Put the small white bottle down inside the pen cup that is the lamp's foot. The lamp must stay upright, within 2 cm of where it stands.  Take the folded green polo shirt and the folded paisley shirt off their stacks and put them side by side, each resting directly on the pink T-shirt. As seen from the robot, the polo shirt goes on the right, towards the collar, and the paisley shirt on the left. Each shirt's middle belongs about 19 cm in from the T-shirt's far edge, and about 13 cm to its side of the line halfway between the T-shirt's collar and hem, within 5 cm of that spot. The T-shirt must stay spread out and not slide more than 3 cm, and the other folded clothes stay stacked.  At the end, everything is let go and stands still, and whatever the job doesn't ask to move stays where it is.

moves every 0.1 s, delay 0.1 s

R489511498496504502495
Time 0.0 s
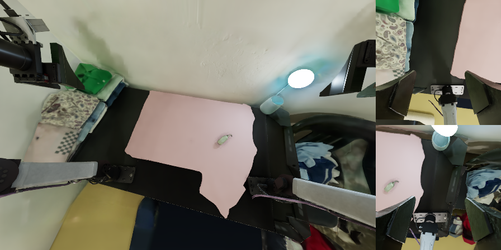C568 R609568297507587549600498490087 L402569312503588546600499494088

R479521496492508505495
R474526494491509506500
R474527493490513506495
R474527492490515505495
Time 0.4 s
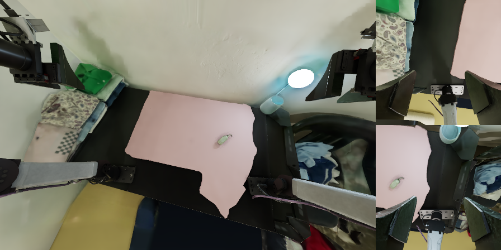C568 R601576296503592540599503486081 L402569312503588546600499494088

R476523492491515504500
R475525492491516504495
R474526492490517505495
R476526493490516504500
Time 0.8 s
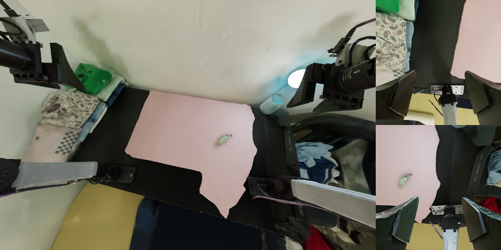C568 R591584294501595530597507475073 L402569312503588546600499494088

R474527493490516505495
R473530494489517505500
R475530493488515505500
R473530493488515505495
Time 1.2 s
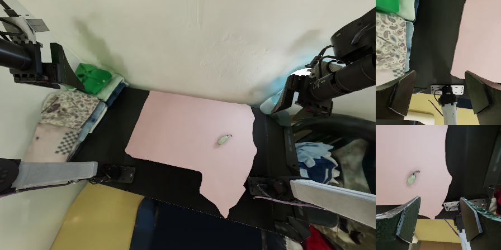C568 R583593292499598520592508463069 L402569312503588546600499494088

R470531493487516506500
R471528492488514506500
R469529492487515507500
R467530491487515508500
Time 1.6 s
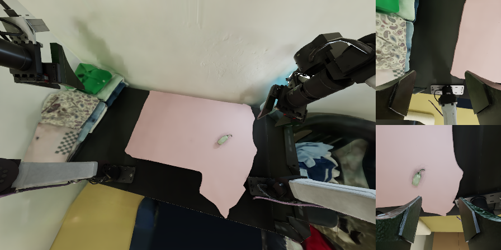C568 R575602291497599510587508451064 L402569312503588546600499494088

R468528490487514508500
R466529489486514508491
R465529490486515508491
R467527489486514508494
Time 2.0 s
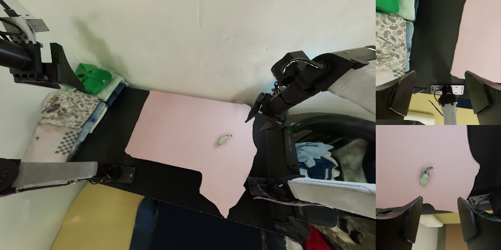C568 R566611290491600501580508440056 L402569312503588546600499494088

R466528489486514508495
R467527489486514508495
R468526489486514508500
R477518490489511506500
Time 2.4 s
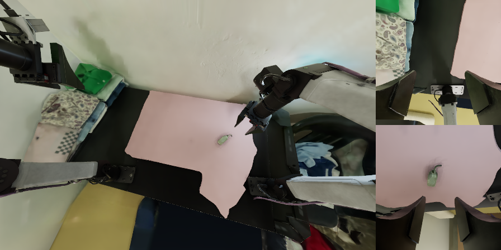C568 R557620288484598492572506431051 L402569312503588546600499494088

R480514490490509505500
R482512490490508504500
R482513489489507504500
R485513487489506504500
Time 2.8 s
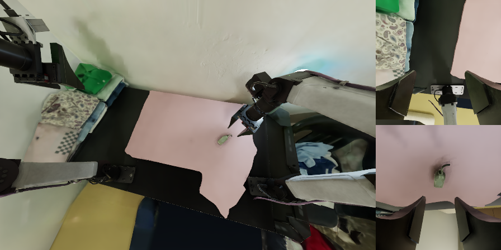C568 R552624288479597489567506426051 L402569312503588546600499494088

R487510487490506503500
R489508487491505503500
R489508488491504502500
R490509487490504502500
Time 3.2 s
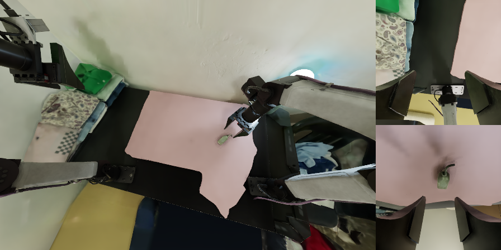C568 R549626288476596487564506423051 L402569312503588546600499494088

R490509487490504502500
R492507486491503502500
R495504487492502501500
R496502487492502501500
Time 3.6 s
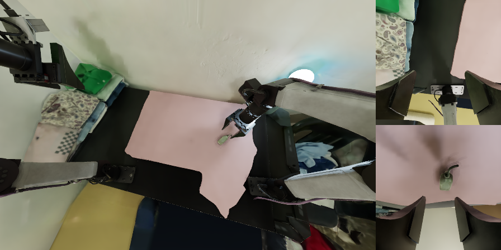C568 R547629288474595486562505421051 L402569312503588546600499494088

R497502487492501500500
R498502487492501500500
R498502487492501500500
R499501488493501500500
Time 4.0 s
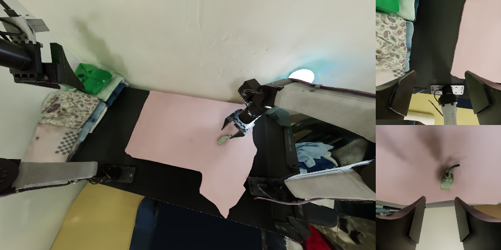C568 R546629287473595485561505421051 L402569312503588546600499494088

R500500489494501500500
R501500490495500499500
R502500493497500499500
R502500496
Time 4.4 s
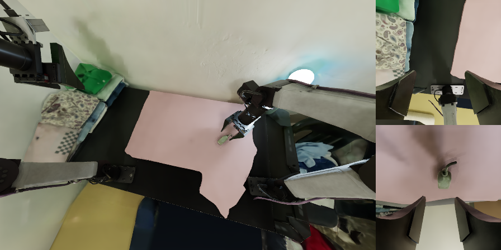C568 R546629285473594481560501420051 L402569312503588546600499494088

R501500498
hold
hold
hold
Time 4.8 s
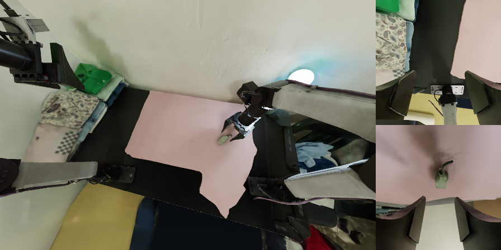C568 R546629284473594479560500420051 L402569312503588546600499494088

R501508500501500500495
R502515499501500500495
R502519500
R500519506503500501500
R498517510504500501500
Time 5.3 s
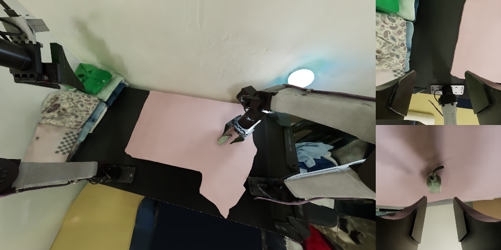C568 R547634281474594476560496420046 L402569312503588546600499494088

R498515511505500501500
R498511511505500502500
R498511510505500501500
R498511510504500501500
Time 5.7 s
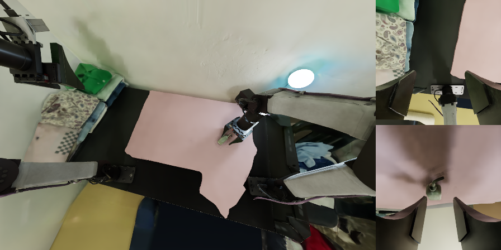C568 R547637281474594477560497420046 L402569312503588546600499494088

R499513509504500501500
R499512509504500501500
R499509509504500501500
R498506510504500501500
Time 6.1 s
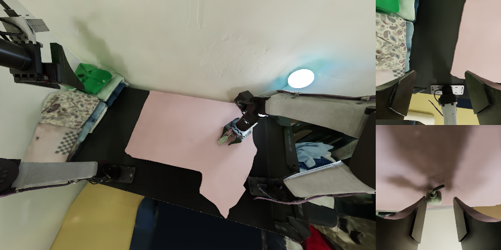C568 R547639281474594477560497420046 L402569312503588546600499494088

R499504510504500501460
R499504509504500501460
R499503508503500501470
R499503508503500501475
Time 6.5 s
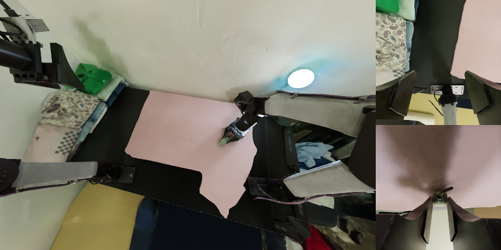C568 R547640282474594477560497420025 L402569312503588546600499494088

R499503508503500501475
R499503507503500501475
R499503506503499500490
R500503506
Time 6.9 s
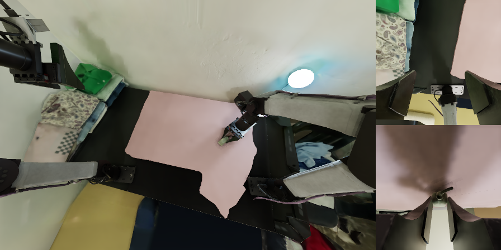C568 R547640282473594478560499420025 L402569312503588546600499494088

R501502505
R501502505
R501502504
R500501503
R500501503
R500501503
R501501503
R501500503
R500500503
R500500502
R500500503
R501500503
R501500503
R501500502
hold
R502485502502500499490
R503469503502500498490
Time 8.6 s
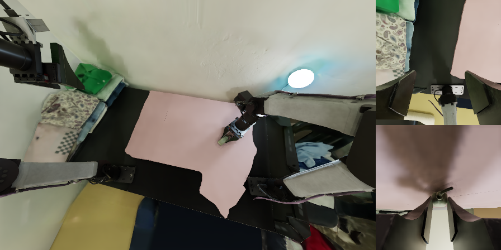C568 R546640283473594478561499421025 L402569312503588546600499494088

R510463505507499494490
R516459502509499491490
R524461494509498488490
R529465492510498485490
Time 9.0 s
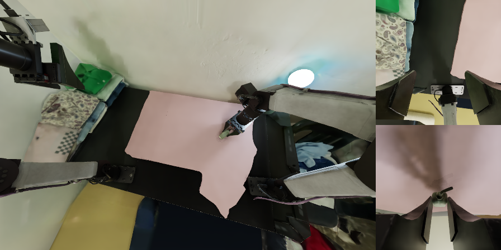C568 R549633291481598494562507422025 L402569312503588546600499494088

R532470493511497483490
R533473494512497482490
R533474495513496482490
R533475494514495481490
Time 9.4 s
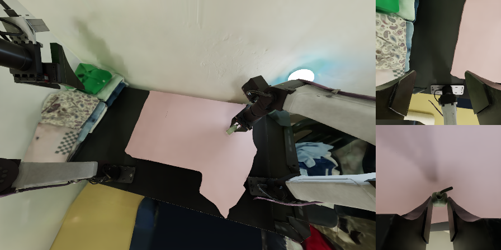C568 R558628295498599511564510423025 L402569312503588546600499494088

R533477494514495481490
R534480494514495480490
R535483495514495480490
R535484497515495480490
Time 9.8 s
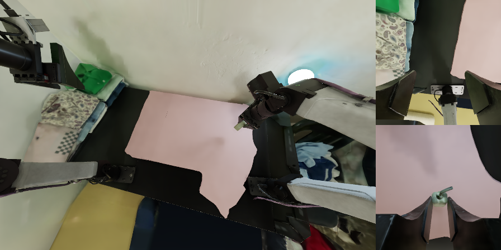C568 R567622298517594528568510427025 L402569312503588546600499494088

R534483499517495481490
R533482501518495481490
R533482503518495480490
R532481506519495480490
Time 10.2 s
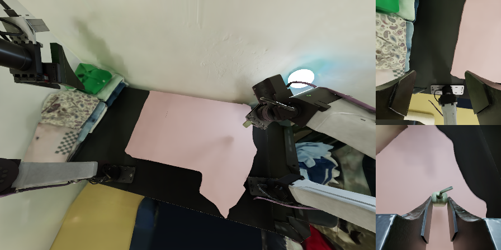C568 R575619301531585544572510431025 L402569312503588546600499494088

R532481507519495480490
R532480508520494480490
R531479509520494480490
R531477511521495480490
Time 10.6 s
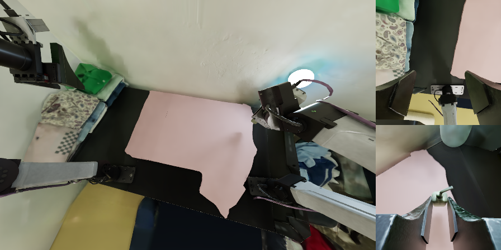C568 R585615304544565562578507437025 L402569312503588546600499494088

R531476513522495480490
R532475514522496481490
R531474513522496482490
R525473514521496484490
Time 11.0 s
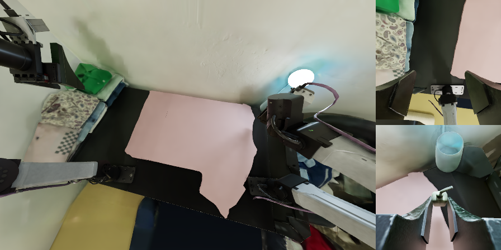C568 R594613308552544573581502442025 L402569312503588546600499494088

R520473513519496487490
R512475510515497491490
R510476507513497493490
R509480505512497494490
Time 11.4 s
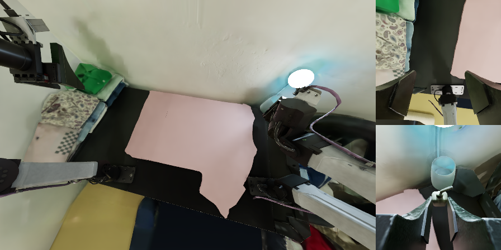C568 R599608311554527580583500444025 L402569312503588546600499494088

R510486502510497494490
R509488502509497494490
R507488503509496495490
R506490504508495495490
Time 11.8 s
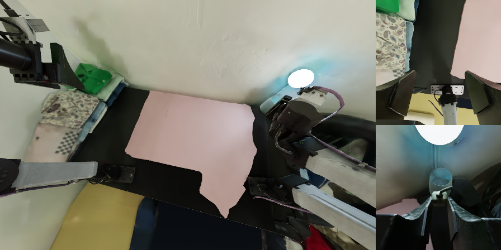C568 R602606312556517581582499443025 L402569312503588546600499494088

R504492503507495496490
R500494503505494497490
R496495502504494499490
R496496501502494500490
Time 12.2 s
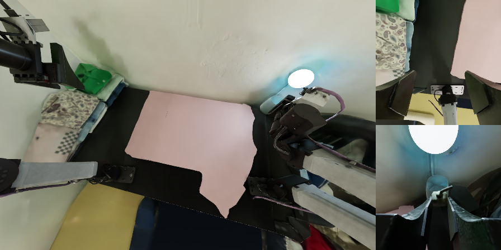C568 R605604313557511581582499442025 L402569312503588546600499494088

R496499500501494500490
R496500500501494500490
R496500499501495500490
R496497500502496501490
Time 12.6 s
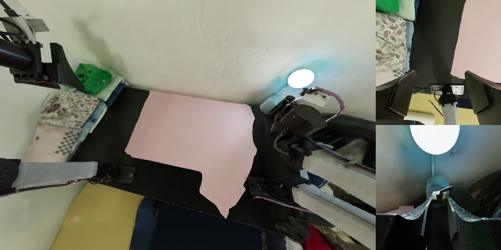C568 R604605313555512583583498445025 L402569312503588546600499494088

R497495500502498501490
R499496500
hold
hold
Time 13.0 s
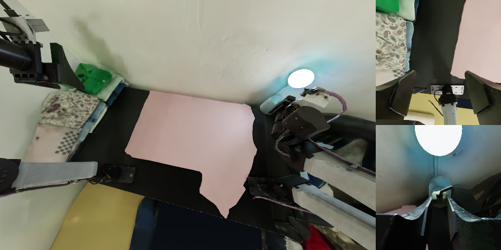C568 R604603313553510584585499447025 L402569312503589546600499494088

hold
R506502508
R512503517
R515504525
R513500531
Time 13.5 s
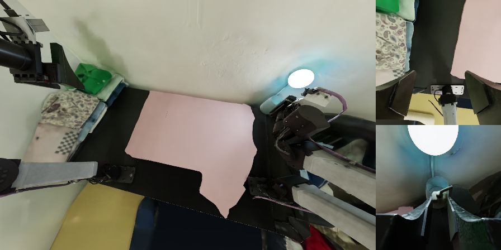C568 R608608315556514582583497444025 L402569312503589546600499494088

R509492535504497500490
R509489535506497500490
R505495528505497500490
R503501522505498500490
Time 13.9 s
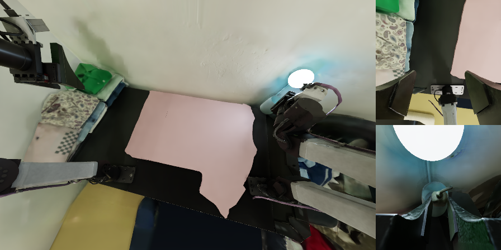C568 R612609322555514582583497445025 L402569312503589546600499494088

R500504518504498500490
R500506515504499500490
R501505513503499500490
R501499510504499500490
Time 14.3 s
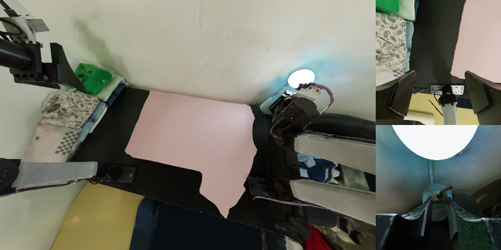C568 R612613325554514583584498446025 L402569312503589546600499494088

R501499509504499500490
R500501509503500500490
R501507508
R501509507
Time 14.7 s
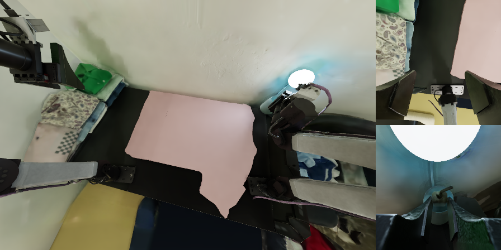C568 R613614326554512584584499446025 L402569312503589546600499494088

R501506507
R501503506
R501501505
R500500505501500499514
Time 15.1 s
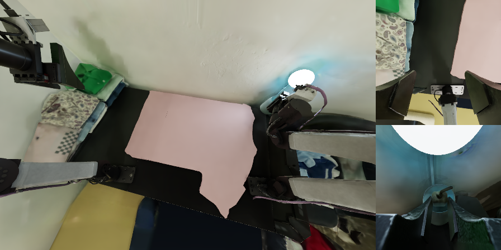C568 R613615327554512583584500446025 L402569312503589546600499494088

R500501504501500499512
R500502504500500499510
R500502503
R500500503
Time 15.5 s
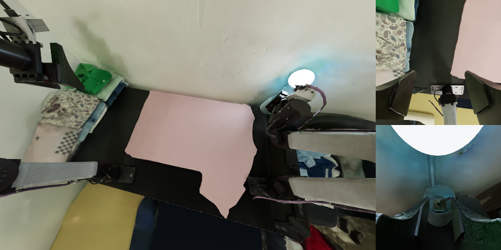C568 R613616327554511584584499446036 L402569312503589546600499494088

R500499503
R500498503
R500497502
R500498502
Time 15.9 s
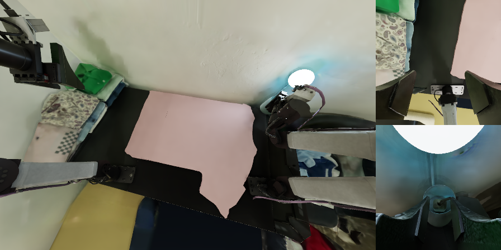C568 R613616327554511584584499446036 L402569312503589546600499494088

hold
hold
hold
hold
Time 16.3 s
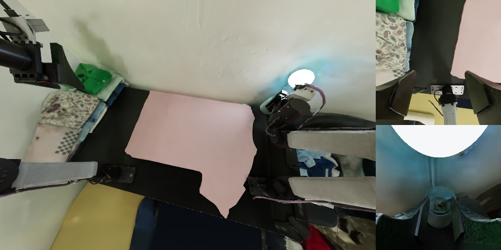C568 R613616328554511584584499446036 L402569312503589546600499494088

hold
R492498489 L497509512500501506494
R486496478 L494518524500503512494
R485495474 L493520527499503513500
R486496466497501501500 L489524534500503516493
R489500463495502502500 L486524538501503519493
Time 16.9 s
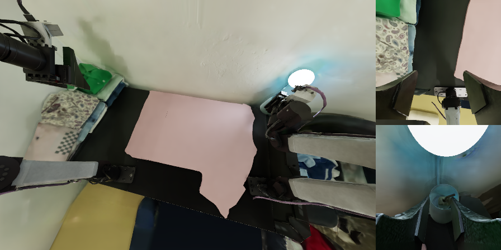C568 R608611324551508585586501448036 L402575318497590544599508491080

R492506465493503502500 L487520533502503518500
R496509464489503503500 L487521536502504519494
R501513463484503504500 L485521538503504520494
R503515465484503505500 L486519534502504518500
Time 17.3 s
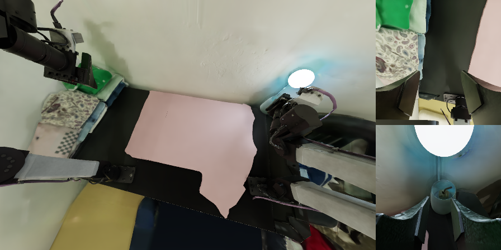C568 R606607318551510586586501449036 L400581326486589544597522488072

R505516466480502506500 L486521536502504519493
R506519467476501507500 L485521538502504520493
R505514472478501507500 L487518534502504518500
R506510471479500508500 L486521536502504519494
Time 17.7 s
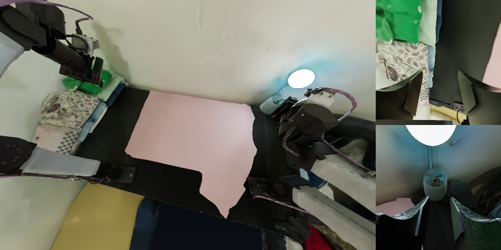C568 R607606310551524582585498448036 L397589336473585545591538483064

R506512468476499509500 L485522537502504520494
R505513470478499508500 L486519533502503519500
R505508467481499509500 L485520534501503518495
R505507464481498509500 L482521534501503518495
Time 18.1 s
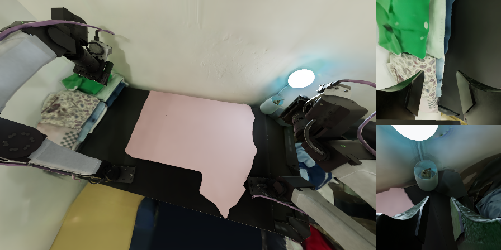C568 R610605305549539578586494448036 L395596345463581546584550480057

R505506465484499509500 L482518530502503515500
R504501464488498507500 L478522528501502512500
R504500461491497507500 L473522527501501509500
R506498460493496505500 L471523527502501507500
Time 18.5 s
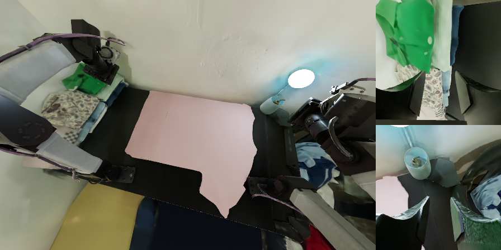C568 R614604295546552572586495449036 L391603354456576548577559477053

R505495463497496504500 L475517518501500506500
R501496469499495503500 L483509510501500505500
R499499474499494502500 L492503506501501504500
R498501478499495502500 L494502504501500503500
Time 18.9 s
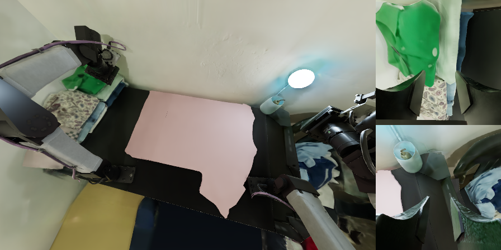C568 R619600286546551573585497448036 L386607358454574549576561478053

R496503482499495502500 L494503502500500503500
R495504485499495502500 L494504501499500503500
R495505487499495502500 L495503500
R496505487499496502500 L495503500
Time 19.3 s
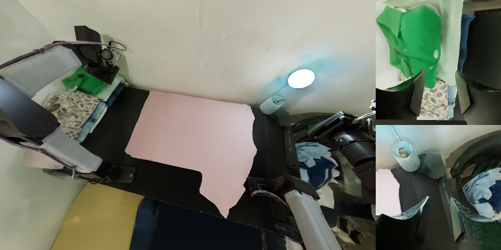C568 R620598282545549575586499449036 L386607359453573549575563477053

R496504488500496502500 L496503499
R496504488500497502500 L497503499
R495505491499497502500 L499502499
R493506494499497502500
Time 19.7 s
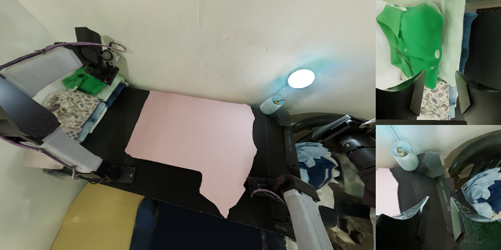C568 R621597279544548576586499450036 L384608358452573548574563477053

R493506495498497502500
R494506495
R495506495
R495505496
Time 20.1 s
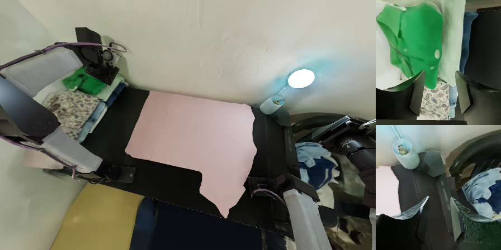C568 R620598279542549576587500452036 L384608358452573548574563477053

R496504496
R497504497
R498504498
R499503499
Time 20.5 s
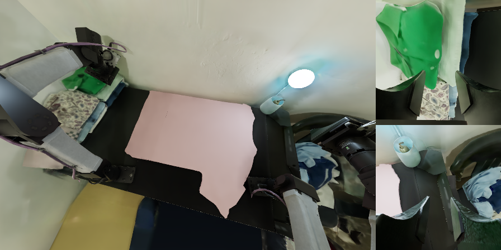C568 R619598278542549576588500452036 L384608358452573548574563477053

R500503500
R500502500
R500502500
R500502500
R500502500
R500502500
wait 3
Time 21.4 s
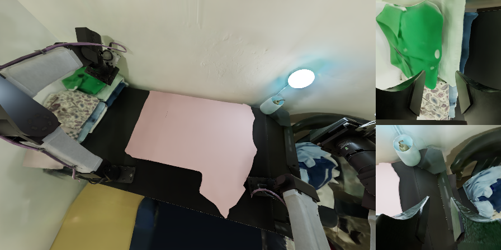C568 R619599278542550576588500452036 L384608358452573548574563477053

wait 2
L493507501
L485515503
L478523504
L475526505
L481522507
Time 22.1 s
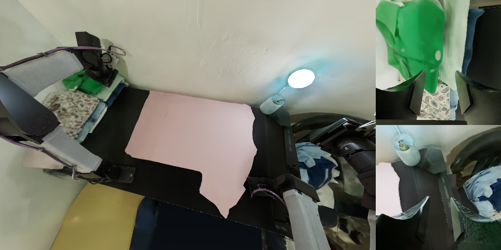C568 R619599278541550576588500452036 L380612358451573547574564478053

L489515509502503499500
L496507509503503499500
L499504507502503498500
L499504504501502498460
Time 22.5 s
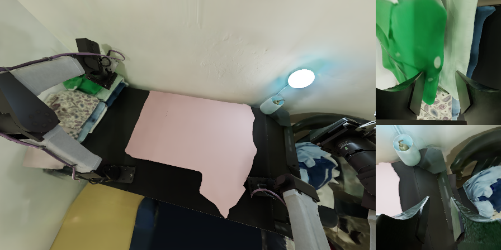C568 R619599278541550576588500452036 L376616359450573548574564479053

L499504503500502498460
L500505501500501498462
L501509498498502497485
L501509497497501497490
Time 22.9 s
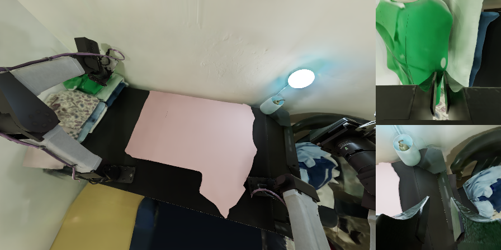C568 R619599278541550576588500452036 L375615361449570550572566480011

L501509497497501497491
L501508497497501497491
L501508497497501497491
L501508497497501497491
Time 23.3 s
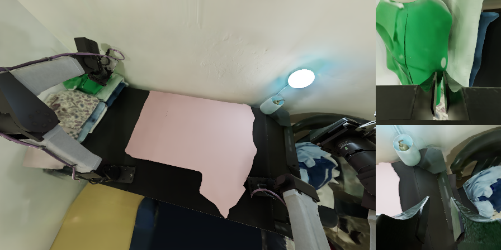C568 R619599278541550576588500452036 L375615361450571550573566480011

L501508497497501498491
L501496497497501498491
L501484497497501498491
L502471496497501498491
L504459497
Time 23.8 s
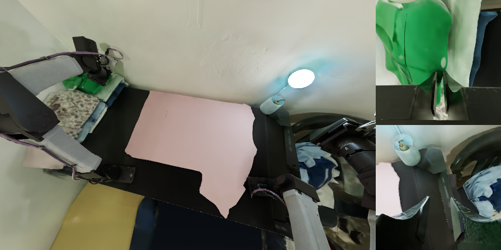C568 R619599278541550576588500452036 L375614360453574549574563477010

L508445497
L510436497
L514429494502498502491
L518429490500498502491
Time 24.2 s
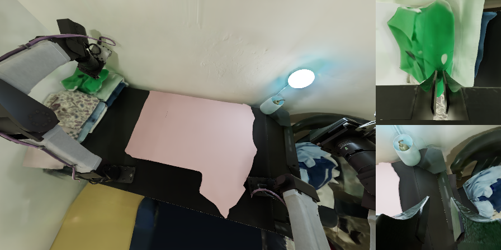C568 R619599278541550576588500452036 L377598361455574549575561477010

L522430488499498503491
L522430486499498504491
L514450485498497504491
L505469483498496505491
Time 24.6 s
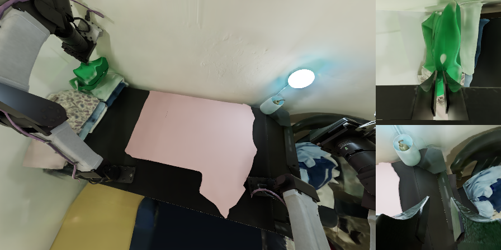C568 R619599278541550576588500452036 L384580362457574552576561476003

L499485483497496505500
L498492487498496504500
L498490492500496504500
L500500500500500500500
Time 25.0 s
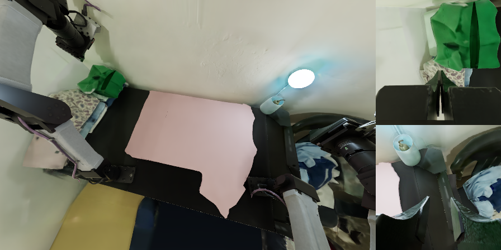C568 R619599278541550576588500452036 L384579359456576548576560474000

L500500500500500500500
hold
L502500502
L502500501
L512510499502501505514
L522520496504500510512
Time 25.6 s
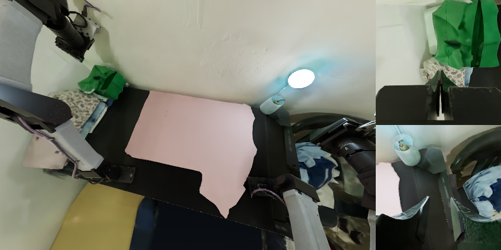C568 R619599278541550576588500452036 L384581358455577546575560474002

L522513497506500510510
L524496503516500512512
L521484505523498514512
L513481501521497512508
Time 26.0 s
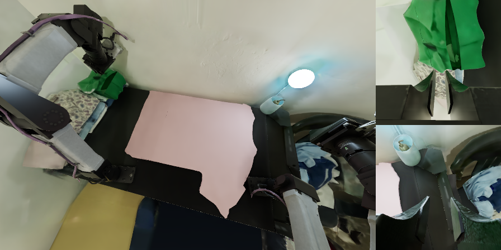C568 R619599278542550576588500452036 L392595355449576542568565465020

L517486503521497513512
L520492504521497514512
L514491501518497511508
L516493502518497511509
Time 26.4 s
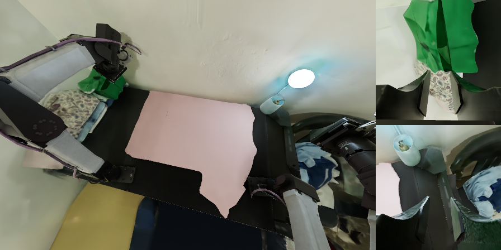C568 R619599278542550576588500452036 L399600354441565547558576469036

L516495503520497512509
L516504500520496514511
L518509500519497515506
L516511504519497514506
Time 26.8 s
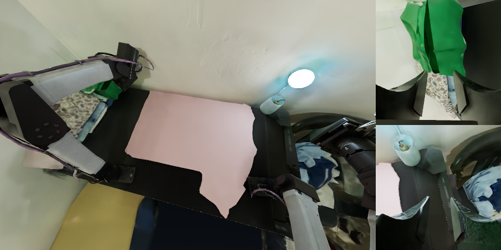C568 R619599278542550576588500452036 L406608352433551553546585475050

L512517506518497514500
L508523506515497513500
L506522505512497512500
L505514506511498510500
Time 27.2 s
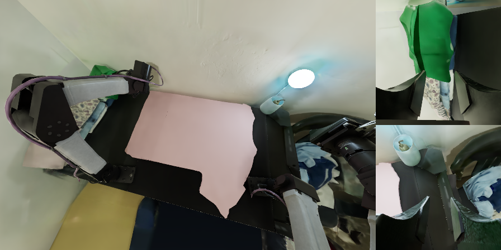C568 R619599278542550576588500452036 L409619352427538557535592484052

L504501506511498507500
L503499504509498507500
L503500503508499507500
L503504501506499507500
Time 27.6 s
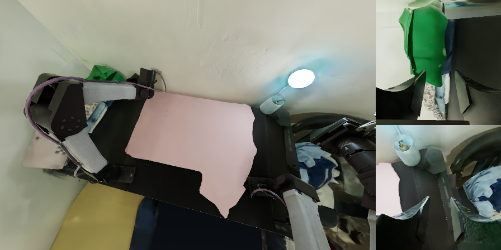C568 R619599278542550576588500452036 L410622354425530559531595491052

L503506499504499506500
L503503499504499505500
L503501499505499505500
L502502498504499505500
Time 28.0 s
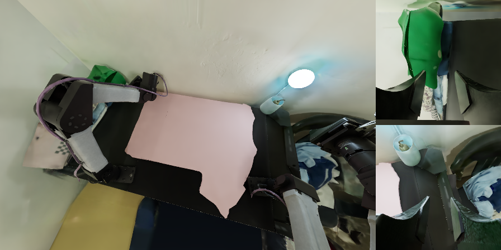C568 R619599278542550576588500452036 L410625355424527559528596492052

L502503498503499505500
L502501498503499505500
L502498498503499504500
L501496497503499503500
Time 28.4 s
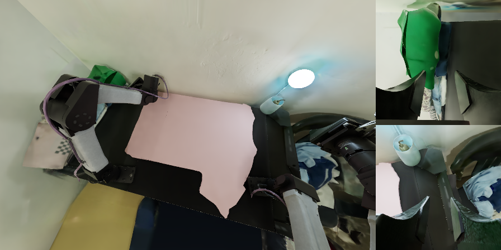C568 R619599278542550576588500452036 L411627355423524560525596493052

L501495497502499503500
L501496496502499503500
L501496497501499503500
L501497497
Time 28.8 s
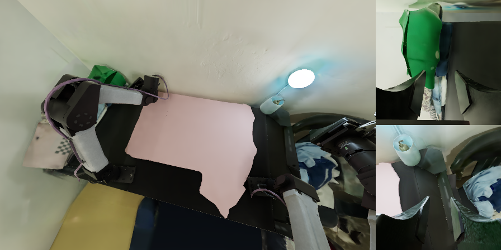C568 R619599278542550576588500452036 L411626355423522560524597494052

L500497499
L499499499
hold
hold
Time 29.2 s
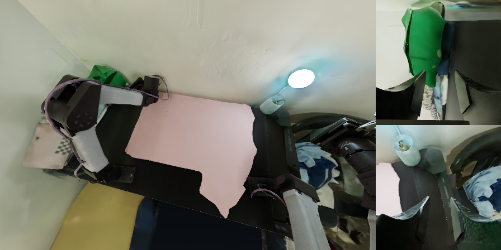C568 R619599278542550576588500452036 L411626354422521559522597495052

hold
hold
L490503502500501500500
L480505504501501501500
L482505505
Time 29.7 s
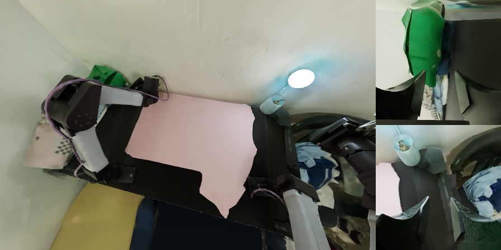C568 R619599278542550576588500452036 L410627353422520560521598494052

L480503510
L482502513502503498500
L485504511501504498500
L486505510500504498500
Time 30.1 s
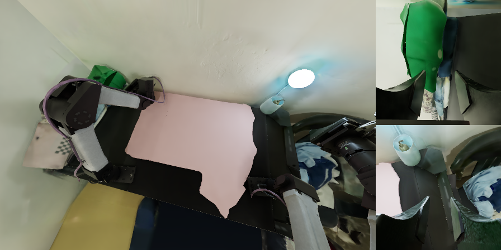C568 R619599278542550576588500452036 L403627354421518559519598496052

L488505511500504498500
L490505511501503498500
L490505510501503498500
L492505509500503498500
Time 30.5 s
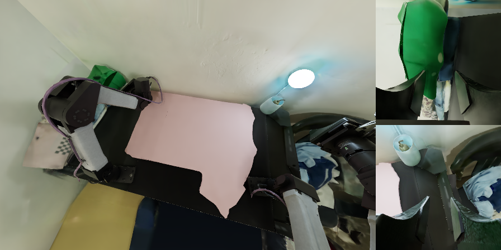C568 R619599278542550576588500452036 L400628355421518559519598496052

L491505508500503498500
L491504508500503497500
L491505508500503497500
L493505507500503498500
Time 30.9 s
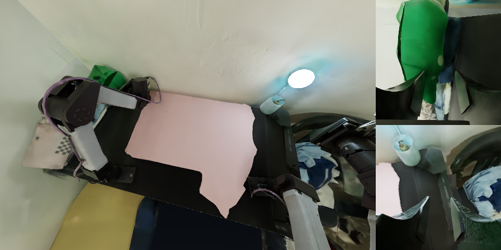C568 R619599278542550576588500452036 L398628356421518559520598495052

L496504507500503498500
L498504506500503498460
L498504506500503498460
L498504506500503498463
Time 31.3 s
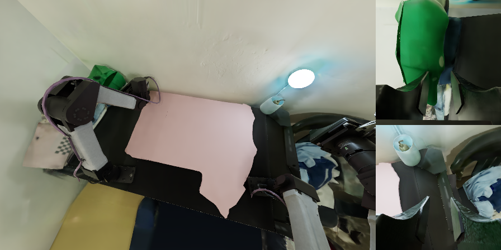C568 R619599278542550576588500452036 L397628356421518559519598495025

L498504506500503498487
L499504505500503498491
L500503505500503498491
L502501504500502498491
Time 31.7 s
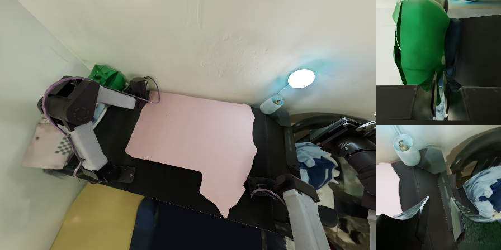C568 R619599278542550576588500452036 L396629357422519560520598495010

L502501503
L501500502
hold
hold
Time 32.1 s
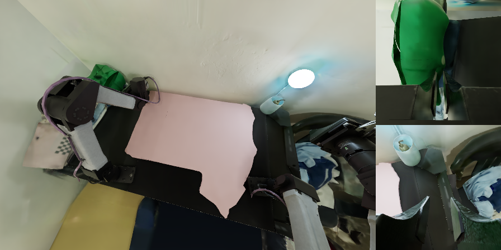C568 R619599278542550576588500452036 L396629357423520561521598495010

hold
hold
hold
hold
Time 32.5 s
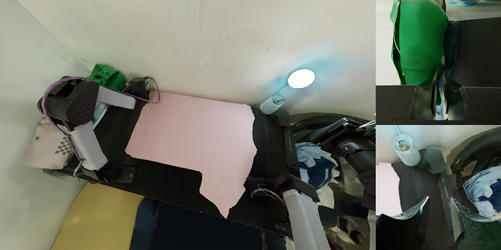C568 R619599278542550576588500452036 L396630357423520561521598494010

hold
hold
L500498500
L500497500
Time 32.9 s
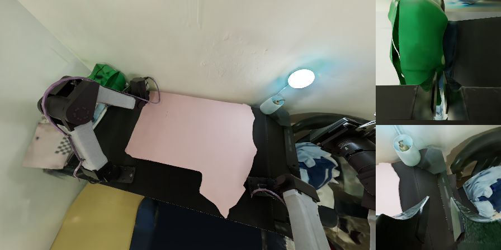C568 R619599278542550576588500452036 L397630357424521561522597494010

L500497500
L500497500
L500497500
L501494500500500497491
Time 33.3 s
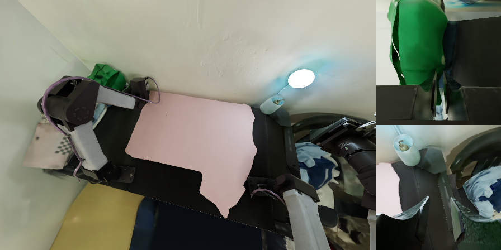C568 R619599278542550576588500452036 L397630357423521561522597494010

L502492500500500493491
L502488500499500488491
L502483499498500485491
L502480499498500482491
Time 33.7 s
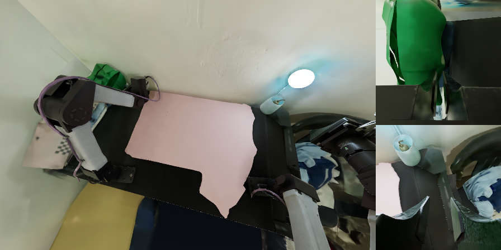C568 R619599278542550576588500452036 L397630358425527560528596491010

L502480497498499481491
L502480496498499480491
L502478496498499479491
L501475495498498478491
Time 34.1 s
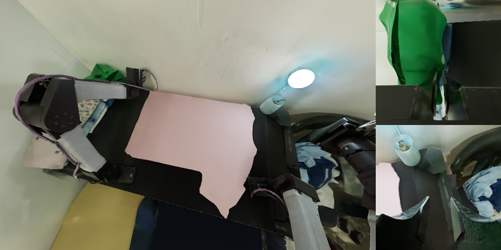C568 R619599278542550576588500452036 L399626358433545559546587486010

L501471496498498477491
L499465496499498478491
L498461495498498480491
L494456494499498483491
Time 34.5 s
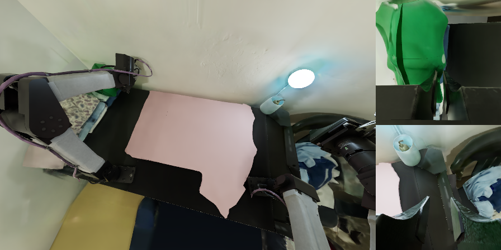C568 R619599278542550576588500452036 L399619359445561556565574483010

L492453493499498487491
L490450492499498490491
L489448491498499493491
L489446490499499496491
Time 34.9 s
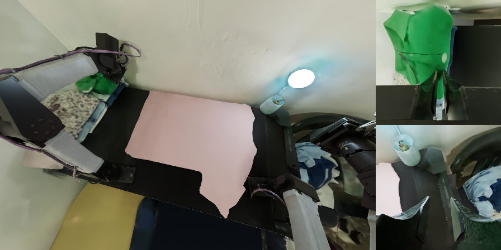C568 R619599278542550576588500452036 L397606360452569555574565483010

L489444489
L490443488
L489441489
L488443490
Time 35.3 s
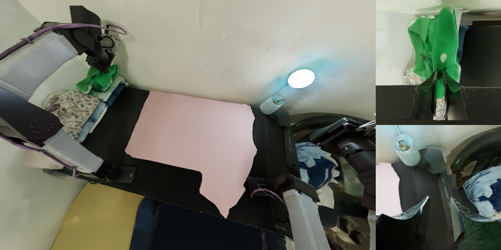C568 R619599278542550576588500452036 L394589360454569555577563485010

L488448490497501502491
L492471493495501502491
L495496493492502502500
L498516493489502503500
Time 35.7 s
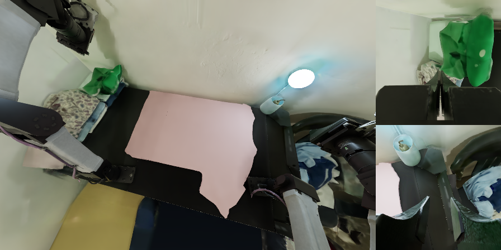C568 R619599278542550576588500452036 L392571358454566559577562490000

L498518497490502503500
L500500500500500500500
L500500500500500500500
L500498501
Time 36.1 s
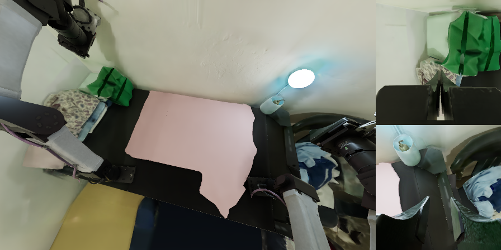C568 R619599278542550576588500452036 L392574357454569556577562487000

L500498501
L503507493505499494514
L505517486510498488512
L507522480515497482523
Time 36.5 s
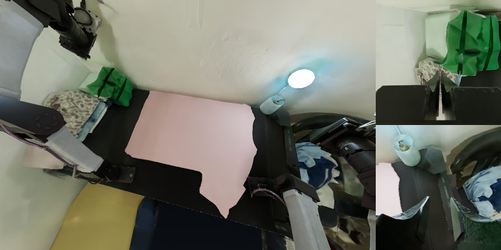C568 R619599278542550576588500452036 L393580354456573552579559484013

L509510484524496479513
L512501492530496478520
L514503495530496477512
L514507497529496477520
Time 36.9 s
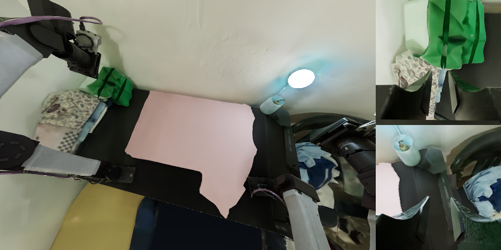C568 R619599278542550576588500452036 L394589345466574558588546493033

L513510497528496476513
L513509498528496476518
L513506499528497477510
L512504502528497477514
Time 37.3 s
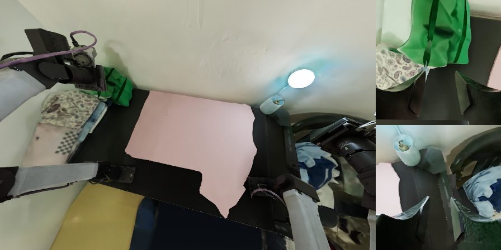C568 R619599278542550576588500452036 L396600337478570568597525506059

L511505502528497478508
L509505504528497478511
L509505505527498479507
L507503507528498479508
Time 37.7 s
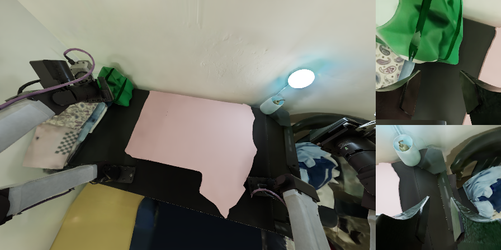C568 R619599278542550576588500452036 L397610332487563577599503514072

L506501508528499480505
L504501509528499481500
L503499510528499482500
L502497512528499482500
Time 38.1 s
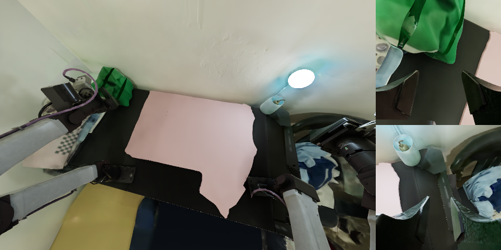C568 R619599278542550576588500452036 L397621329494554584597482519077

L501498513528500483500
L501499513526500484500
L502497511524501486500
L502488511524501489500
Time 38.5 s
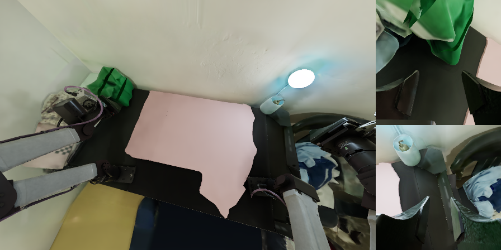C568 R619599278542550576588500452036 L396630329498544590591463520077

L502479512522502494500
L502478510520502496500
L502480508518502497500
L502487504515501496500
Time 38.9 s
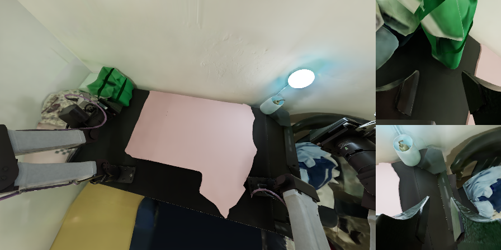C568 R619599278542550576588500452036 L395630331500533594588454516077

L502491501513501496500
L502489501513501496500
L501489502513501497500
L502487501513501498500
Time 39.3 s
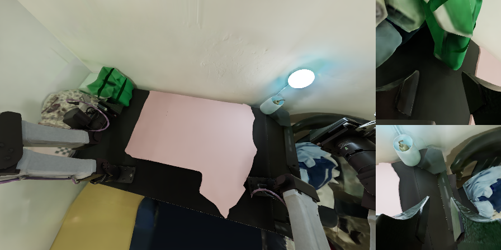C568 R619599278542550576588500452036 L395633331501530595585449515077

L503485501512501499500
L503482501511501500500
L503482501509502501500
L503485499507502501500
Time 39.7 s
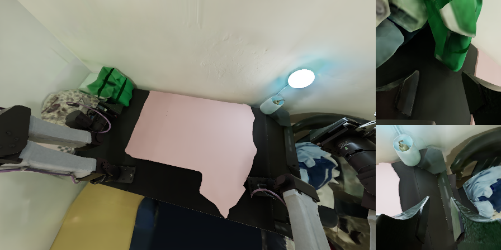C568 R619599278542550576588500452036 L394633332501526597584447513077

L503487499506501501500
L503488499506501501500
L501488501506501501500
L501489502505501501500
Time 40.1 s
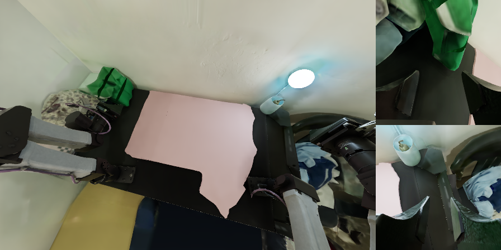C568 R619599278542550576588500452036 L395632331502523597584446511077

L500492502503500501500
L499496501
L499498500
hold
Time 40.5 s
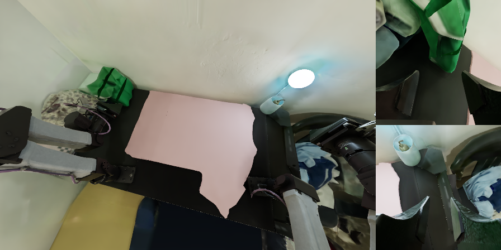C568 R619599278542550576588500452036 L395630332502520598584446509077

hold
hold
hold
L500502499
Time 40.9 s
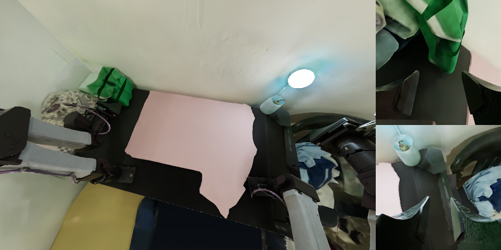C568 R619599278542550576588500452036 L395629332502519598584447509077

L500502499
L500502499
L500502500
L500503500
L500503500
L502505507499499501506
L503507515498499502506
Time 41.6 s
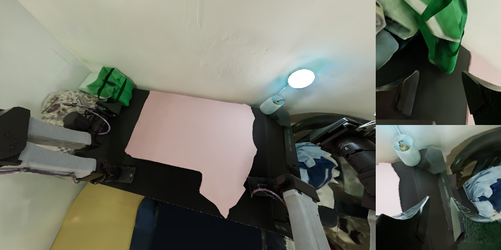C568 R619599278542550576588500452036 L395629332502519598584447509078

L503508521498498503507
L501508526498497503500
L497508525498496503500
L496509522498497502500
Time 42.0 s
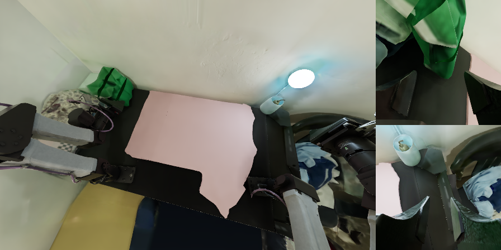C568 R619599278542550576588500452036 L397630337501520598585448509085

L495510520498497501500
L496510520
L497509519
L498508518
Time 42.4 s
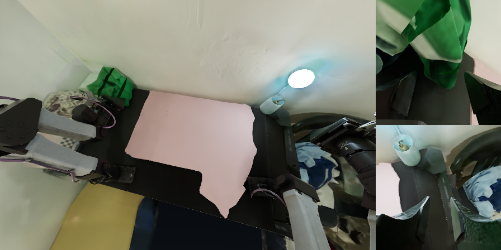C568 R619599278542550576588500452036 L396631341499520598585449511085

L498508516
L499509515
L499509514
L499509514
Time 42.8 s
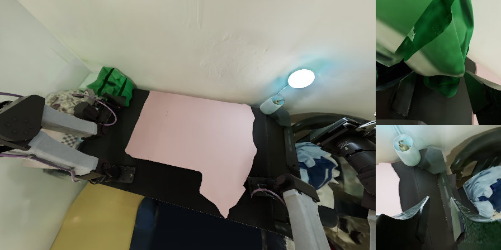C568 R619599278542550576588500452036 L396632345499520598585449511085

L499508513
L500507511
L500506508
L501505507
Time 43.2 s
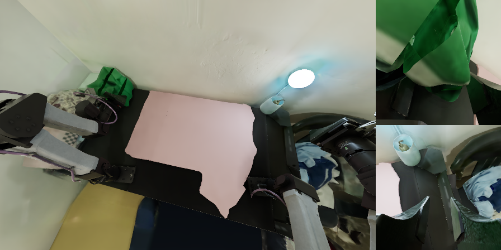C568 R619599278542550576588500452036 L396632346498521598585449512085

L500505507
L500505507
L500505505
L500503503
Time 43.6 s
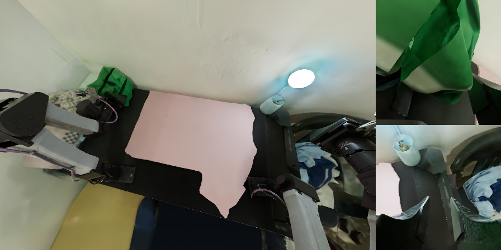C568 R619599278542550576588500452036 L396633348499521598585449512085

L500502501
hold
hold
hold
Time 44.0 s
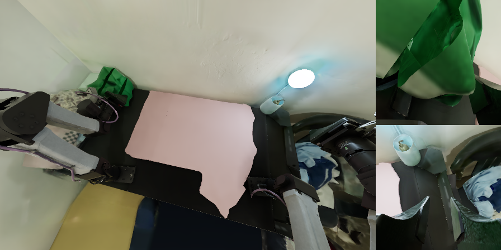C568 R619599278542550576588500452036 L396634348499521598585450512085

hold
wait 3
L501499504
L502499508
L502499510
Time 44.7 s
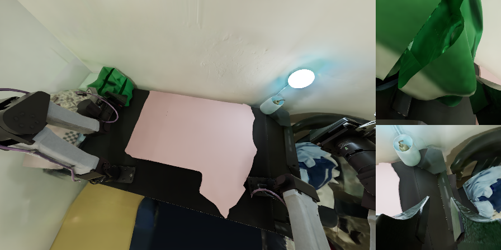C568 R619599278542550576588500452036 L396633349498521598586450512085

L503500510
L503499507
L503499504500501500460
L503498502500501500460
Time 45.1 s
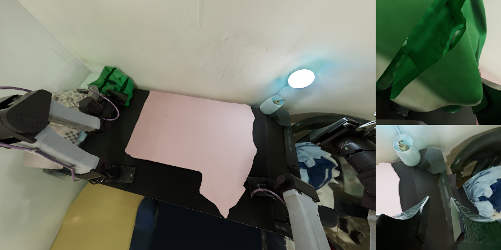C568 R619599278542550576588500452036 L397634352498522598586450513073

L504497501500500500460
L503495501501499500460
L505494501501499500460
L506494500501499500460
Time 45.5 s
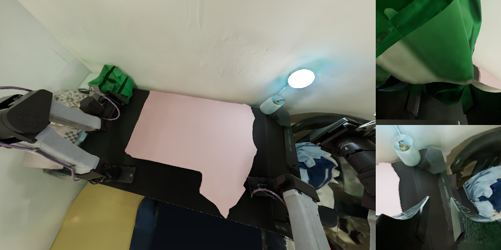C568 R619599278542550576588500452036 L398634352499523597586450513059

L507493500
L507493499
L506492499
L505492498
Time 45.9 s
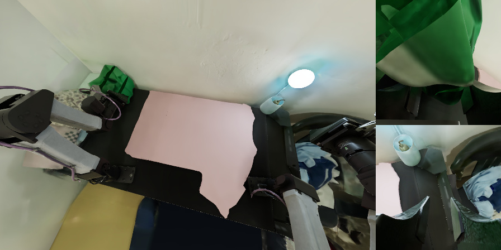C568 R619599278542550576588500452036 L398635352498523597585449514059

L504492498
L504492498
L504492498
L504492498
L503493498
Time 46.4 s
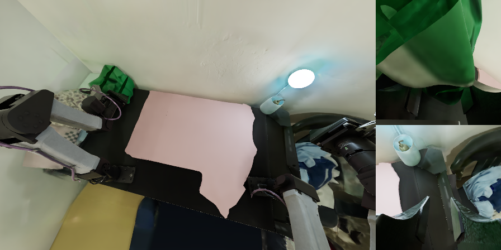C568 R619599278542550576588500452036 L399634352497524597585450514059

L502494499
L501495500
L500496500
L500496501
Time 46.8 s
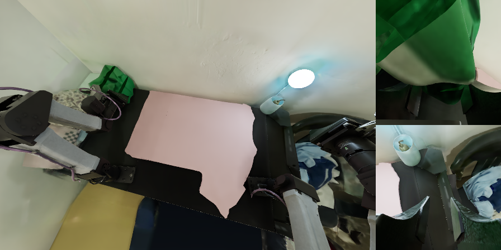C568 R619599278542550576588500452036 L400634351498524597585450514058

L499496501
L499496501
L499497501
L499497501
L499497501
L499497501
L499497501
L499497501
L501494496502502500490
L503490492502503500490
L506488488502504499490
L507486488502505499490
L509488487501506499460
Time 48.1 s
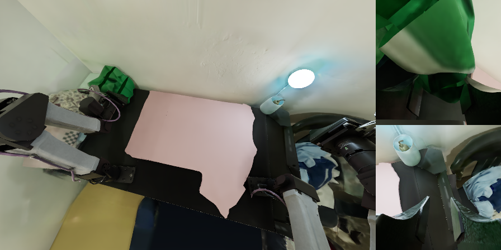C568 R619599278542550576588500452036 L402630348502521598586449509054

L510492486500507498460
L512496485499508497460
L513497487499509497460
L513497489499509497460
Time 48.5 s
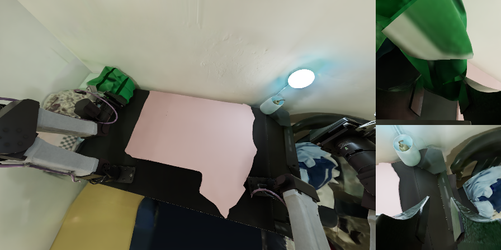C568 R619599278542550576588500452036 L405627344508519598585448503051

L510498493500507498490
L508498495500506498490
L507498495500506498490
L508496494500506498490
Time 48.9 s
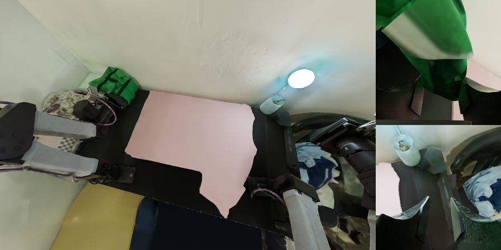C568 R619599278542550576588500452036 L408626342513519597585447499051

L508495494500506498490
L508496494500506498490
L507497495500505498490
L504498497500504498490
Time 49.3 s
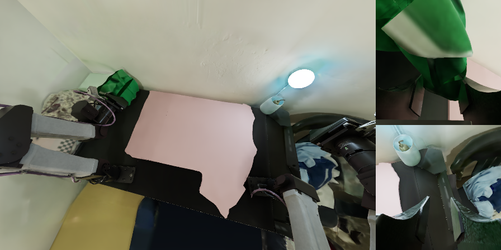C568 R619599278542550576588500452036 L410625340519519596584446494051

L502497499
L500496500
L500496500
L500496501
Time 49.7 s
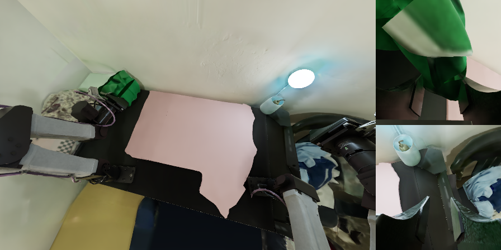C568 R619599278542550576588500452036 L411625339520519596584445493050

L499497501
L499497501
L499498501
L500498501
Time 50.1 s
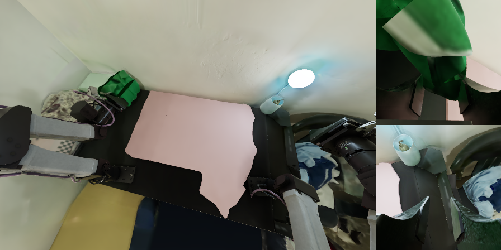C568 R619599278542550576588500452036 L411625339521519596583445493050

L500498502
L500498502
L500498502
L499498502
L511496492500503500490
L523494483500507499490
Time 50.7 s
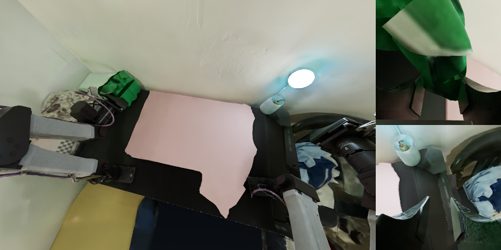C568 R619599278542550576588500452036 L411625339521519596583444493050

L534494474499511499490
L541499468497514498490
L543505467494515497490
L542508466493514497490
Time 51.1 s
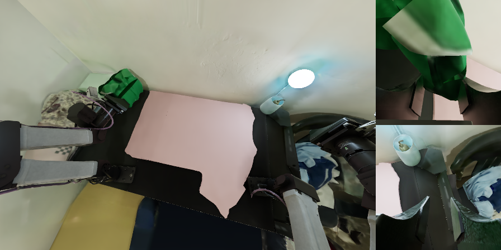C568 R619599278542550576588500452036 L420619332532516594581444482050

L543509467493515497490
L544510468493515498490
L530511477493511498490
L530512479493511499490
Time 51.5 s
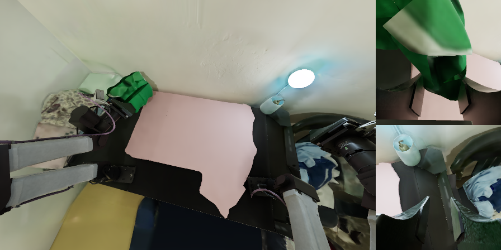C568 R619599278542550576588500452036 L433618324546516587576442470050

L533512478493513499490
L528512481494510499490
L533510480495513499490
L535510481495514499490
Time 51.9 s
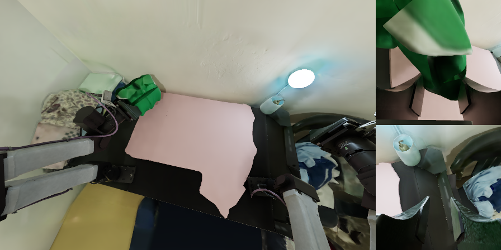C568 R619599278542550576588500452036 L442618320556518581572441464050

L530509483495512499490
L534509483495514499490
L537509486495515499490
L533509489496513500490
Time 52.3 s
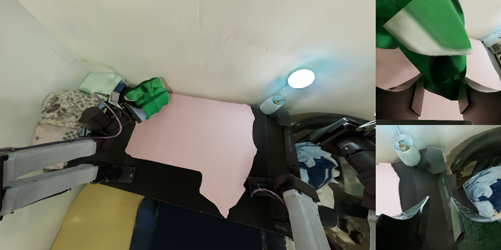C568 R619599278542550576588500452036 L452619315567519572565439455050

L537506491497515500490
L539500494499515499490
L535498496500513499490
L538499494499514498490
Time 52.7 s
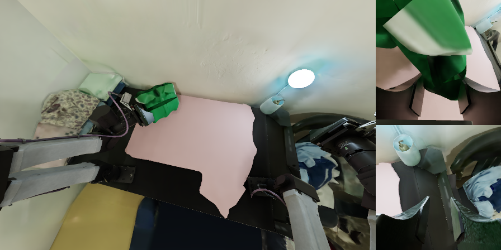C568 R619599278542550576588500452036 L461621311576521562559437449050

L540499494499515498490
L536499497500513498490
L539498496501514498490
L542498496501514497490
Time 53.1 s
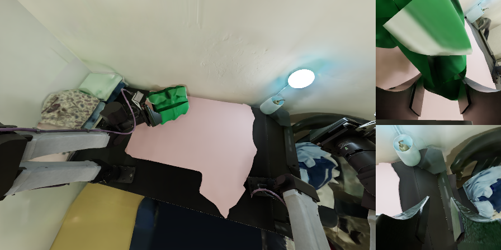C568 R619599278542550576588500452036 L473621309584522549550435443050

L537498497501512497490
L540498496500513497490
L541498497500513497490
L537499498500511498490
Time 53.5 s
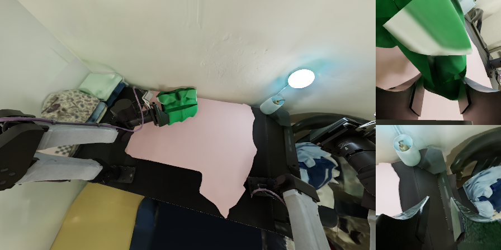C568 R619599278542550576588500452036 L484621308590521538542434438050

L540501496499512498490
L541503495498512499490
L537506496498510499490
L539508495497511500490
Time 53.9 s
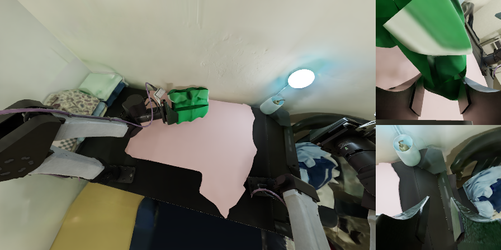C568 R619599278542550576588500452036 L496618307594518527532433433050

L540511495495511500490
L535511496495510501490
L537512494495510501490
L539514493494511502490
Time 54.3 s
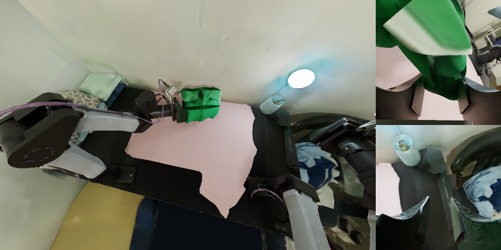C568 R619599278542550576588500452036 L507618307597516519524432431050

L535516494494510502490
L536517493493511503490
L533518492493510503490
L534518494494510503490
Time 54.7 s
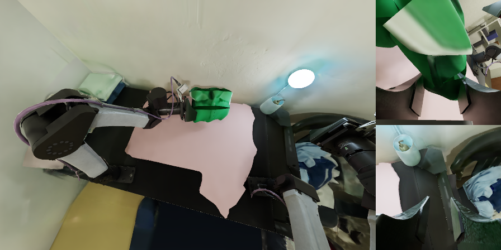C568 R619599278542550576588500452036 L518617307598515509517430430050

L524518492494507503490
L520519491494507504490
L518519493494506504490
L520518494495506504490
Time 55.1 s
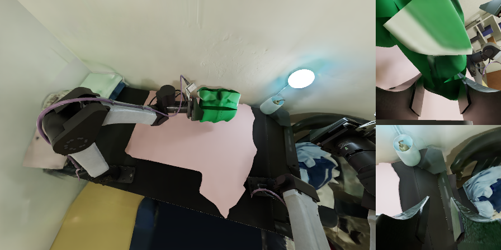C568 R619599278542550576588500452036 L524617307599515503513429431050

L518518493496506504490
L515519492496505504490
L514520493496505503490
L514520494495505503490
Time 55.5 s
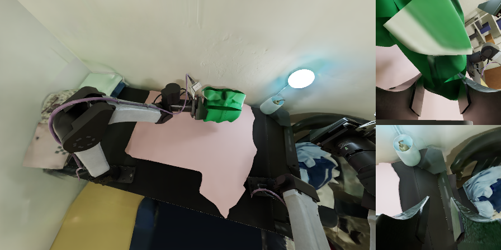C568 R619599278542550576588500452036 L528617307599515499510428431050

L514520494495505504490
L513518494496504504490
L510517493496504503490
L507518493497503503490
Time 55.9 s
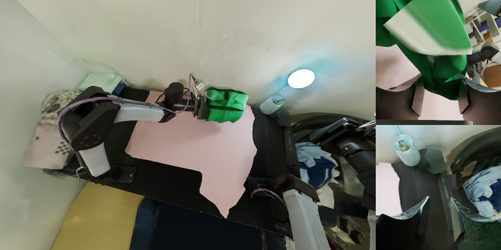C568 R619599278542550576588500452036 L531617307599514497508428431050

L506520493496503504490
L505520494497502504490
L505519494497502504490
L504517494497502503490
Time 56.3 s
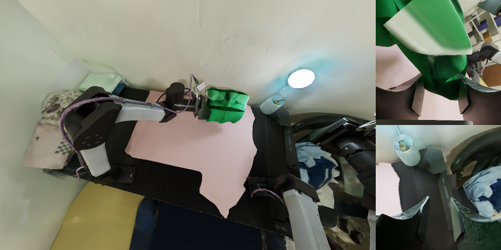C568 R619599278542550576588500452036 L531619306599515496508427432050

L502511496498501502490
L501503499
L501497501
L501496502
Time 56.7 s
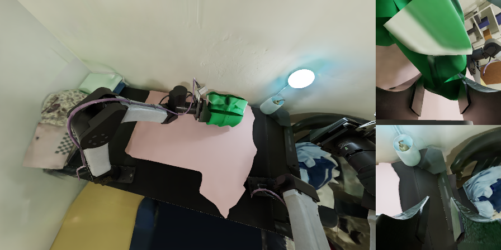C568 R619599278542550576588500452036 L532623305598518494510425434050

L500497501
L500498501
L500498501
hold
L500498501
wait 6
L499505498493499501490
L499511496485498502490
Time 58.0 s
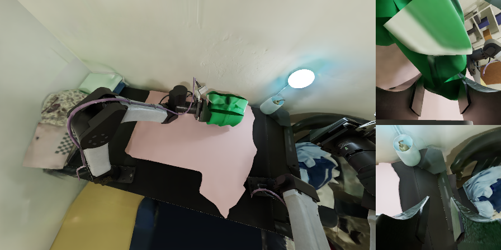C568 R619599278542550576588500452036 L532623305598518494510425434050

L498514491480497503490
L496518485477497504490
L494517478476497505490
L492517470476497505490
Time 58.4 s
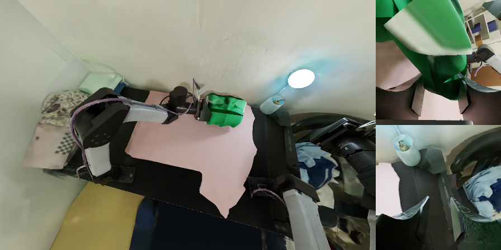C568 R619599278542550576588500452036 L532624303598518494512415449050

L491517466477497506490
L491512467478497506490
L490510469478496508490
L488511472478495510490
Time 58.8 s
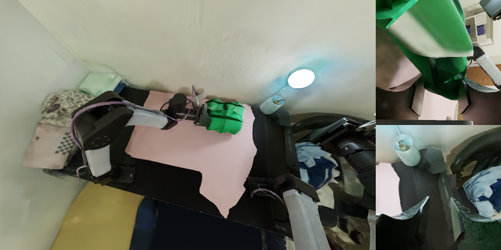C568 R619599278542550576588500452036 L531625294598517490512408464050

L489512478481495511490
L489512484484495510490
L490510489486494510490
L490507489488494509490
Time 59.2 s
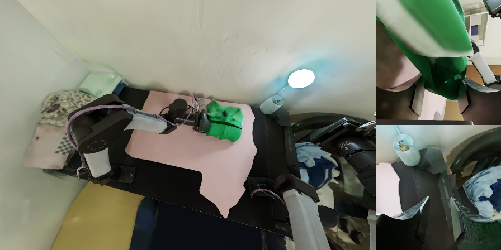C568 R619599278542550576588500452036 L530627288597520488516404476050

L491506488488495508490
L491509488488495509490
L490512488488496509490
L490513489489496509490
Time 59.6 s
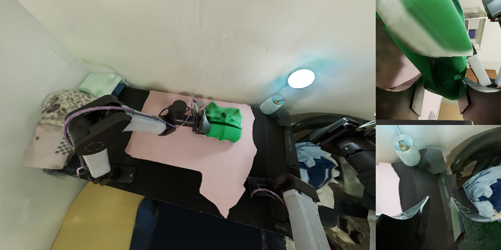C568 R619599278542550576588500452036 L530627287597521489519403483050

L491513490490497508490
L491512490492497508490
L491512491493497508490
L491512491493498508490
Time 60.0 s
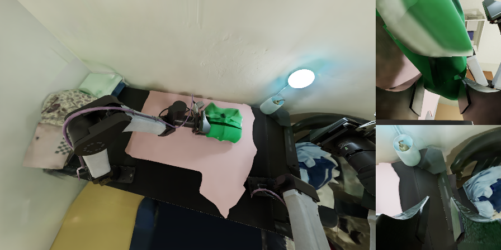C568 R619599278542550576588500452036 L530627287597521489520403486050

L491512491494498508490
L491512491494498508490
L492512493494498507490
L494513495494498507490
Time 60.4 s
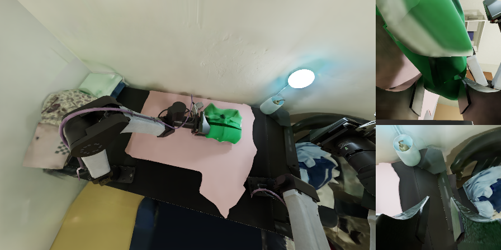C568 R619599278542550576588500452036 L529626285597522490521403487050

L495513498495499506490
L495513498496499506490
L496512499496499505490
L496512499496499505490
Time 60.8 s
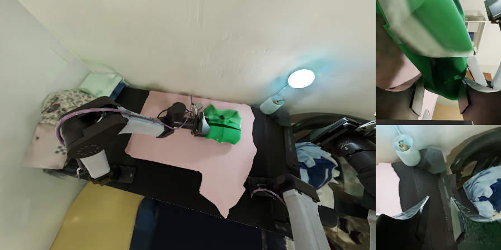C568 R619599278542550576588500452036 L528627285597524490522403488050

L497511499497499504490
L498506500
L503495502503501497490
L505492503504501495490
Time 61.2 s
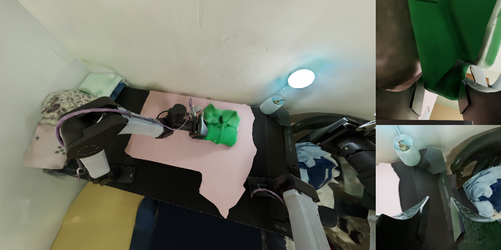C568 R619599278542550576588500452036 L526631284595531490530405495050

L505492503504501495490
L505492503504501495490
L504492503504501495490
L504493503503501496490
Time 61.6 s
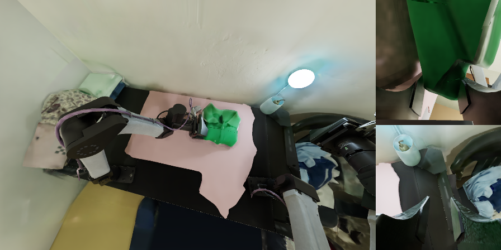C568 R619599278542550576588500452036 L527631284595530490529405494050

L504494502503501497490
L503496501502501498490
L503497501
L502498501
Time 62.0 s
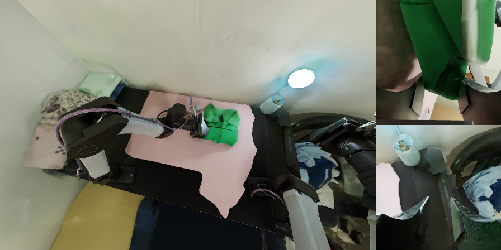C568 R619599278542550576588500452036 L527630284596528490527404493050

hold
hold
hold
hold
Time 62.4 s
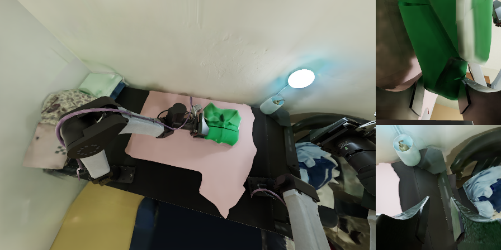C568 R619599278542550576588500452036 L528629284596527490527404492050

hold
hold
hold
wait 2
L500500500500500500518
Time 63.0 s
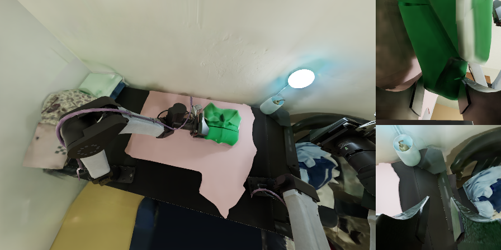C568 R619599278542550576588500452036 L528629284596527490527404492050

L500501500500500500518
L500500500500500500516
hold
hold
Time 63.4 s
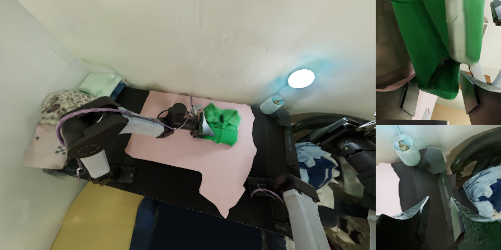C568 R619599278542550576588500452036 L528629284596527490526404491067

hold
hold
L494501501
L488501501
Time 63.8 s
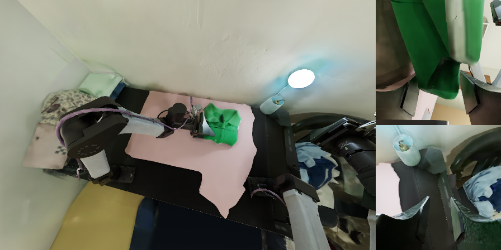C568 R619599278542550576588500452036 L528629284596527490526404491067

L483501500
L478501500
L473500501
L472496500
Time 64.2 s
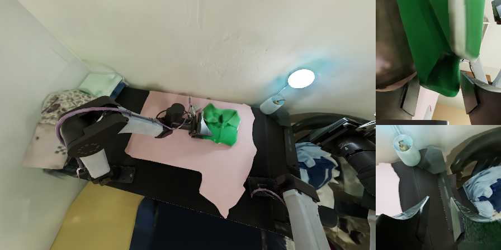C568 R619599278542550576588500452036 L524631285596527490527404492066

L471491499
L471490498
L473489498
L481489497
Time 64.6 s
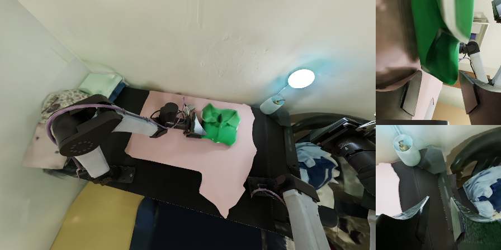C568 R619599278542550576588500452036 L517630286596527490527404492066

L483491496
L483494495
L481496495
L482495497
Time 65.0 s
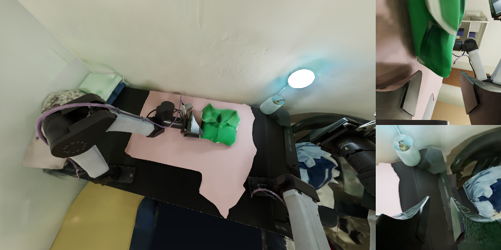C568 R619599278542550576588500452036 L515629286596527490526404491066

L482494497
L482495496
L484496495
L487497495
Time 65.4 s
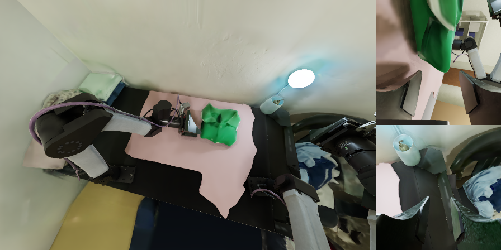C568 R619599278542550576588500452036 L512628287596526490525404490066

L490498494
L490498495
L490498495
L490498495
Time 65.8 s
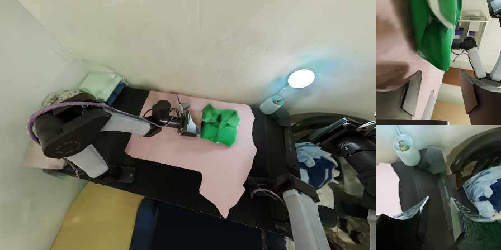C568 R619599278542550576588500452036 L511628287596526490525404490066

L492499496
L495501497498500502500
L497505497497500502500
L498505498497500502500
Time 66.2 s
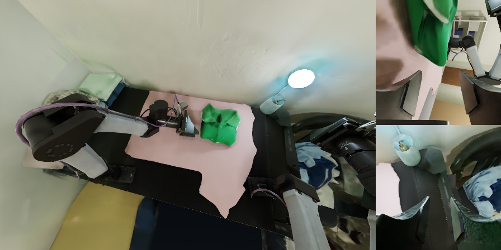C568 R619599278542550576588500452036 L510626286596526490525404490066

L499504499
L499502500
hold
hold
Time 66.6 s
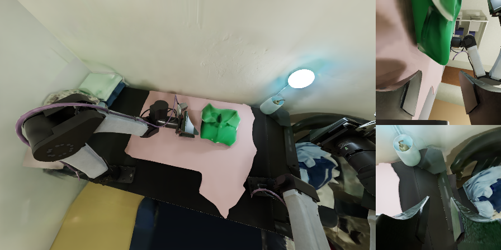C568 R619599278542550576588500452036 L509627286596527489526404491066

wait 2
L487497505500500505500
L474492511501500510500
L472489512502500511500
L469486512504501512494
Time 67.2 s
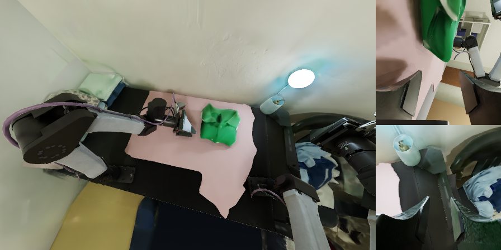C568 R619599278542550576588500452036 L503625289594533492532406493066

L468490510503503514494
L471493510502503514500
L468491511502503514500
L465491509502504516500
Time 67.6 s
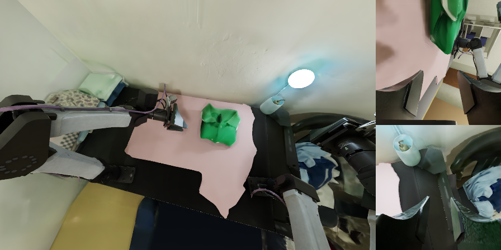C568 R619599278542550576588500452036 L494622294589544493544411491061

L466491509502504515500
L463490510503504516500
L460492510503503518500
L460493511502503518500
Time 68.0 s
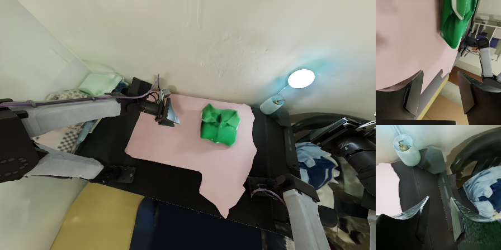C568 R619599278542550576588500452036 L483619299583556493555417490061

L458492512503503519495
L456492512502503520495
L455494511502503521500
L454497511501503522500
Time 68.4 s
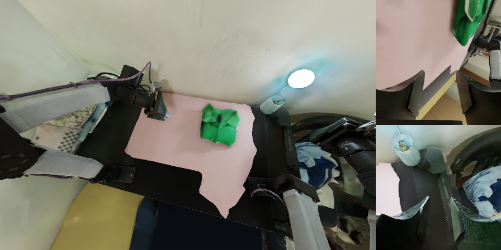C568 R619599278542550576588500452036 L473615305575566496565426487056

L453500511499503523500
L452503511498503524500
L451504511497503524500
L449504509497503524500
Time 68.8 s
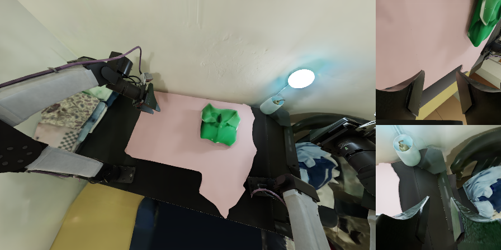C568 R619599278542550576588500452036 L459612312560580500579441484056

L451502508497503524500
L450502507497503524500
L449501506497503525500
L452502505496503523500
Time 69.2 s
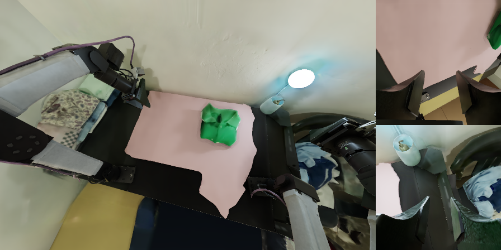C568 R619599278542550576588500452036 L446610318544590503589457484056

L450502503496503524500
L448501503496503525500
L452501501496502524500
L450500500497502524500
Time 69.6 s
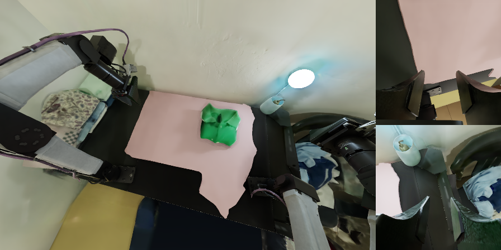C568 R619599278542550576588500452036 L435609321529596504595472484056

L447501498497502526500
L453501498496502523500
L451499498497502524500
L448498497498502526500
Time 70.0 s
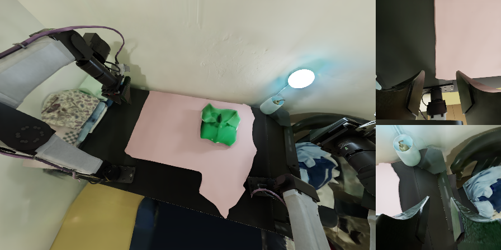C568 R619599278542550576588500452036 L422609322509599506598492484056

L453498496497502523500
L450497493497502525500
L448497490497502526500
L454497489497502523500
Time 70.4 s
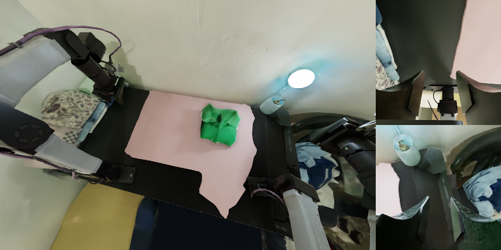C568 R619599278542550576588500452036 L411609323493600507599508485056

L451495489499502525500
L448490492502502526500
L454489494503502524500
L451489497503502525500
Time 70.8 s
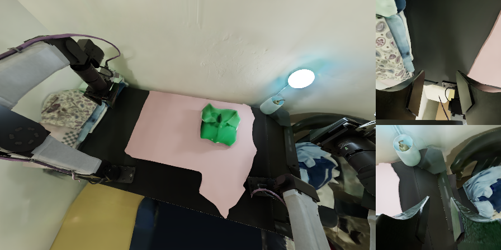C568 R619599278542550576588500452036 L397610319473596505595528485056

L448491498503502526500
L456492498502502523500
L457494500503502522500
L461495503503502521500
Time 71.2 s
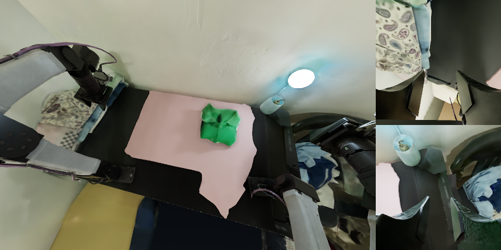C568 R619599278542550576588500452036 L388611317459591506590541485056

L461496503503502520500
L470493504502502517500
L475494505502502514500
L478494505503502513500
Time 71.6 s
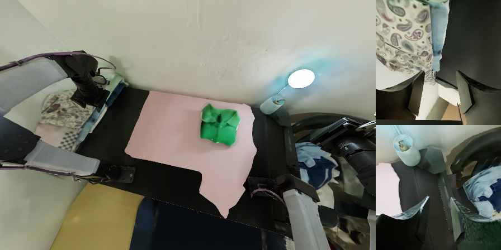C568 R619599278542550576588500452036 L379613317448585508584552485056

L479497503502501512500
L480496502501500511500
L482495503501500510500
L483495503501501510500
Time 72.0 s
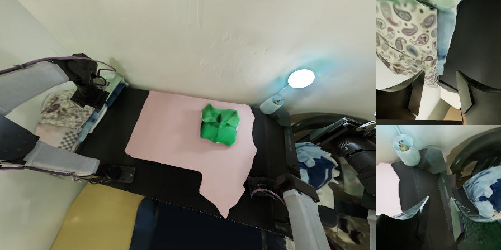C568 R619599278542550576588500452036 L376615318445583509582555485056

L483498501500501510500
L483498501500501510500
L485495502500500509500
L488492502500500509500
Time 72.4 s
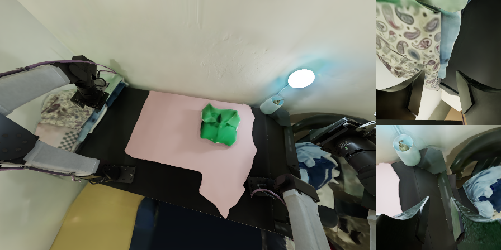C568 R619599278542550576588500452036 L373617318443582510580558485056

L490492501500500508500
L491492500499500508500
L491492500499500507500
L492492499499500507500
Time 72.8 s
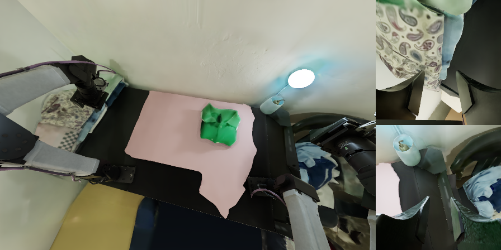C568 R619599278542550576588500452036 L373616319442581511580559486056

L493493499499500506500
L495495500499500505500
L497497500499500503500
L499498500
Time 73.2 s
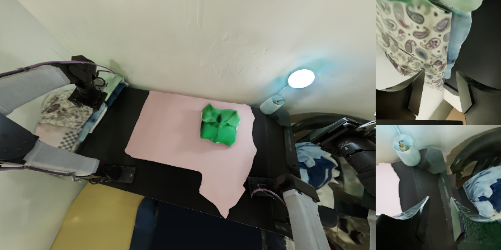C568 R619599278542550576588500452036 L371615318438578510577563485056

hold
hold
hold
L502501501503503505500
L503502500507506511500
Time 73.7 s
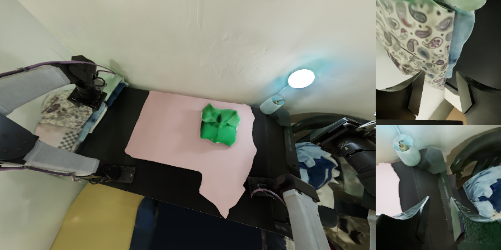C568 R619599278542550576588500452036 L371614318437577510576564485056

L503503499509508516510
L504498502512510519510
L501493507516510520514
L500492508517510521508
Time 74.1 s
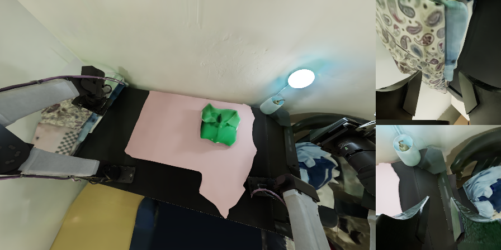C568 R619599278542550576588500452036 L372618315427565520563576481069

L500491509517509521512
L501490511517509521507
L502489511518509521511
L503488510519510521507
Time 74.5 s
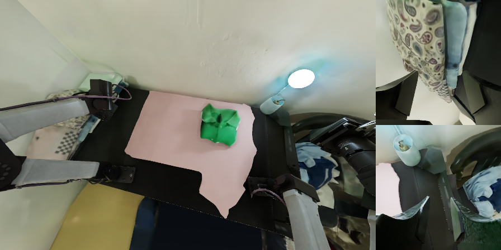C568 R619599278542550576588500452036 L372620315420550532546587482081

L502485511516507515505
L501482512514503509500
L500480513513501504500
L501487508509500501500
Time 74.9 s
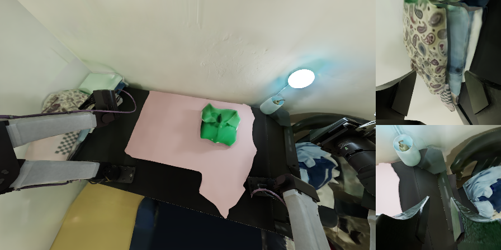C568 R619599278542550576588500452036 L372619316416534542532594488087

L502491505506501500500
L502494504505501500500
L502495503505501500500
L501497502503500500500
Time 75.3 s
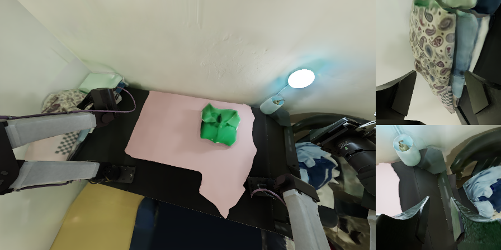C568 R619599278542550576588500452036 L373616317416531544531595492087

hold
hold
L500502499
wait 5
L493501500
L485501502
L480501503
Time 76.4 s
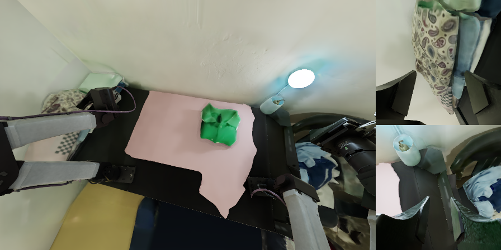C568 R619599278542550576588500452036 L372616317416530544531595493087

L478500506
L483501508500503499500
L486501510500504498500
L488503509500504498500
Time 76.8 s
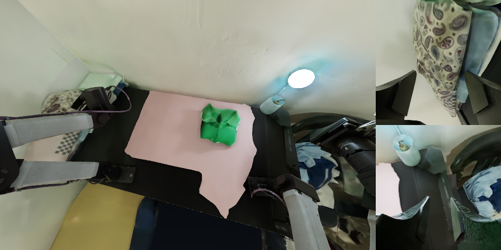C568 R619599278542550576588500452036 L366615317415530543530595494087

L488503509500504498500
L489503509500504499500
L489503509499503499500
L491503508499503499500
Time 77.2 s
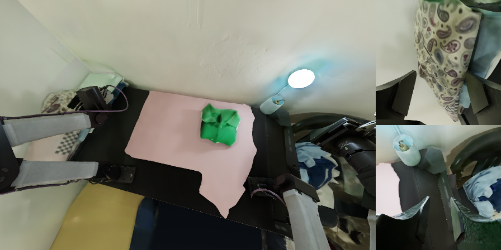C568 R619599278542550576588500452036 L363615318415530543531595495087

L490503508499503499500
L490503508499503499500
L490503508500503499500
L492502508
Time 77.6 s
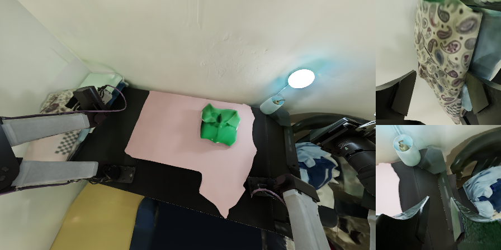C568 R619599278542550576588500452036 L361615318416531544531595493087

L492502507
L492502507
L492502506
L492502506
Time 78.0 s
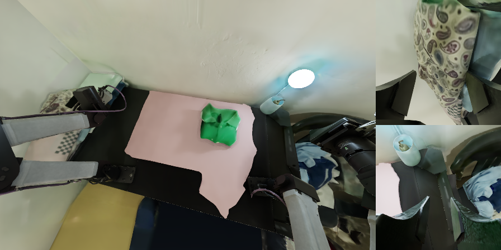C568 R619599278542550576588500452036 L361615318416531545531595492087

L492502506
L492501505
L493501505
L493500505
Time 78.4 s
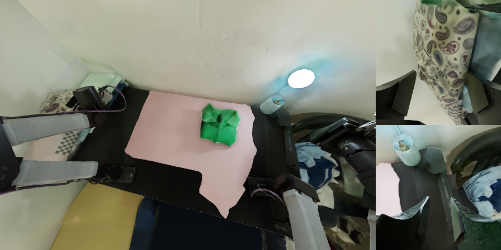C568 R619599278542550576588500452036 L361615319416531545531595491087

L493500505
L493501505
L493500505
L493500505
L492500505
L493500505
L493500505
L500499503501498497500
L506499502500498496500
L507499502500498496500
L511497502498496494500
L512495501498495492500
L513494501498495492500
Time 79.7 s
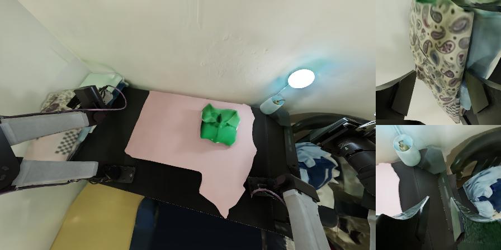C568 R619599278542550576588500452036 L363616319417536543536593490087

L511496496495493489490
L510498493492491486490
L509497493490489482486
L510501492488489479492
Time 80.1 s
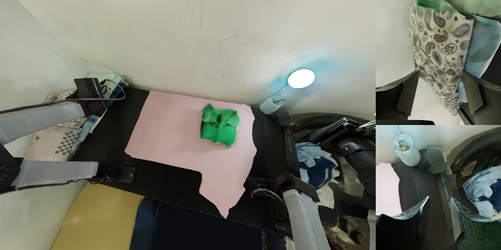C568 R619599278542550576588500452036 L364613321418544537544589491076

L510511489484489477486
L510517484481489475491
L509517481480488474486
L510513481480487474491
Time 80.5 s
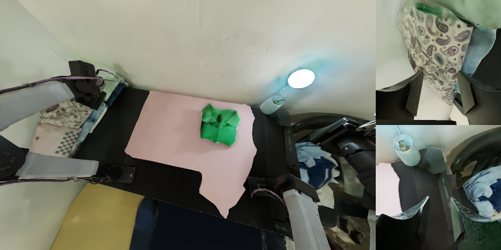C568 R619599278542550576588500452036 L366611323425561527561579490060

L510511482484491480494
L510511481487494487500
L509510480489496492500
L507507485491497494500
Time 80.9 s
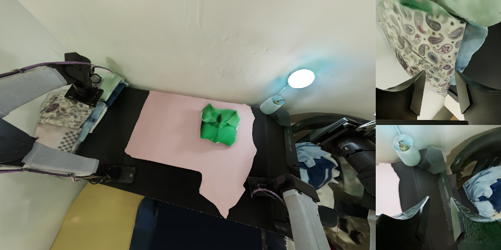C568 R619599278542550576588500452036 L367612321434574515573567489053

L505505489493498495500
L504504492494498496500
L503503493496498497500
L502502493496498498500
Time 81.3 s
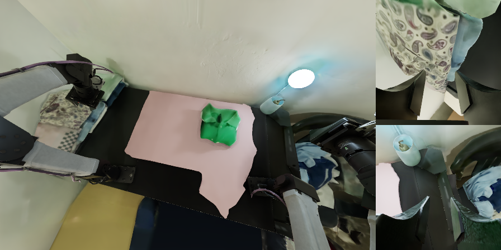C568 R619599278542550576588500452036 L369614320437577512575564487053

L501501494
L500500497
hold
hold
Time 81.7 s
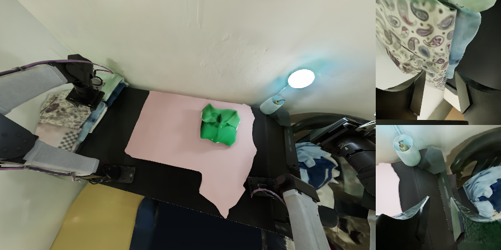C568 R619599278542550576588500452036 L369614318438578509576563486053

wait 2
L494508502
L489514503
L488516503
L489518503501503501500
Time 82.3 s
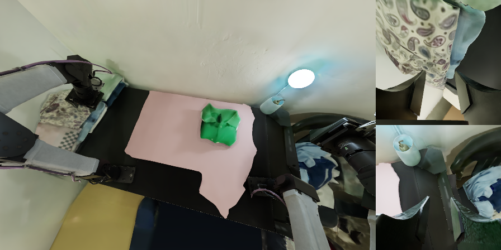C568 R619599278542550576588500452036 L366615318437578507577563489053

L492519503500504501500
L492518504500504501500
L492515505501504501500
L493514504500504500500
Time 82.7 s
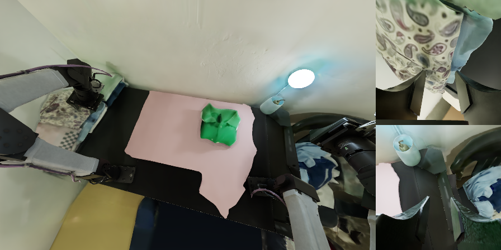C568 R619599278542550576588500452036 L364619318437578507577563488053

L495513503500504500500
L496512503500503500500
L496514503500503501500
L495514502499503501500
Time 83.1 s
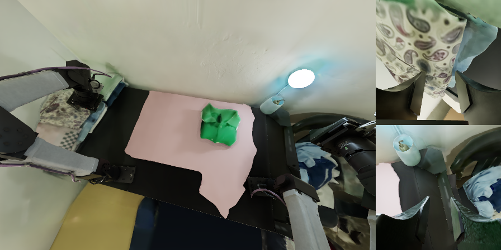C568 R619599278542550576588500452036 L363620319437578508577563489053

L496513501499503500500
L497509501499503500500
L499507501499503500460
L500507501499503501460
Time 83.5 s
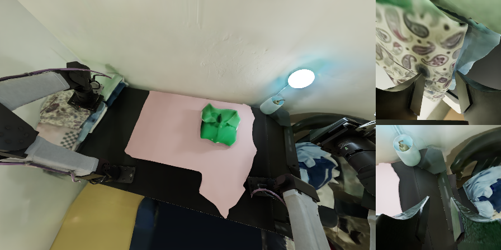C568 R619599278542550576588500452036 L361622319438578508577563488037

L500507501499503501463
L497506501500502502483
L497506501501502502487
L497506501501501502488
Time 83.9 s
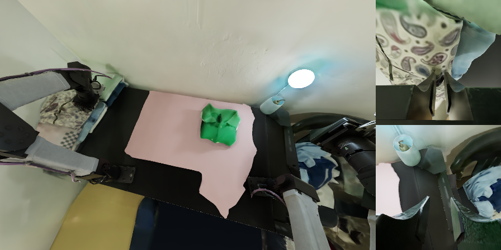C568 R619599278542550576588500452036 L362622319438578508577562485013

L497505501502500501488
L497505501502500501489
L497505500
L497505501
L497505500
L498505500
L497505500
L497505500
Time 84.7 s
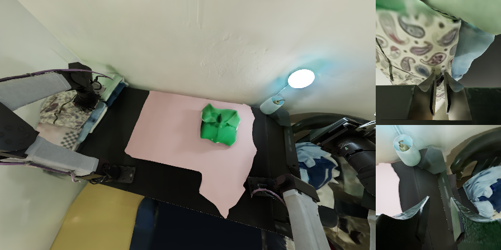C568 R619599278542550576588500452036 L362622319438578508576563483012

L497505500
L497505500
L498505500
L497505500
L497505500
L497505500
L498505500
L497505500
L497505500
L500502500
L503500500
L506499499
L509497498
L514496497
L518496494502498500490
L523496492502498499490
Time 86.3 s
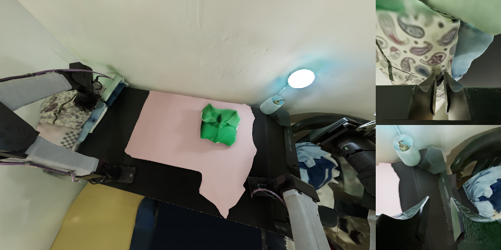C568 R619599278542550576588500452036 L363622319437577509575564484012

L527497490502499498490
L529498488502499497490
L529499486501499497492
L524499487501498497492
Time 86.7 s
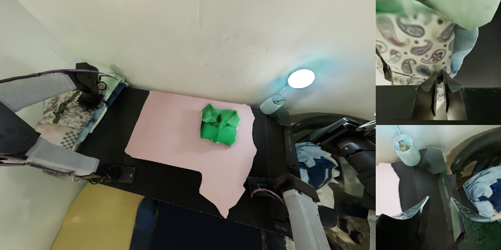C568 R619599278542550576588500452036 L368621319435575510574566485010

L521499487501498497492
L519499487501498497492
L519498486500499497492
L517498486499500497492
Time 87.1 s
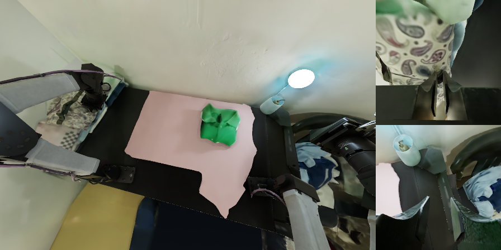C568 R619599278542550576588500452036 L372622318435576510574565487010

L515498487
L515498487
L516499487
L514498488
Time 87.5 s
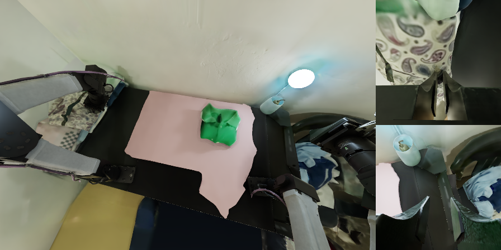C568 R619599278542550576588500452036 L375623317436576510575565487010

L511496488
L508495489
L508495489
L507495489
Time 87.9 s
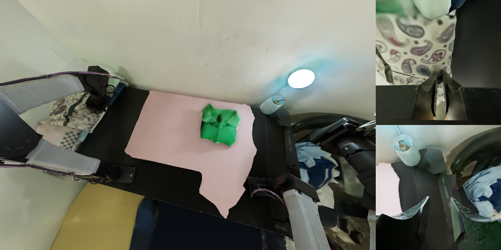C568 R619599278542550576588500452036 L375624317436576510575565487010

L507495489
L506495491
L504496494
L502498498
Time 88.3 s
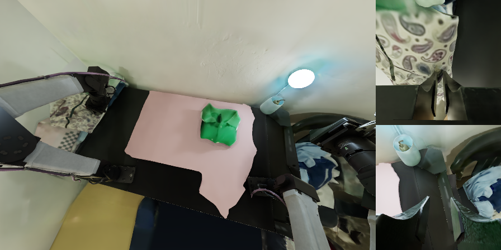C568 R619599278542550576588500452036 L377623315437577510576564486010

hold
hold
hold
hold
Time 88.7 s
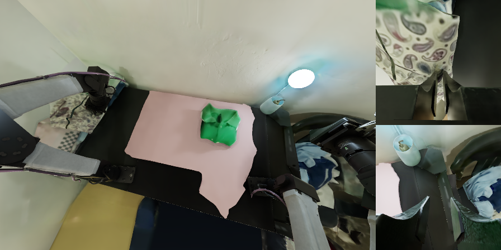C568 R619599278542550576588500452036 L377622314437577509576563487010

hold
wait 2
L499499501500500500531
L499499501500500500531
L499499501500500500524
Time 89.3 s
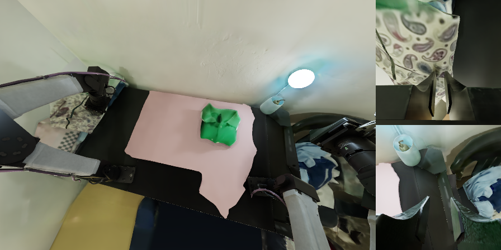C568 R619599278542550576588500452036 L377622314437577509576563486038

hold
hold
hold
hold
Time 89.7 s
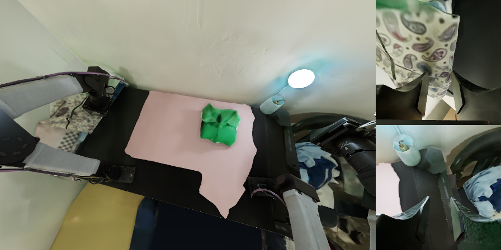C568 R619599278542550576588500452036 L377622314437577509576563486039

L504493500502502504515
L509487500504504508515
L511487499506505513519
L508489497507505516510
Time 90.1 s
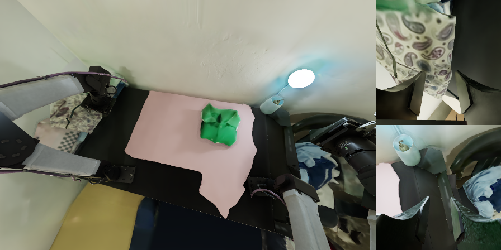C568 R619599278542550576588500452036 L381620315435575514573566484057

L502496497508505519511
L499499501511505520506
L499500505513506521508
L499498509515506521505
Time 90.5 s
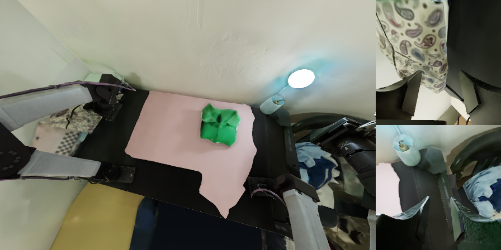C568 R619599278542550576588500452036 L383622311426564520561577480070

L500497510516507522508
L500496510516507522505
L499492510513505517500
L500491511514505516505
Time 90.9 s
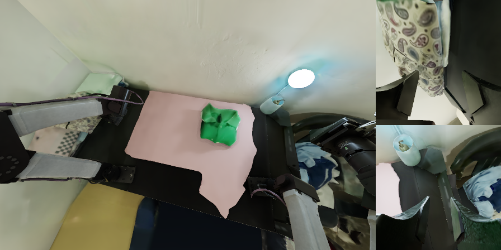C568 R619599278542550576588500452036 L384625311419549532545587482077

L501491511515505517505
L501494507511504515500
L501493507512504516506
L502494508513505517505
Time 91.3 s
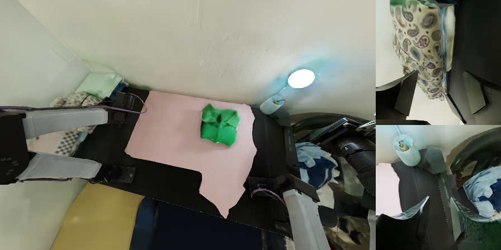C568 R619599278542550576588500452036 L384625313416536540534593488084

L502497504510504515500
L502495505507501510500
L501491507508499506500
L500492505506498504500
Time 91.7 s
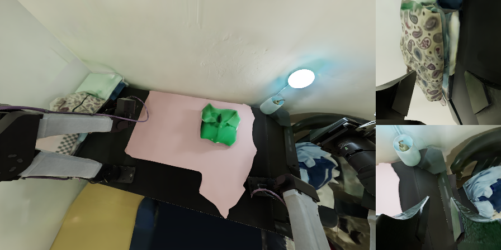C568 R619599278542550576588500452036 L384625313415526546525596490086

L500495503504499504500
L500497501503499504500
L500499500502499503500
hold
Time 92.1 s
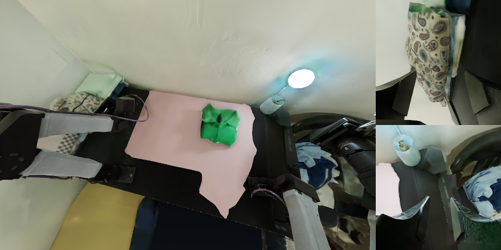C568 R619599278542550576588500452036 L384624314414522546522597494086

hold
hold
hold
hold
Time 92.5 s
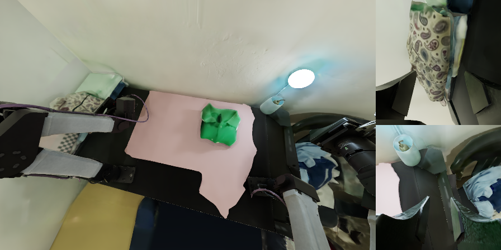C568 R619599278542550576588500452036 L384623314414520546521598495086

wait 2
L492501501
L485500502
L479500505
L476499509
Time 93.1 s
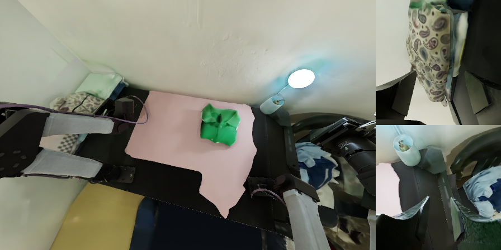C568 R619599278542550576588500452036 L381624313413520544519598494086

L478498512502502497500
L480498514502504497500
L483497514502504497500
L486499513502504498500
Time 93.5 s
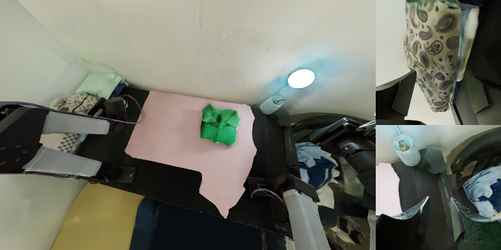C568 R619599278542550576588500452036 L374623313412520543520598494086

L488499512502504498500
L488500511502504498500
L487499511502504498500
L488498511502504498500
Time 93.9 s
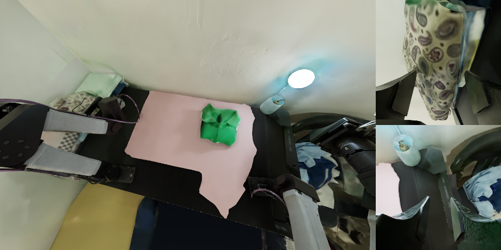C568 R619599278542550576588500452036 L370624315412521543520598494086

L490499510502504498500
L494498509502504498460
L497499508502504498460
L498497508502504498460
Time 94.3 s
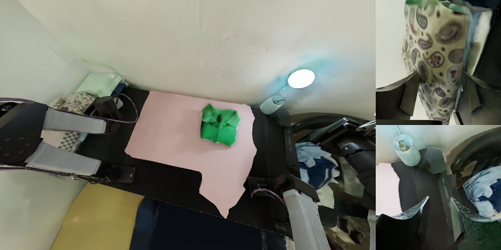C568 R619599278542550576588500452036 L368623315412521544520598493048

L498496507503503498460
L497495507503503498460
L497495506502503497462
L497494507502503497462
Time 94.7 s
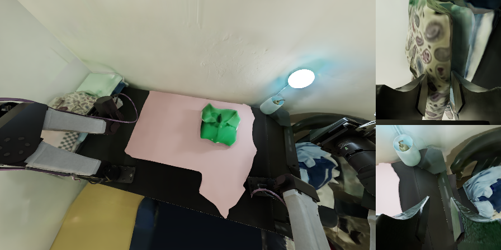C568 R619599278542550576588500452036 L368623316412520544519598493039

L497494507502503497462
L497494506502503498490
L498494507502503498490
L498495506502503498490
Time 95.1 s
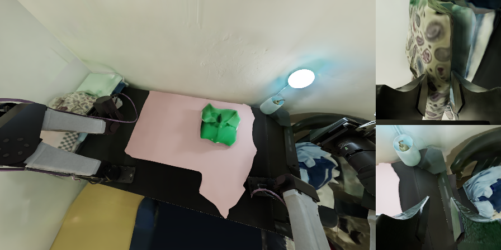C568 R619599278542550576588500452036 L368622316412520544519598494039

L498495507502503498490
L498494507502503498490
L499495506502503498490
L500496505501502498490
L500497504
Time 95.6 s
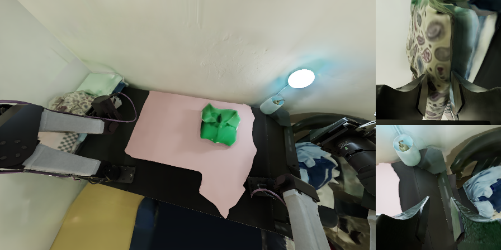C568 R619599278542550576588500452036 L367622316414521546521598494038

L500497503
L500497503
L500497503
L500497503
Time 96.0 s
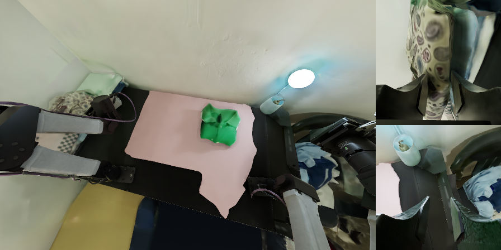C568 R619599278542550576588500452036 L367622317414522546521597493038

L500498502
L500498501
hold
hold
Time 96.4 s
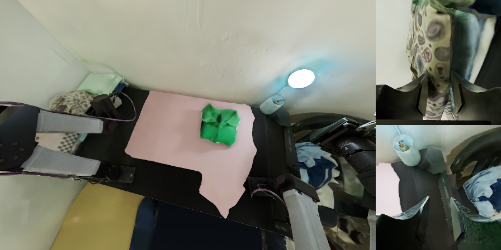C568 R619599278542550576588500452036 L367621317414522546522597493038

hold
L500491500500501498490
L499482500499502496490
L499475500498502493490
L499475500496502492490
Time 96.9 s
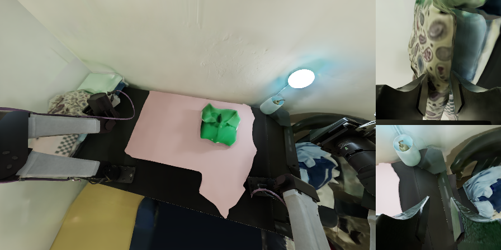C568 R619599278542550576588500452036 L367615318415523548524597496038

L502480498493503491490
L505484496491504490490
L509480495491503488490
L511475495491503487490
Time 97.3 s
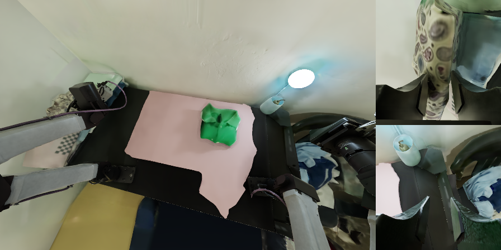C568 R619599278542550576588500452036 L368605319419532550533594493038

L514471495492502487490
L518472492491502488490
L521473490491503490490
L524472490491504492490
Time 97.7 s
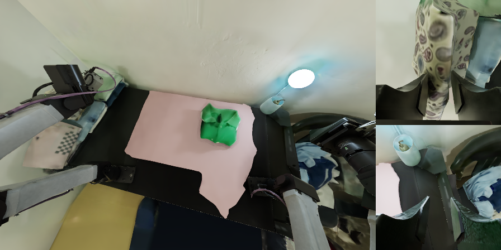C568 R619599278542550576588500452036 L371593319424541551543590491038

L525470489493504494490
L525467490494503495490
L516478490495501498490
L507490491496499500490
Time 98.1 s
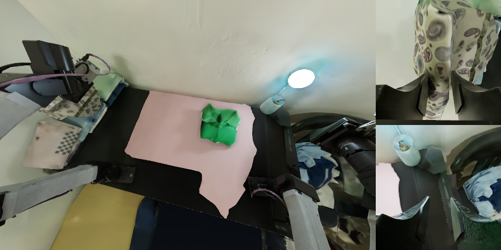C568 R619599278542550576588500452036 L380580319432549554550585485038

L501503492495498501490
L500503494496498502490
L500501498498499502490
hold
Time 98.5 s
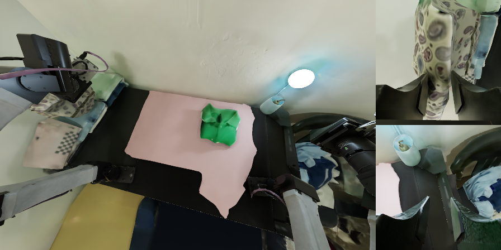C568 R619599278542550576588500452036 L380581317432552551551584482038

hold
hold
hold
L498499500
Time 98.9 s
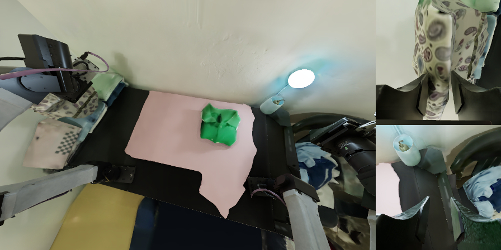C568 R619599278542550576588500452036 L381581317432552552550585482038

L498499500
hold
hold
hold
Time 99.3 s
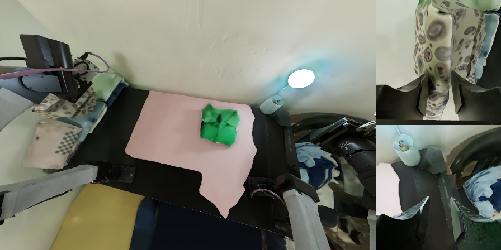C568 R619599278542550576588500452036 L380581317431551551549585482038

hold
hold
L515497503500507499490
L531495505500513499490
L533494504500514499490
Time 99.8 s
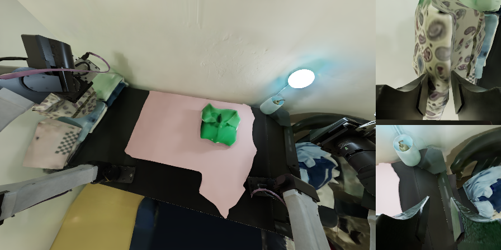C568 R619599278542550576588500452036 L384581318433551554548585480038

L536494503500516498490
L536493501500517498490
L532493500500516498490
L535495501500519498490
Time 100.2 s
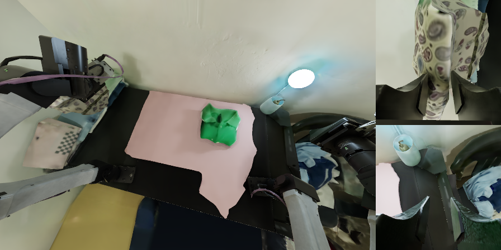C568 R619599278542550576588500452036 L396580320443551564544585472037

L537497502500520498490
L534499502500519498490
L537503504500520497490
L539506506500521497490
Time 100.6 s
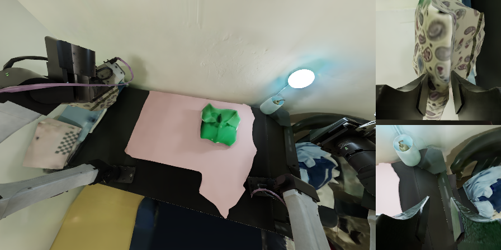C568 R619599278542550576588500452036 L407579321454551573539585464037

L536507506500520498490
L539509507500521498490
L542508508500522497490
L538507508501520497490
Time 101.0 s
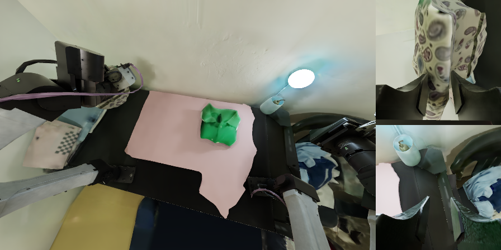C568 R619599278542550576588500452036 L416580322466552578533584458037

L542508510501522497490
L544510512501523497490
L542510511501522497490
L545511514501523497490
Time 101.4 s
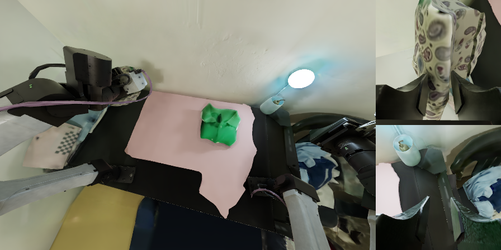C568 R619599278542550576588500452036 L429582324483552583524584452037

L549513516501524498490
L547513516500523498490
L550514517500524498490
L551513518501525497490
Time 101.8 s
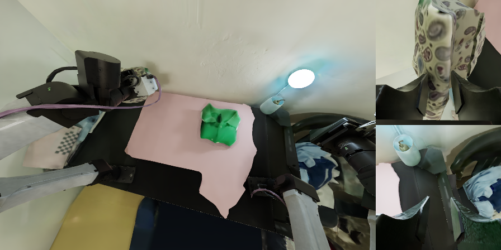C568 R619599278542550576588500452036 L438584328496553585516584448037

L549511518502524496490
L552511518502525496490
L554510519502525496490
L554509519503525496490
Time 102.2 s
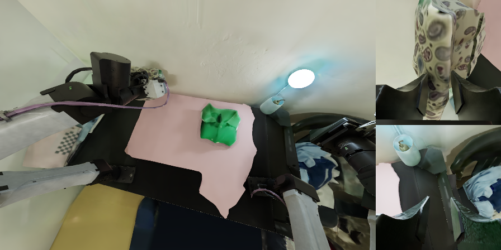C568 R619599278542550576588500452036 L450589333512555583505583444037

L556507519503526495490
L558501520505527494490
L556496520505526493490
L555494514507525492490
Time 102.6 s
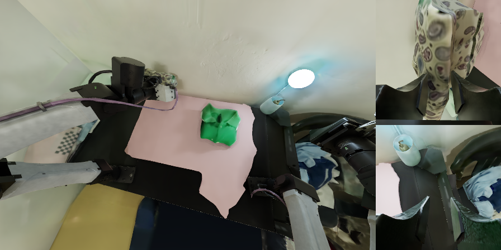C568 R619599278542550576588500452036 L460597337523559578494581441037

L553492509508524491490
L545495496509521491490
L538502486509518491490
L526511473508514492490
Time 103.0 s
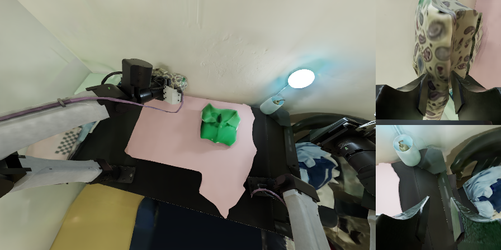C568 R619599278542550576588500452036 L472600338538556574487582445037

L517514465507511493490
L512500474507508492490
L509494476509506491490
L506496476510504490490
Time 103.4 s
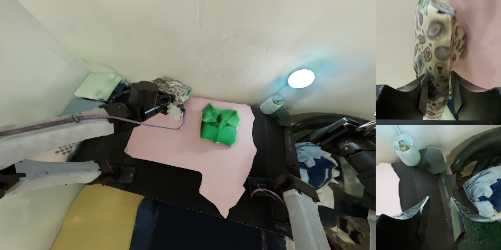C568 R619599278542550576588500452036 L474608328542555572482583447037

L503499478508503491490
L502505475507503492490
L501506475508502490490
L501504478507503491490
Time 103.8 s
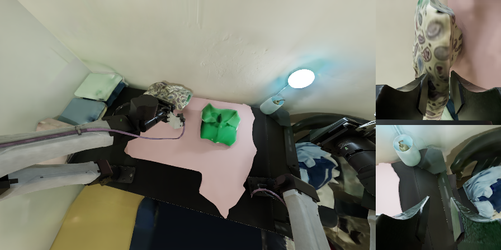C568 R619599278542550576588500452036 L473613320543551575482586452037

L500507476506503491490
L500507475507502489490
L501505477506502490490
L500508476505502490490
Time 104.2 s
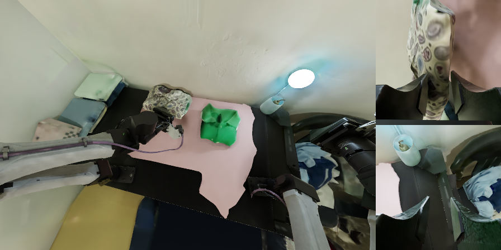C568 R619599278542550576588500452036 L472620312543548576480587456037

L500507477506502489490
L499513474506502489490
L498515474505502490490
L500508484504501491490
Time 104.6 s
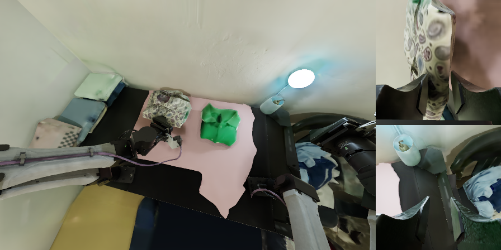C568 R619599278542550576588500452036 L471626304545543578482590460037

L499507487503500491490
L500506488503501491490
L498511485502502493490
L498509488501502495490
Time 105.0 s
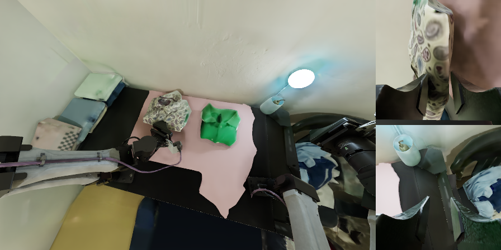C568 R619599278542550576588500452036 L470628301546539580485592463037

L498506490501502494490
L499506491501502494490
L497510490500502496490
L497510489500503497490
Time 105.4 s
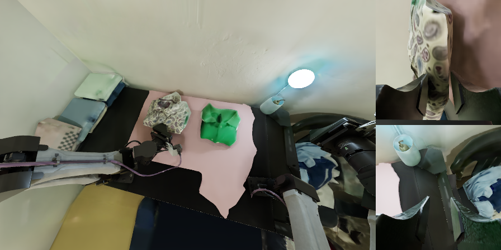C568 R619599278542550576588500452036 L470630299546537581487593465037

L497509489500503496490
L496509489500503496490
L497509491499503497490
L497506493499503497490
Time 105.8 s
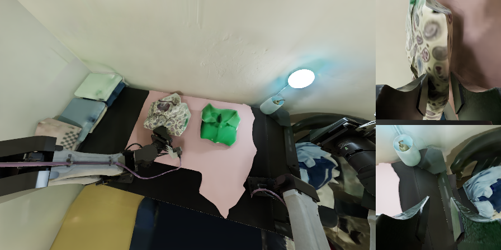C568 R619599278542550576588500452036 L470632297546535581488593467037

L497504495498503497490
L497504495498503498490
L497505495498503498490
L497505495498503498490
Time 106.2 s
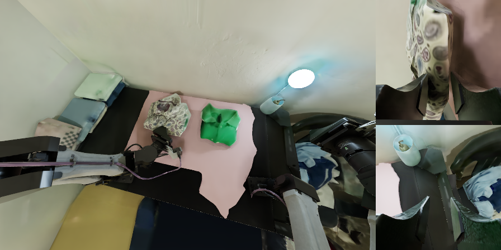C568 R619599278542550576588500452036 L470631297546534582489594467037

L498505495498503498490
L501503496498503499490
L502502497
L503501498
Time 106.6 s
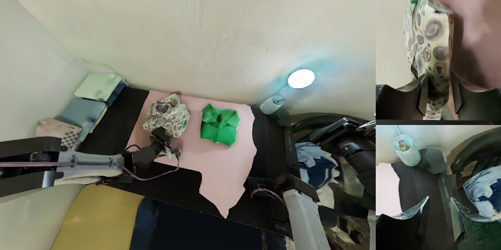C568 R619599278542550576588500452036 L469633296547535581489594466037

L503500498
L503500499
L502500499
hold
hold
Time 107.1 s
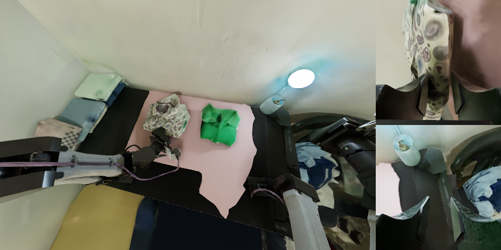C568 R619599278542550576588500452036 L469633296548535580489593466037

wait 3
L501499500500500500514
L501499500500500500513
L500499500500500500512
hold
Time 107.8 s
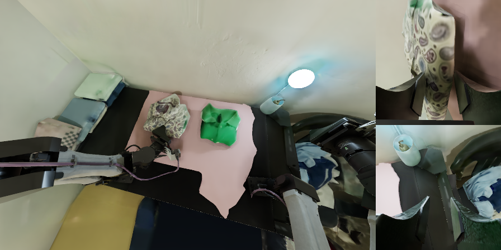C568 R619599278542550576588500452036 L470633295550535579489593465049

L498499501
L498500501
L496500494498496501500
L495500488495494502500
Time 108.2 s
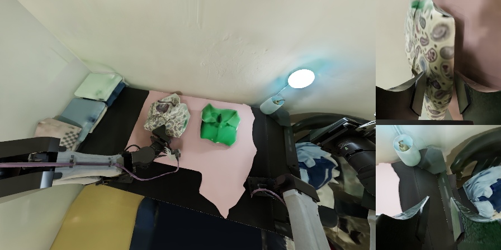C568 R619599278542550576588500452036 L470633295550535579489593465049

L494500490495494502500
L492502492494492503500
L490505493494491504500
L491505491494491504500
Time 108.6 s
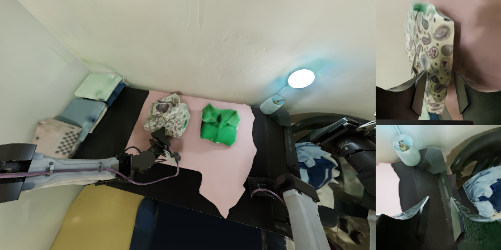C568 R619599278542550576588500452036 L470632290550539578491591460049

L491503496496492503500
L491502497497492504500
L490500497497492504500
L493497496496492504500
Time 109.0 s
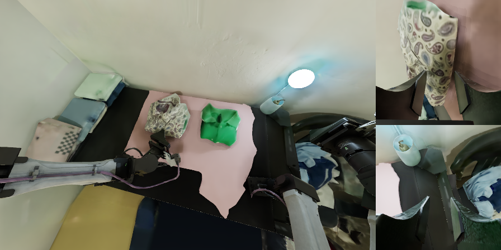C568 R619599278542550576588500452036 L469633287546543577491589455049

L493495496496492503500
L492497497497493504500
L491500499498494504500
L491501501500495504500
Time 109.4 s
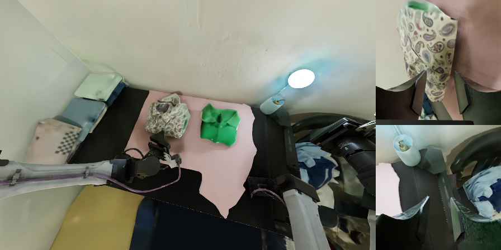C568 R619599278542550576588500452036 L468631285544547577493587451049

L494499503501495503500
L496497503501496502500
L497496503502496502500
L497496503502496502500
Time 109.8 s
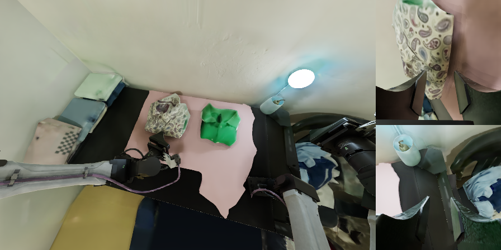C568 R619599278542550576588500452036 L467632285542548577492586450049

L498496503502497501500
L498498502
L498500501
hold
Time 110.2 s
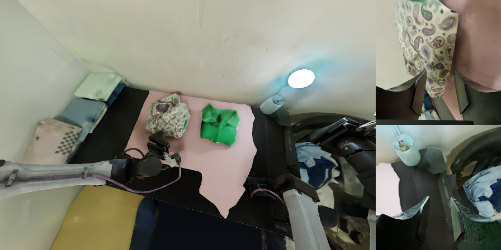C568 R619599278542550576588500452036 L467631286539547579493587451049

hold
hold
hold
L500490496495498501500
L498480493491496501500
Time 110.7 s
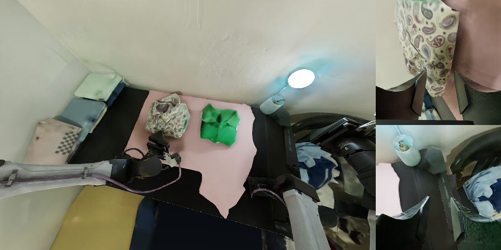C568 R619599278542550576588500452036 L467631286538548579492587451049

L494468492488495500500
L485467491486495502500
L471472494484496506500
L461474498482497508500
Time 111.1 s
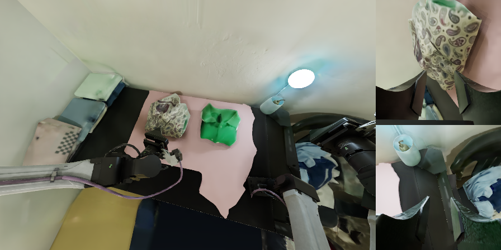C568 R619599278542550576588500452036 L468617284538551577501583444049

L455472502482497508500
L454469502482498508500
L457469500481500507500
L458469499481501508500
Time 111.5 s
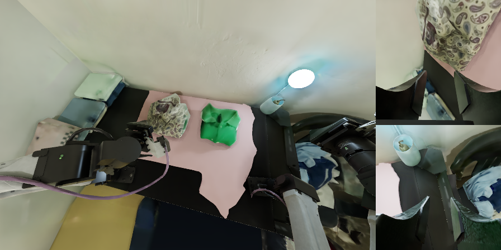C568 R619599278542550576588500452036 L456600288532562572507574433049

L471485495485504508500
L484500490489507507500
L493513488491508507500
L497511491494507505500
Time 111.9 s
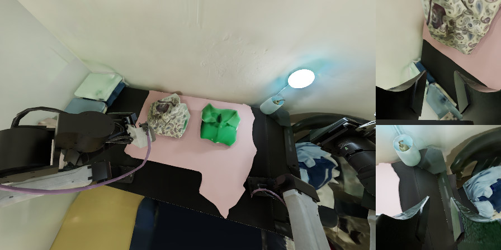C568 R619599278542550576588500452036 L449594289529569566506568427049

L499507494496505503500
L500505495497505502500
L500504497498504501500
L500503498
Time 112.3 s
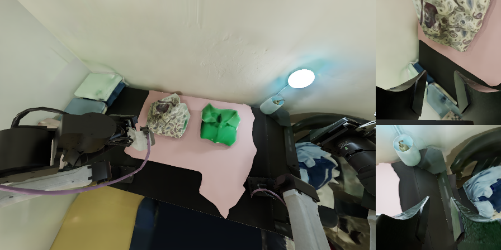C568 R619599278542550576588500452036 L449595287529572563501565424049

L499503500
L499503500
L499503501
L499503500
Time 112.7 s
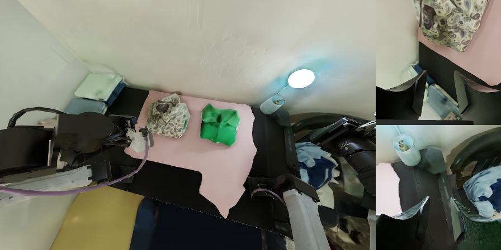C568 R619599278542550576588500452036 L449595287530573562500565424049

L499503500
L500502500
hold
hold
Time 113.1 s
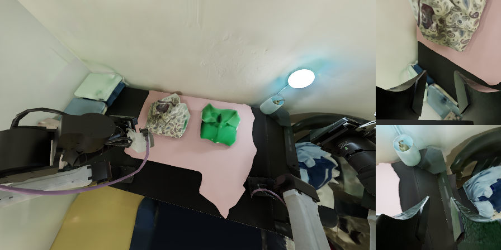C568 R619599278542550576588500452036 L448596286530573561499564423049

hold
hold
hold
hold
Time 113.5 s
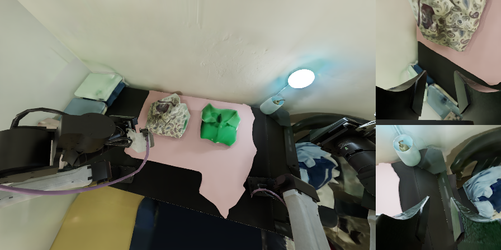C568 R619599278542550576588500452036 L448596286530573561499564423049

hold
hold
hold
hold
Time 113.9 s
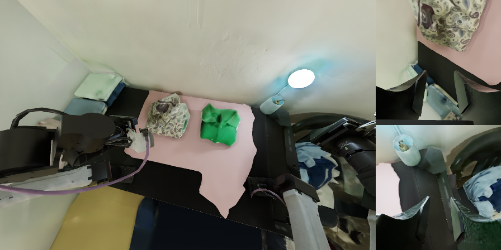C568 R619599278542550576588500452036 L448596286530573561499564423049

hold
hold
hold
hold
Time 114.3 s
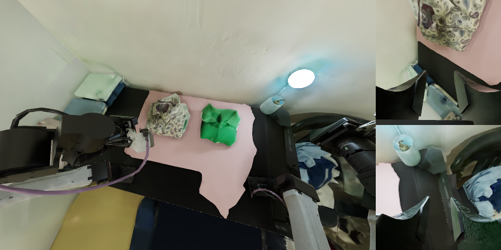C568 R619599278542550576588500452036 L448596286530573561499564423049

done
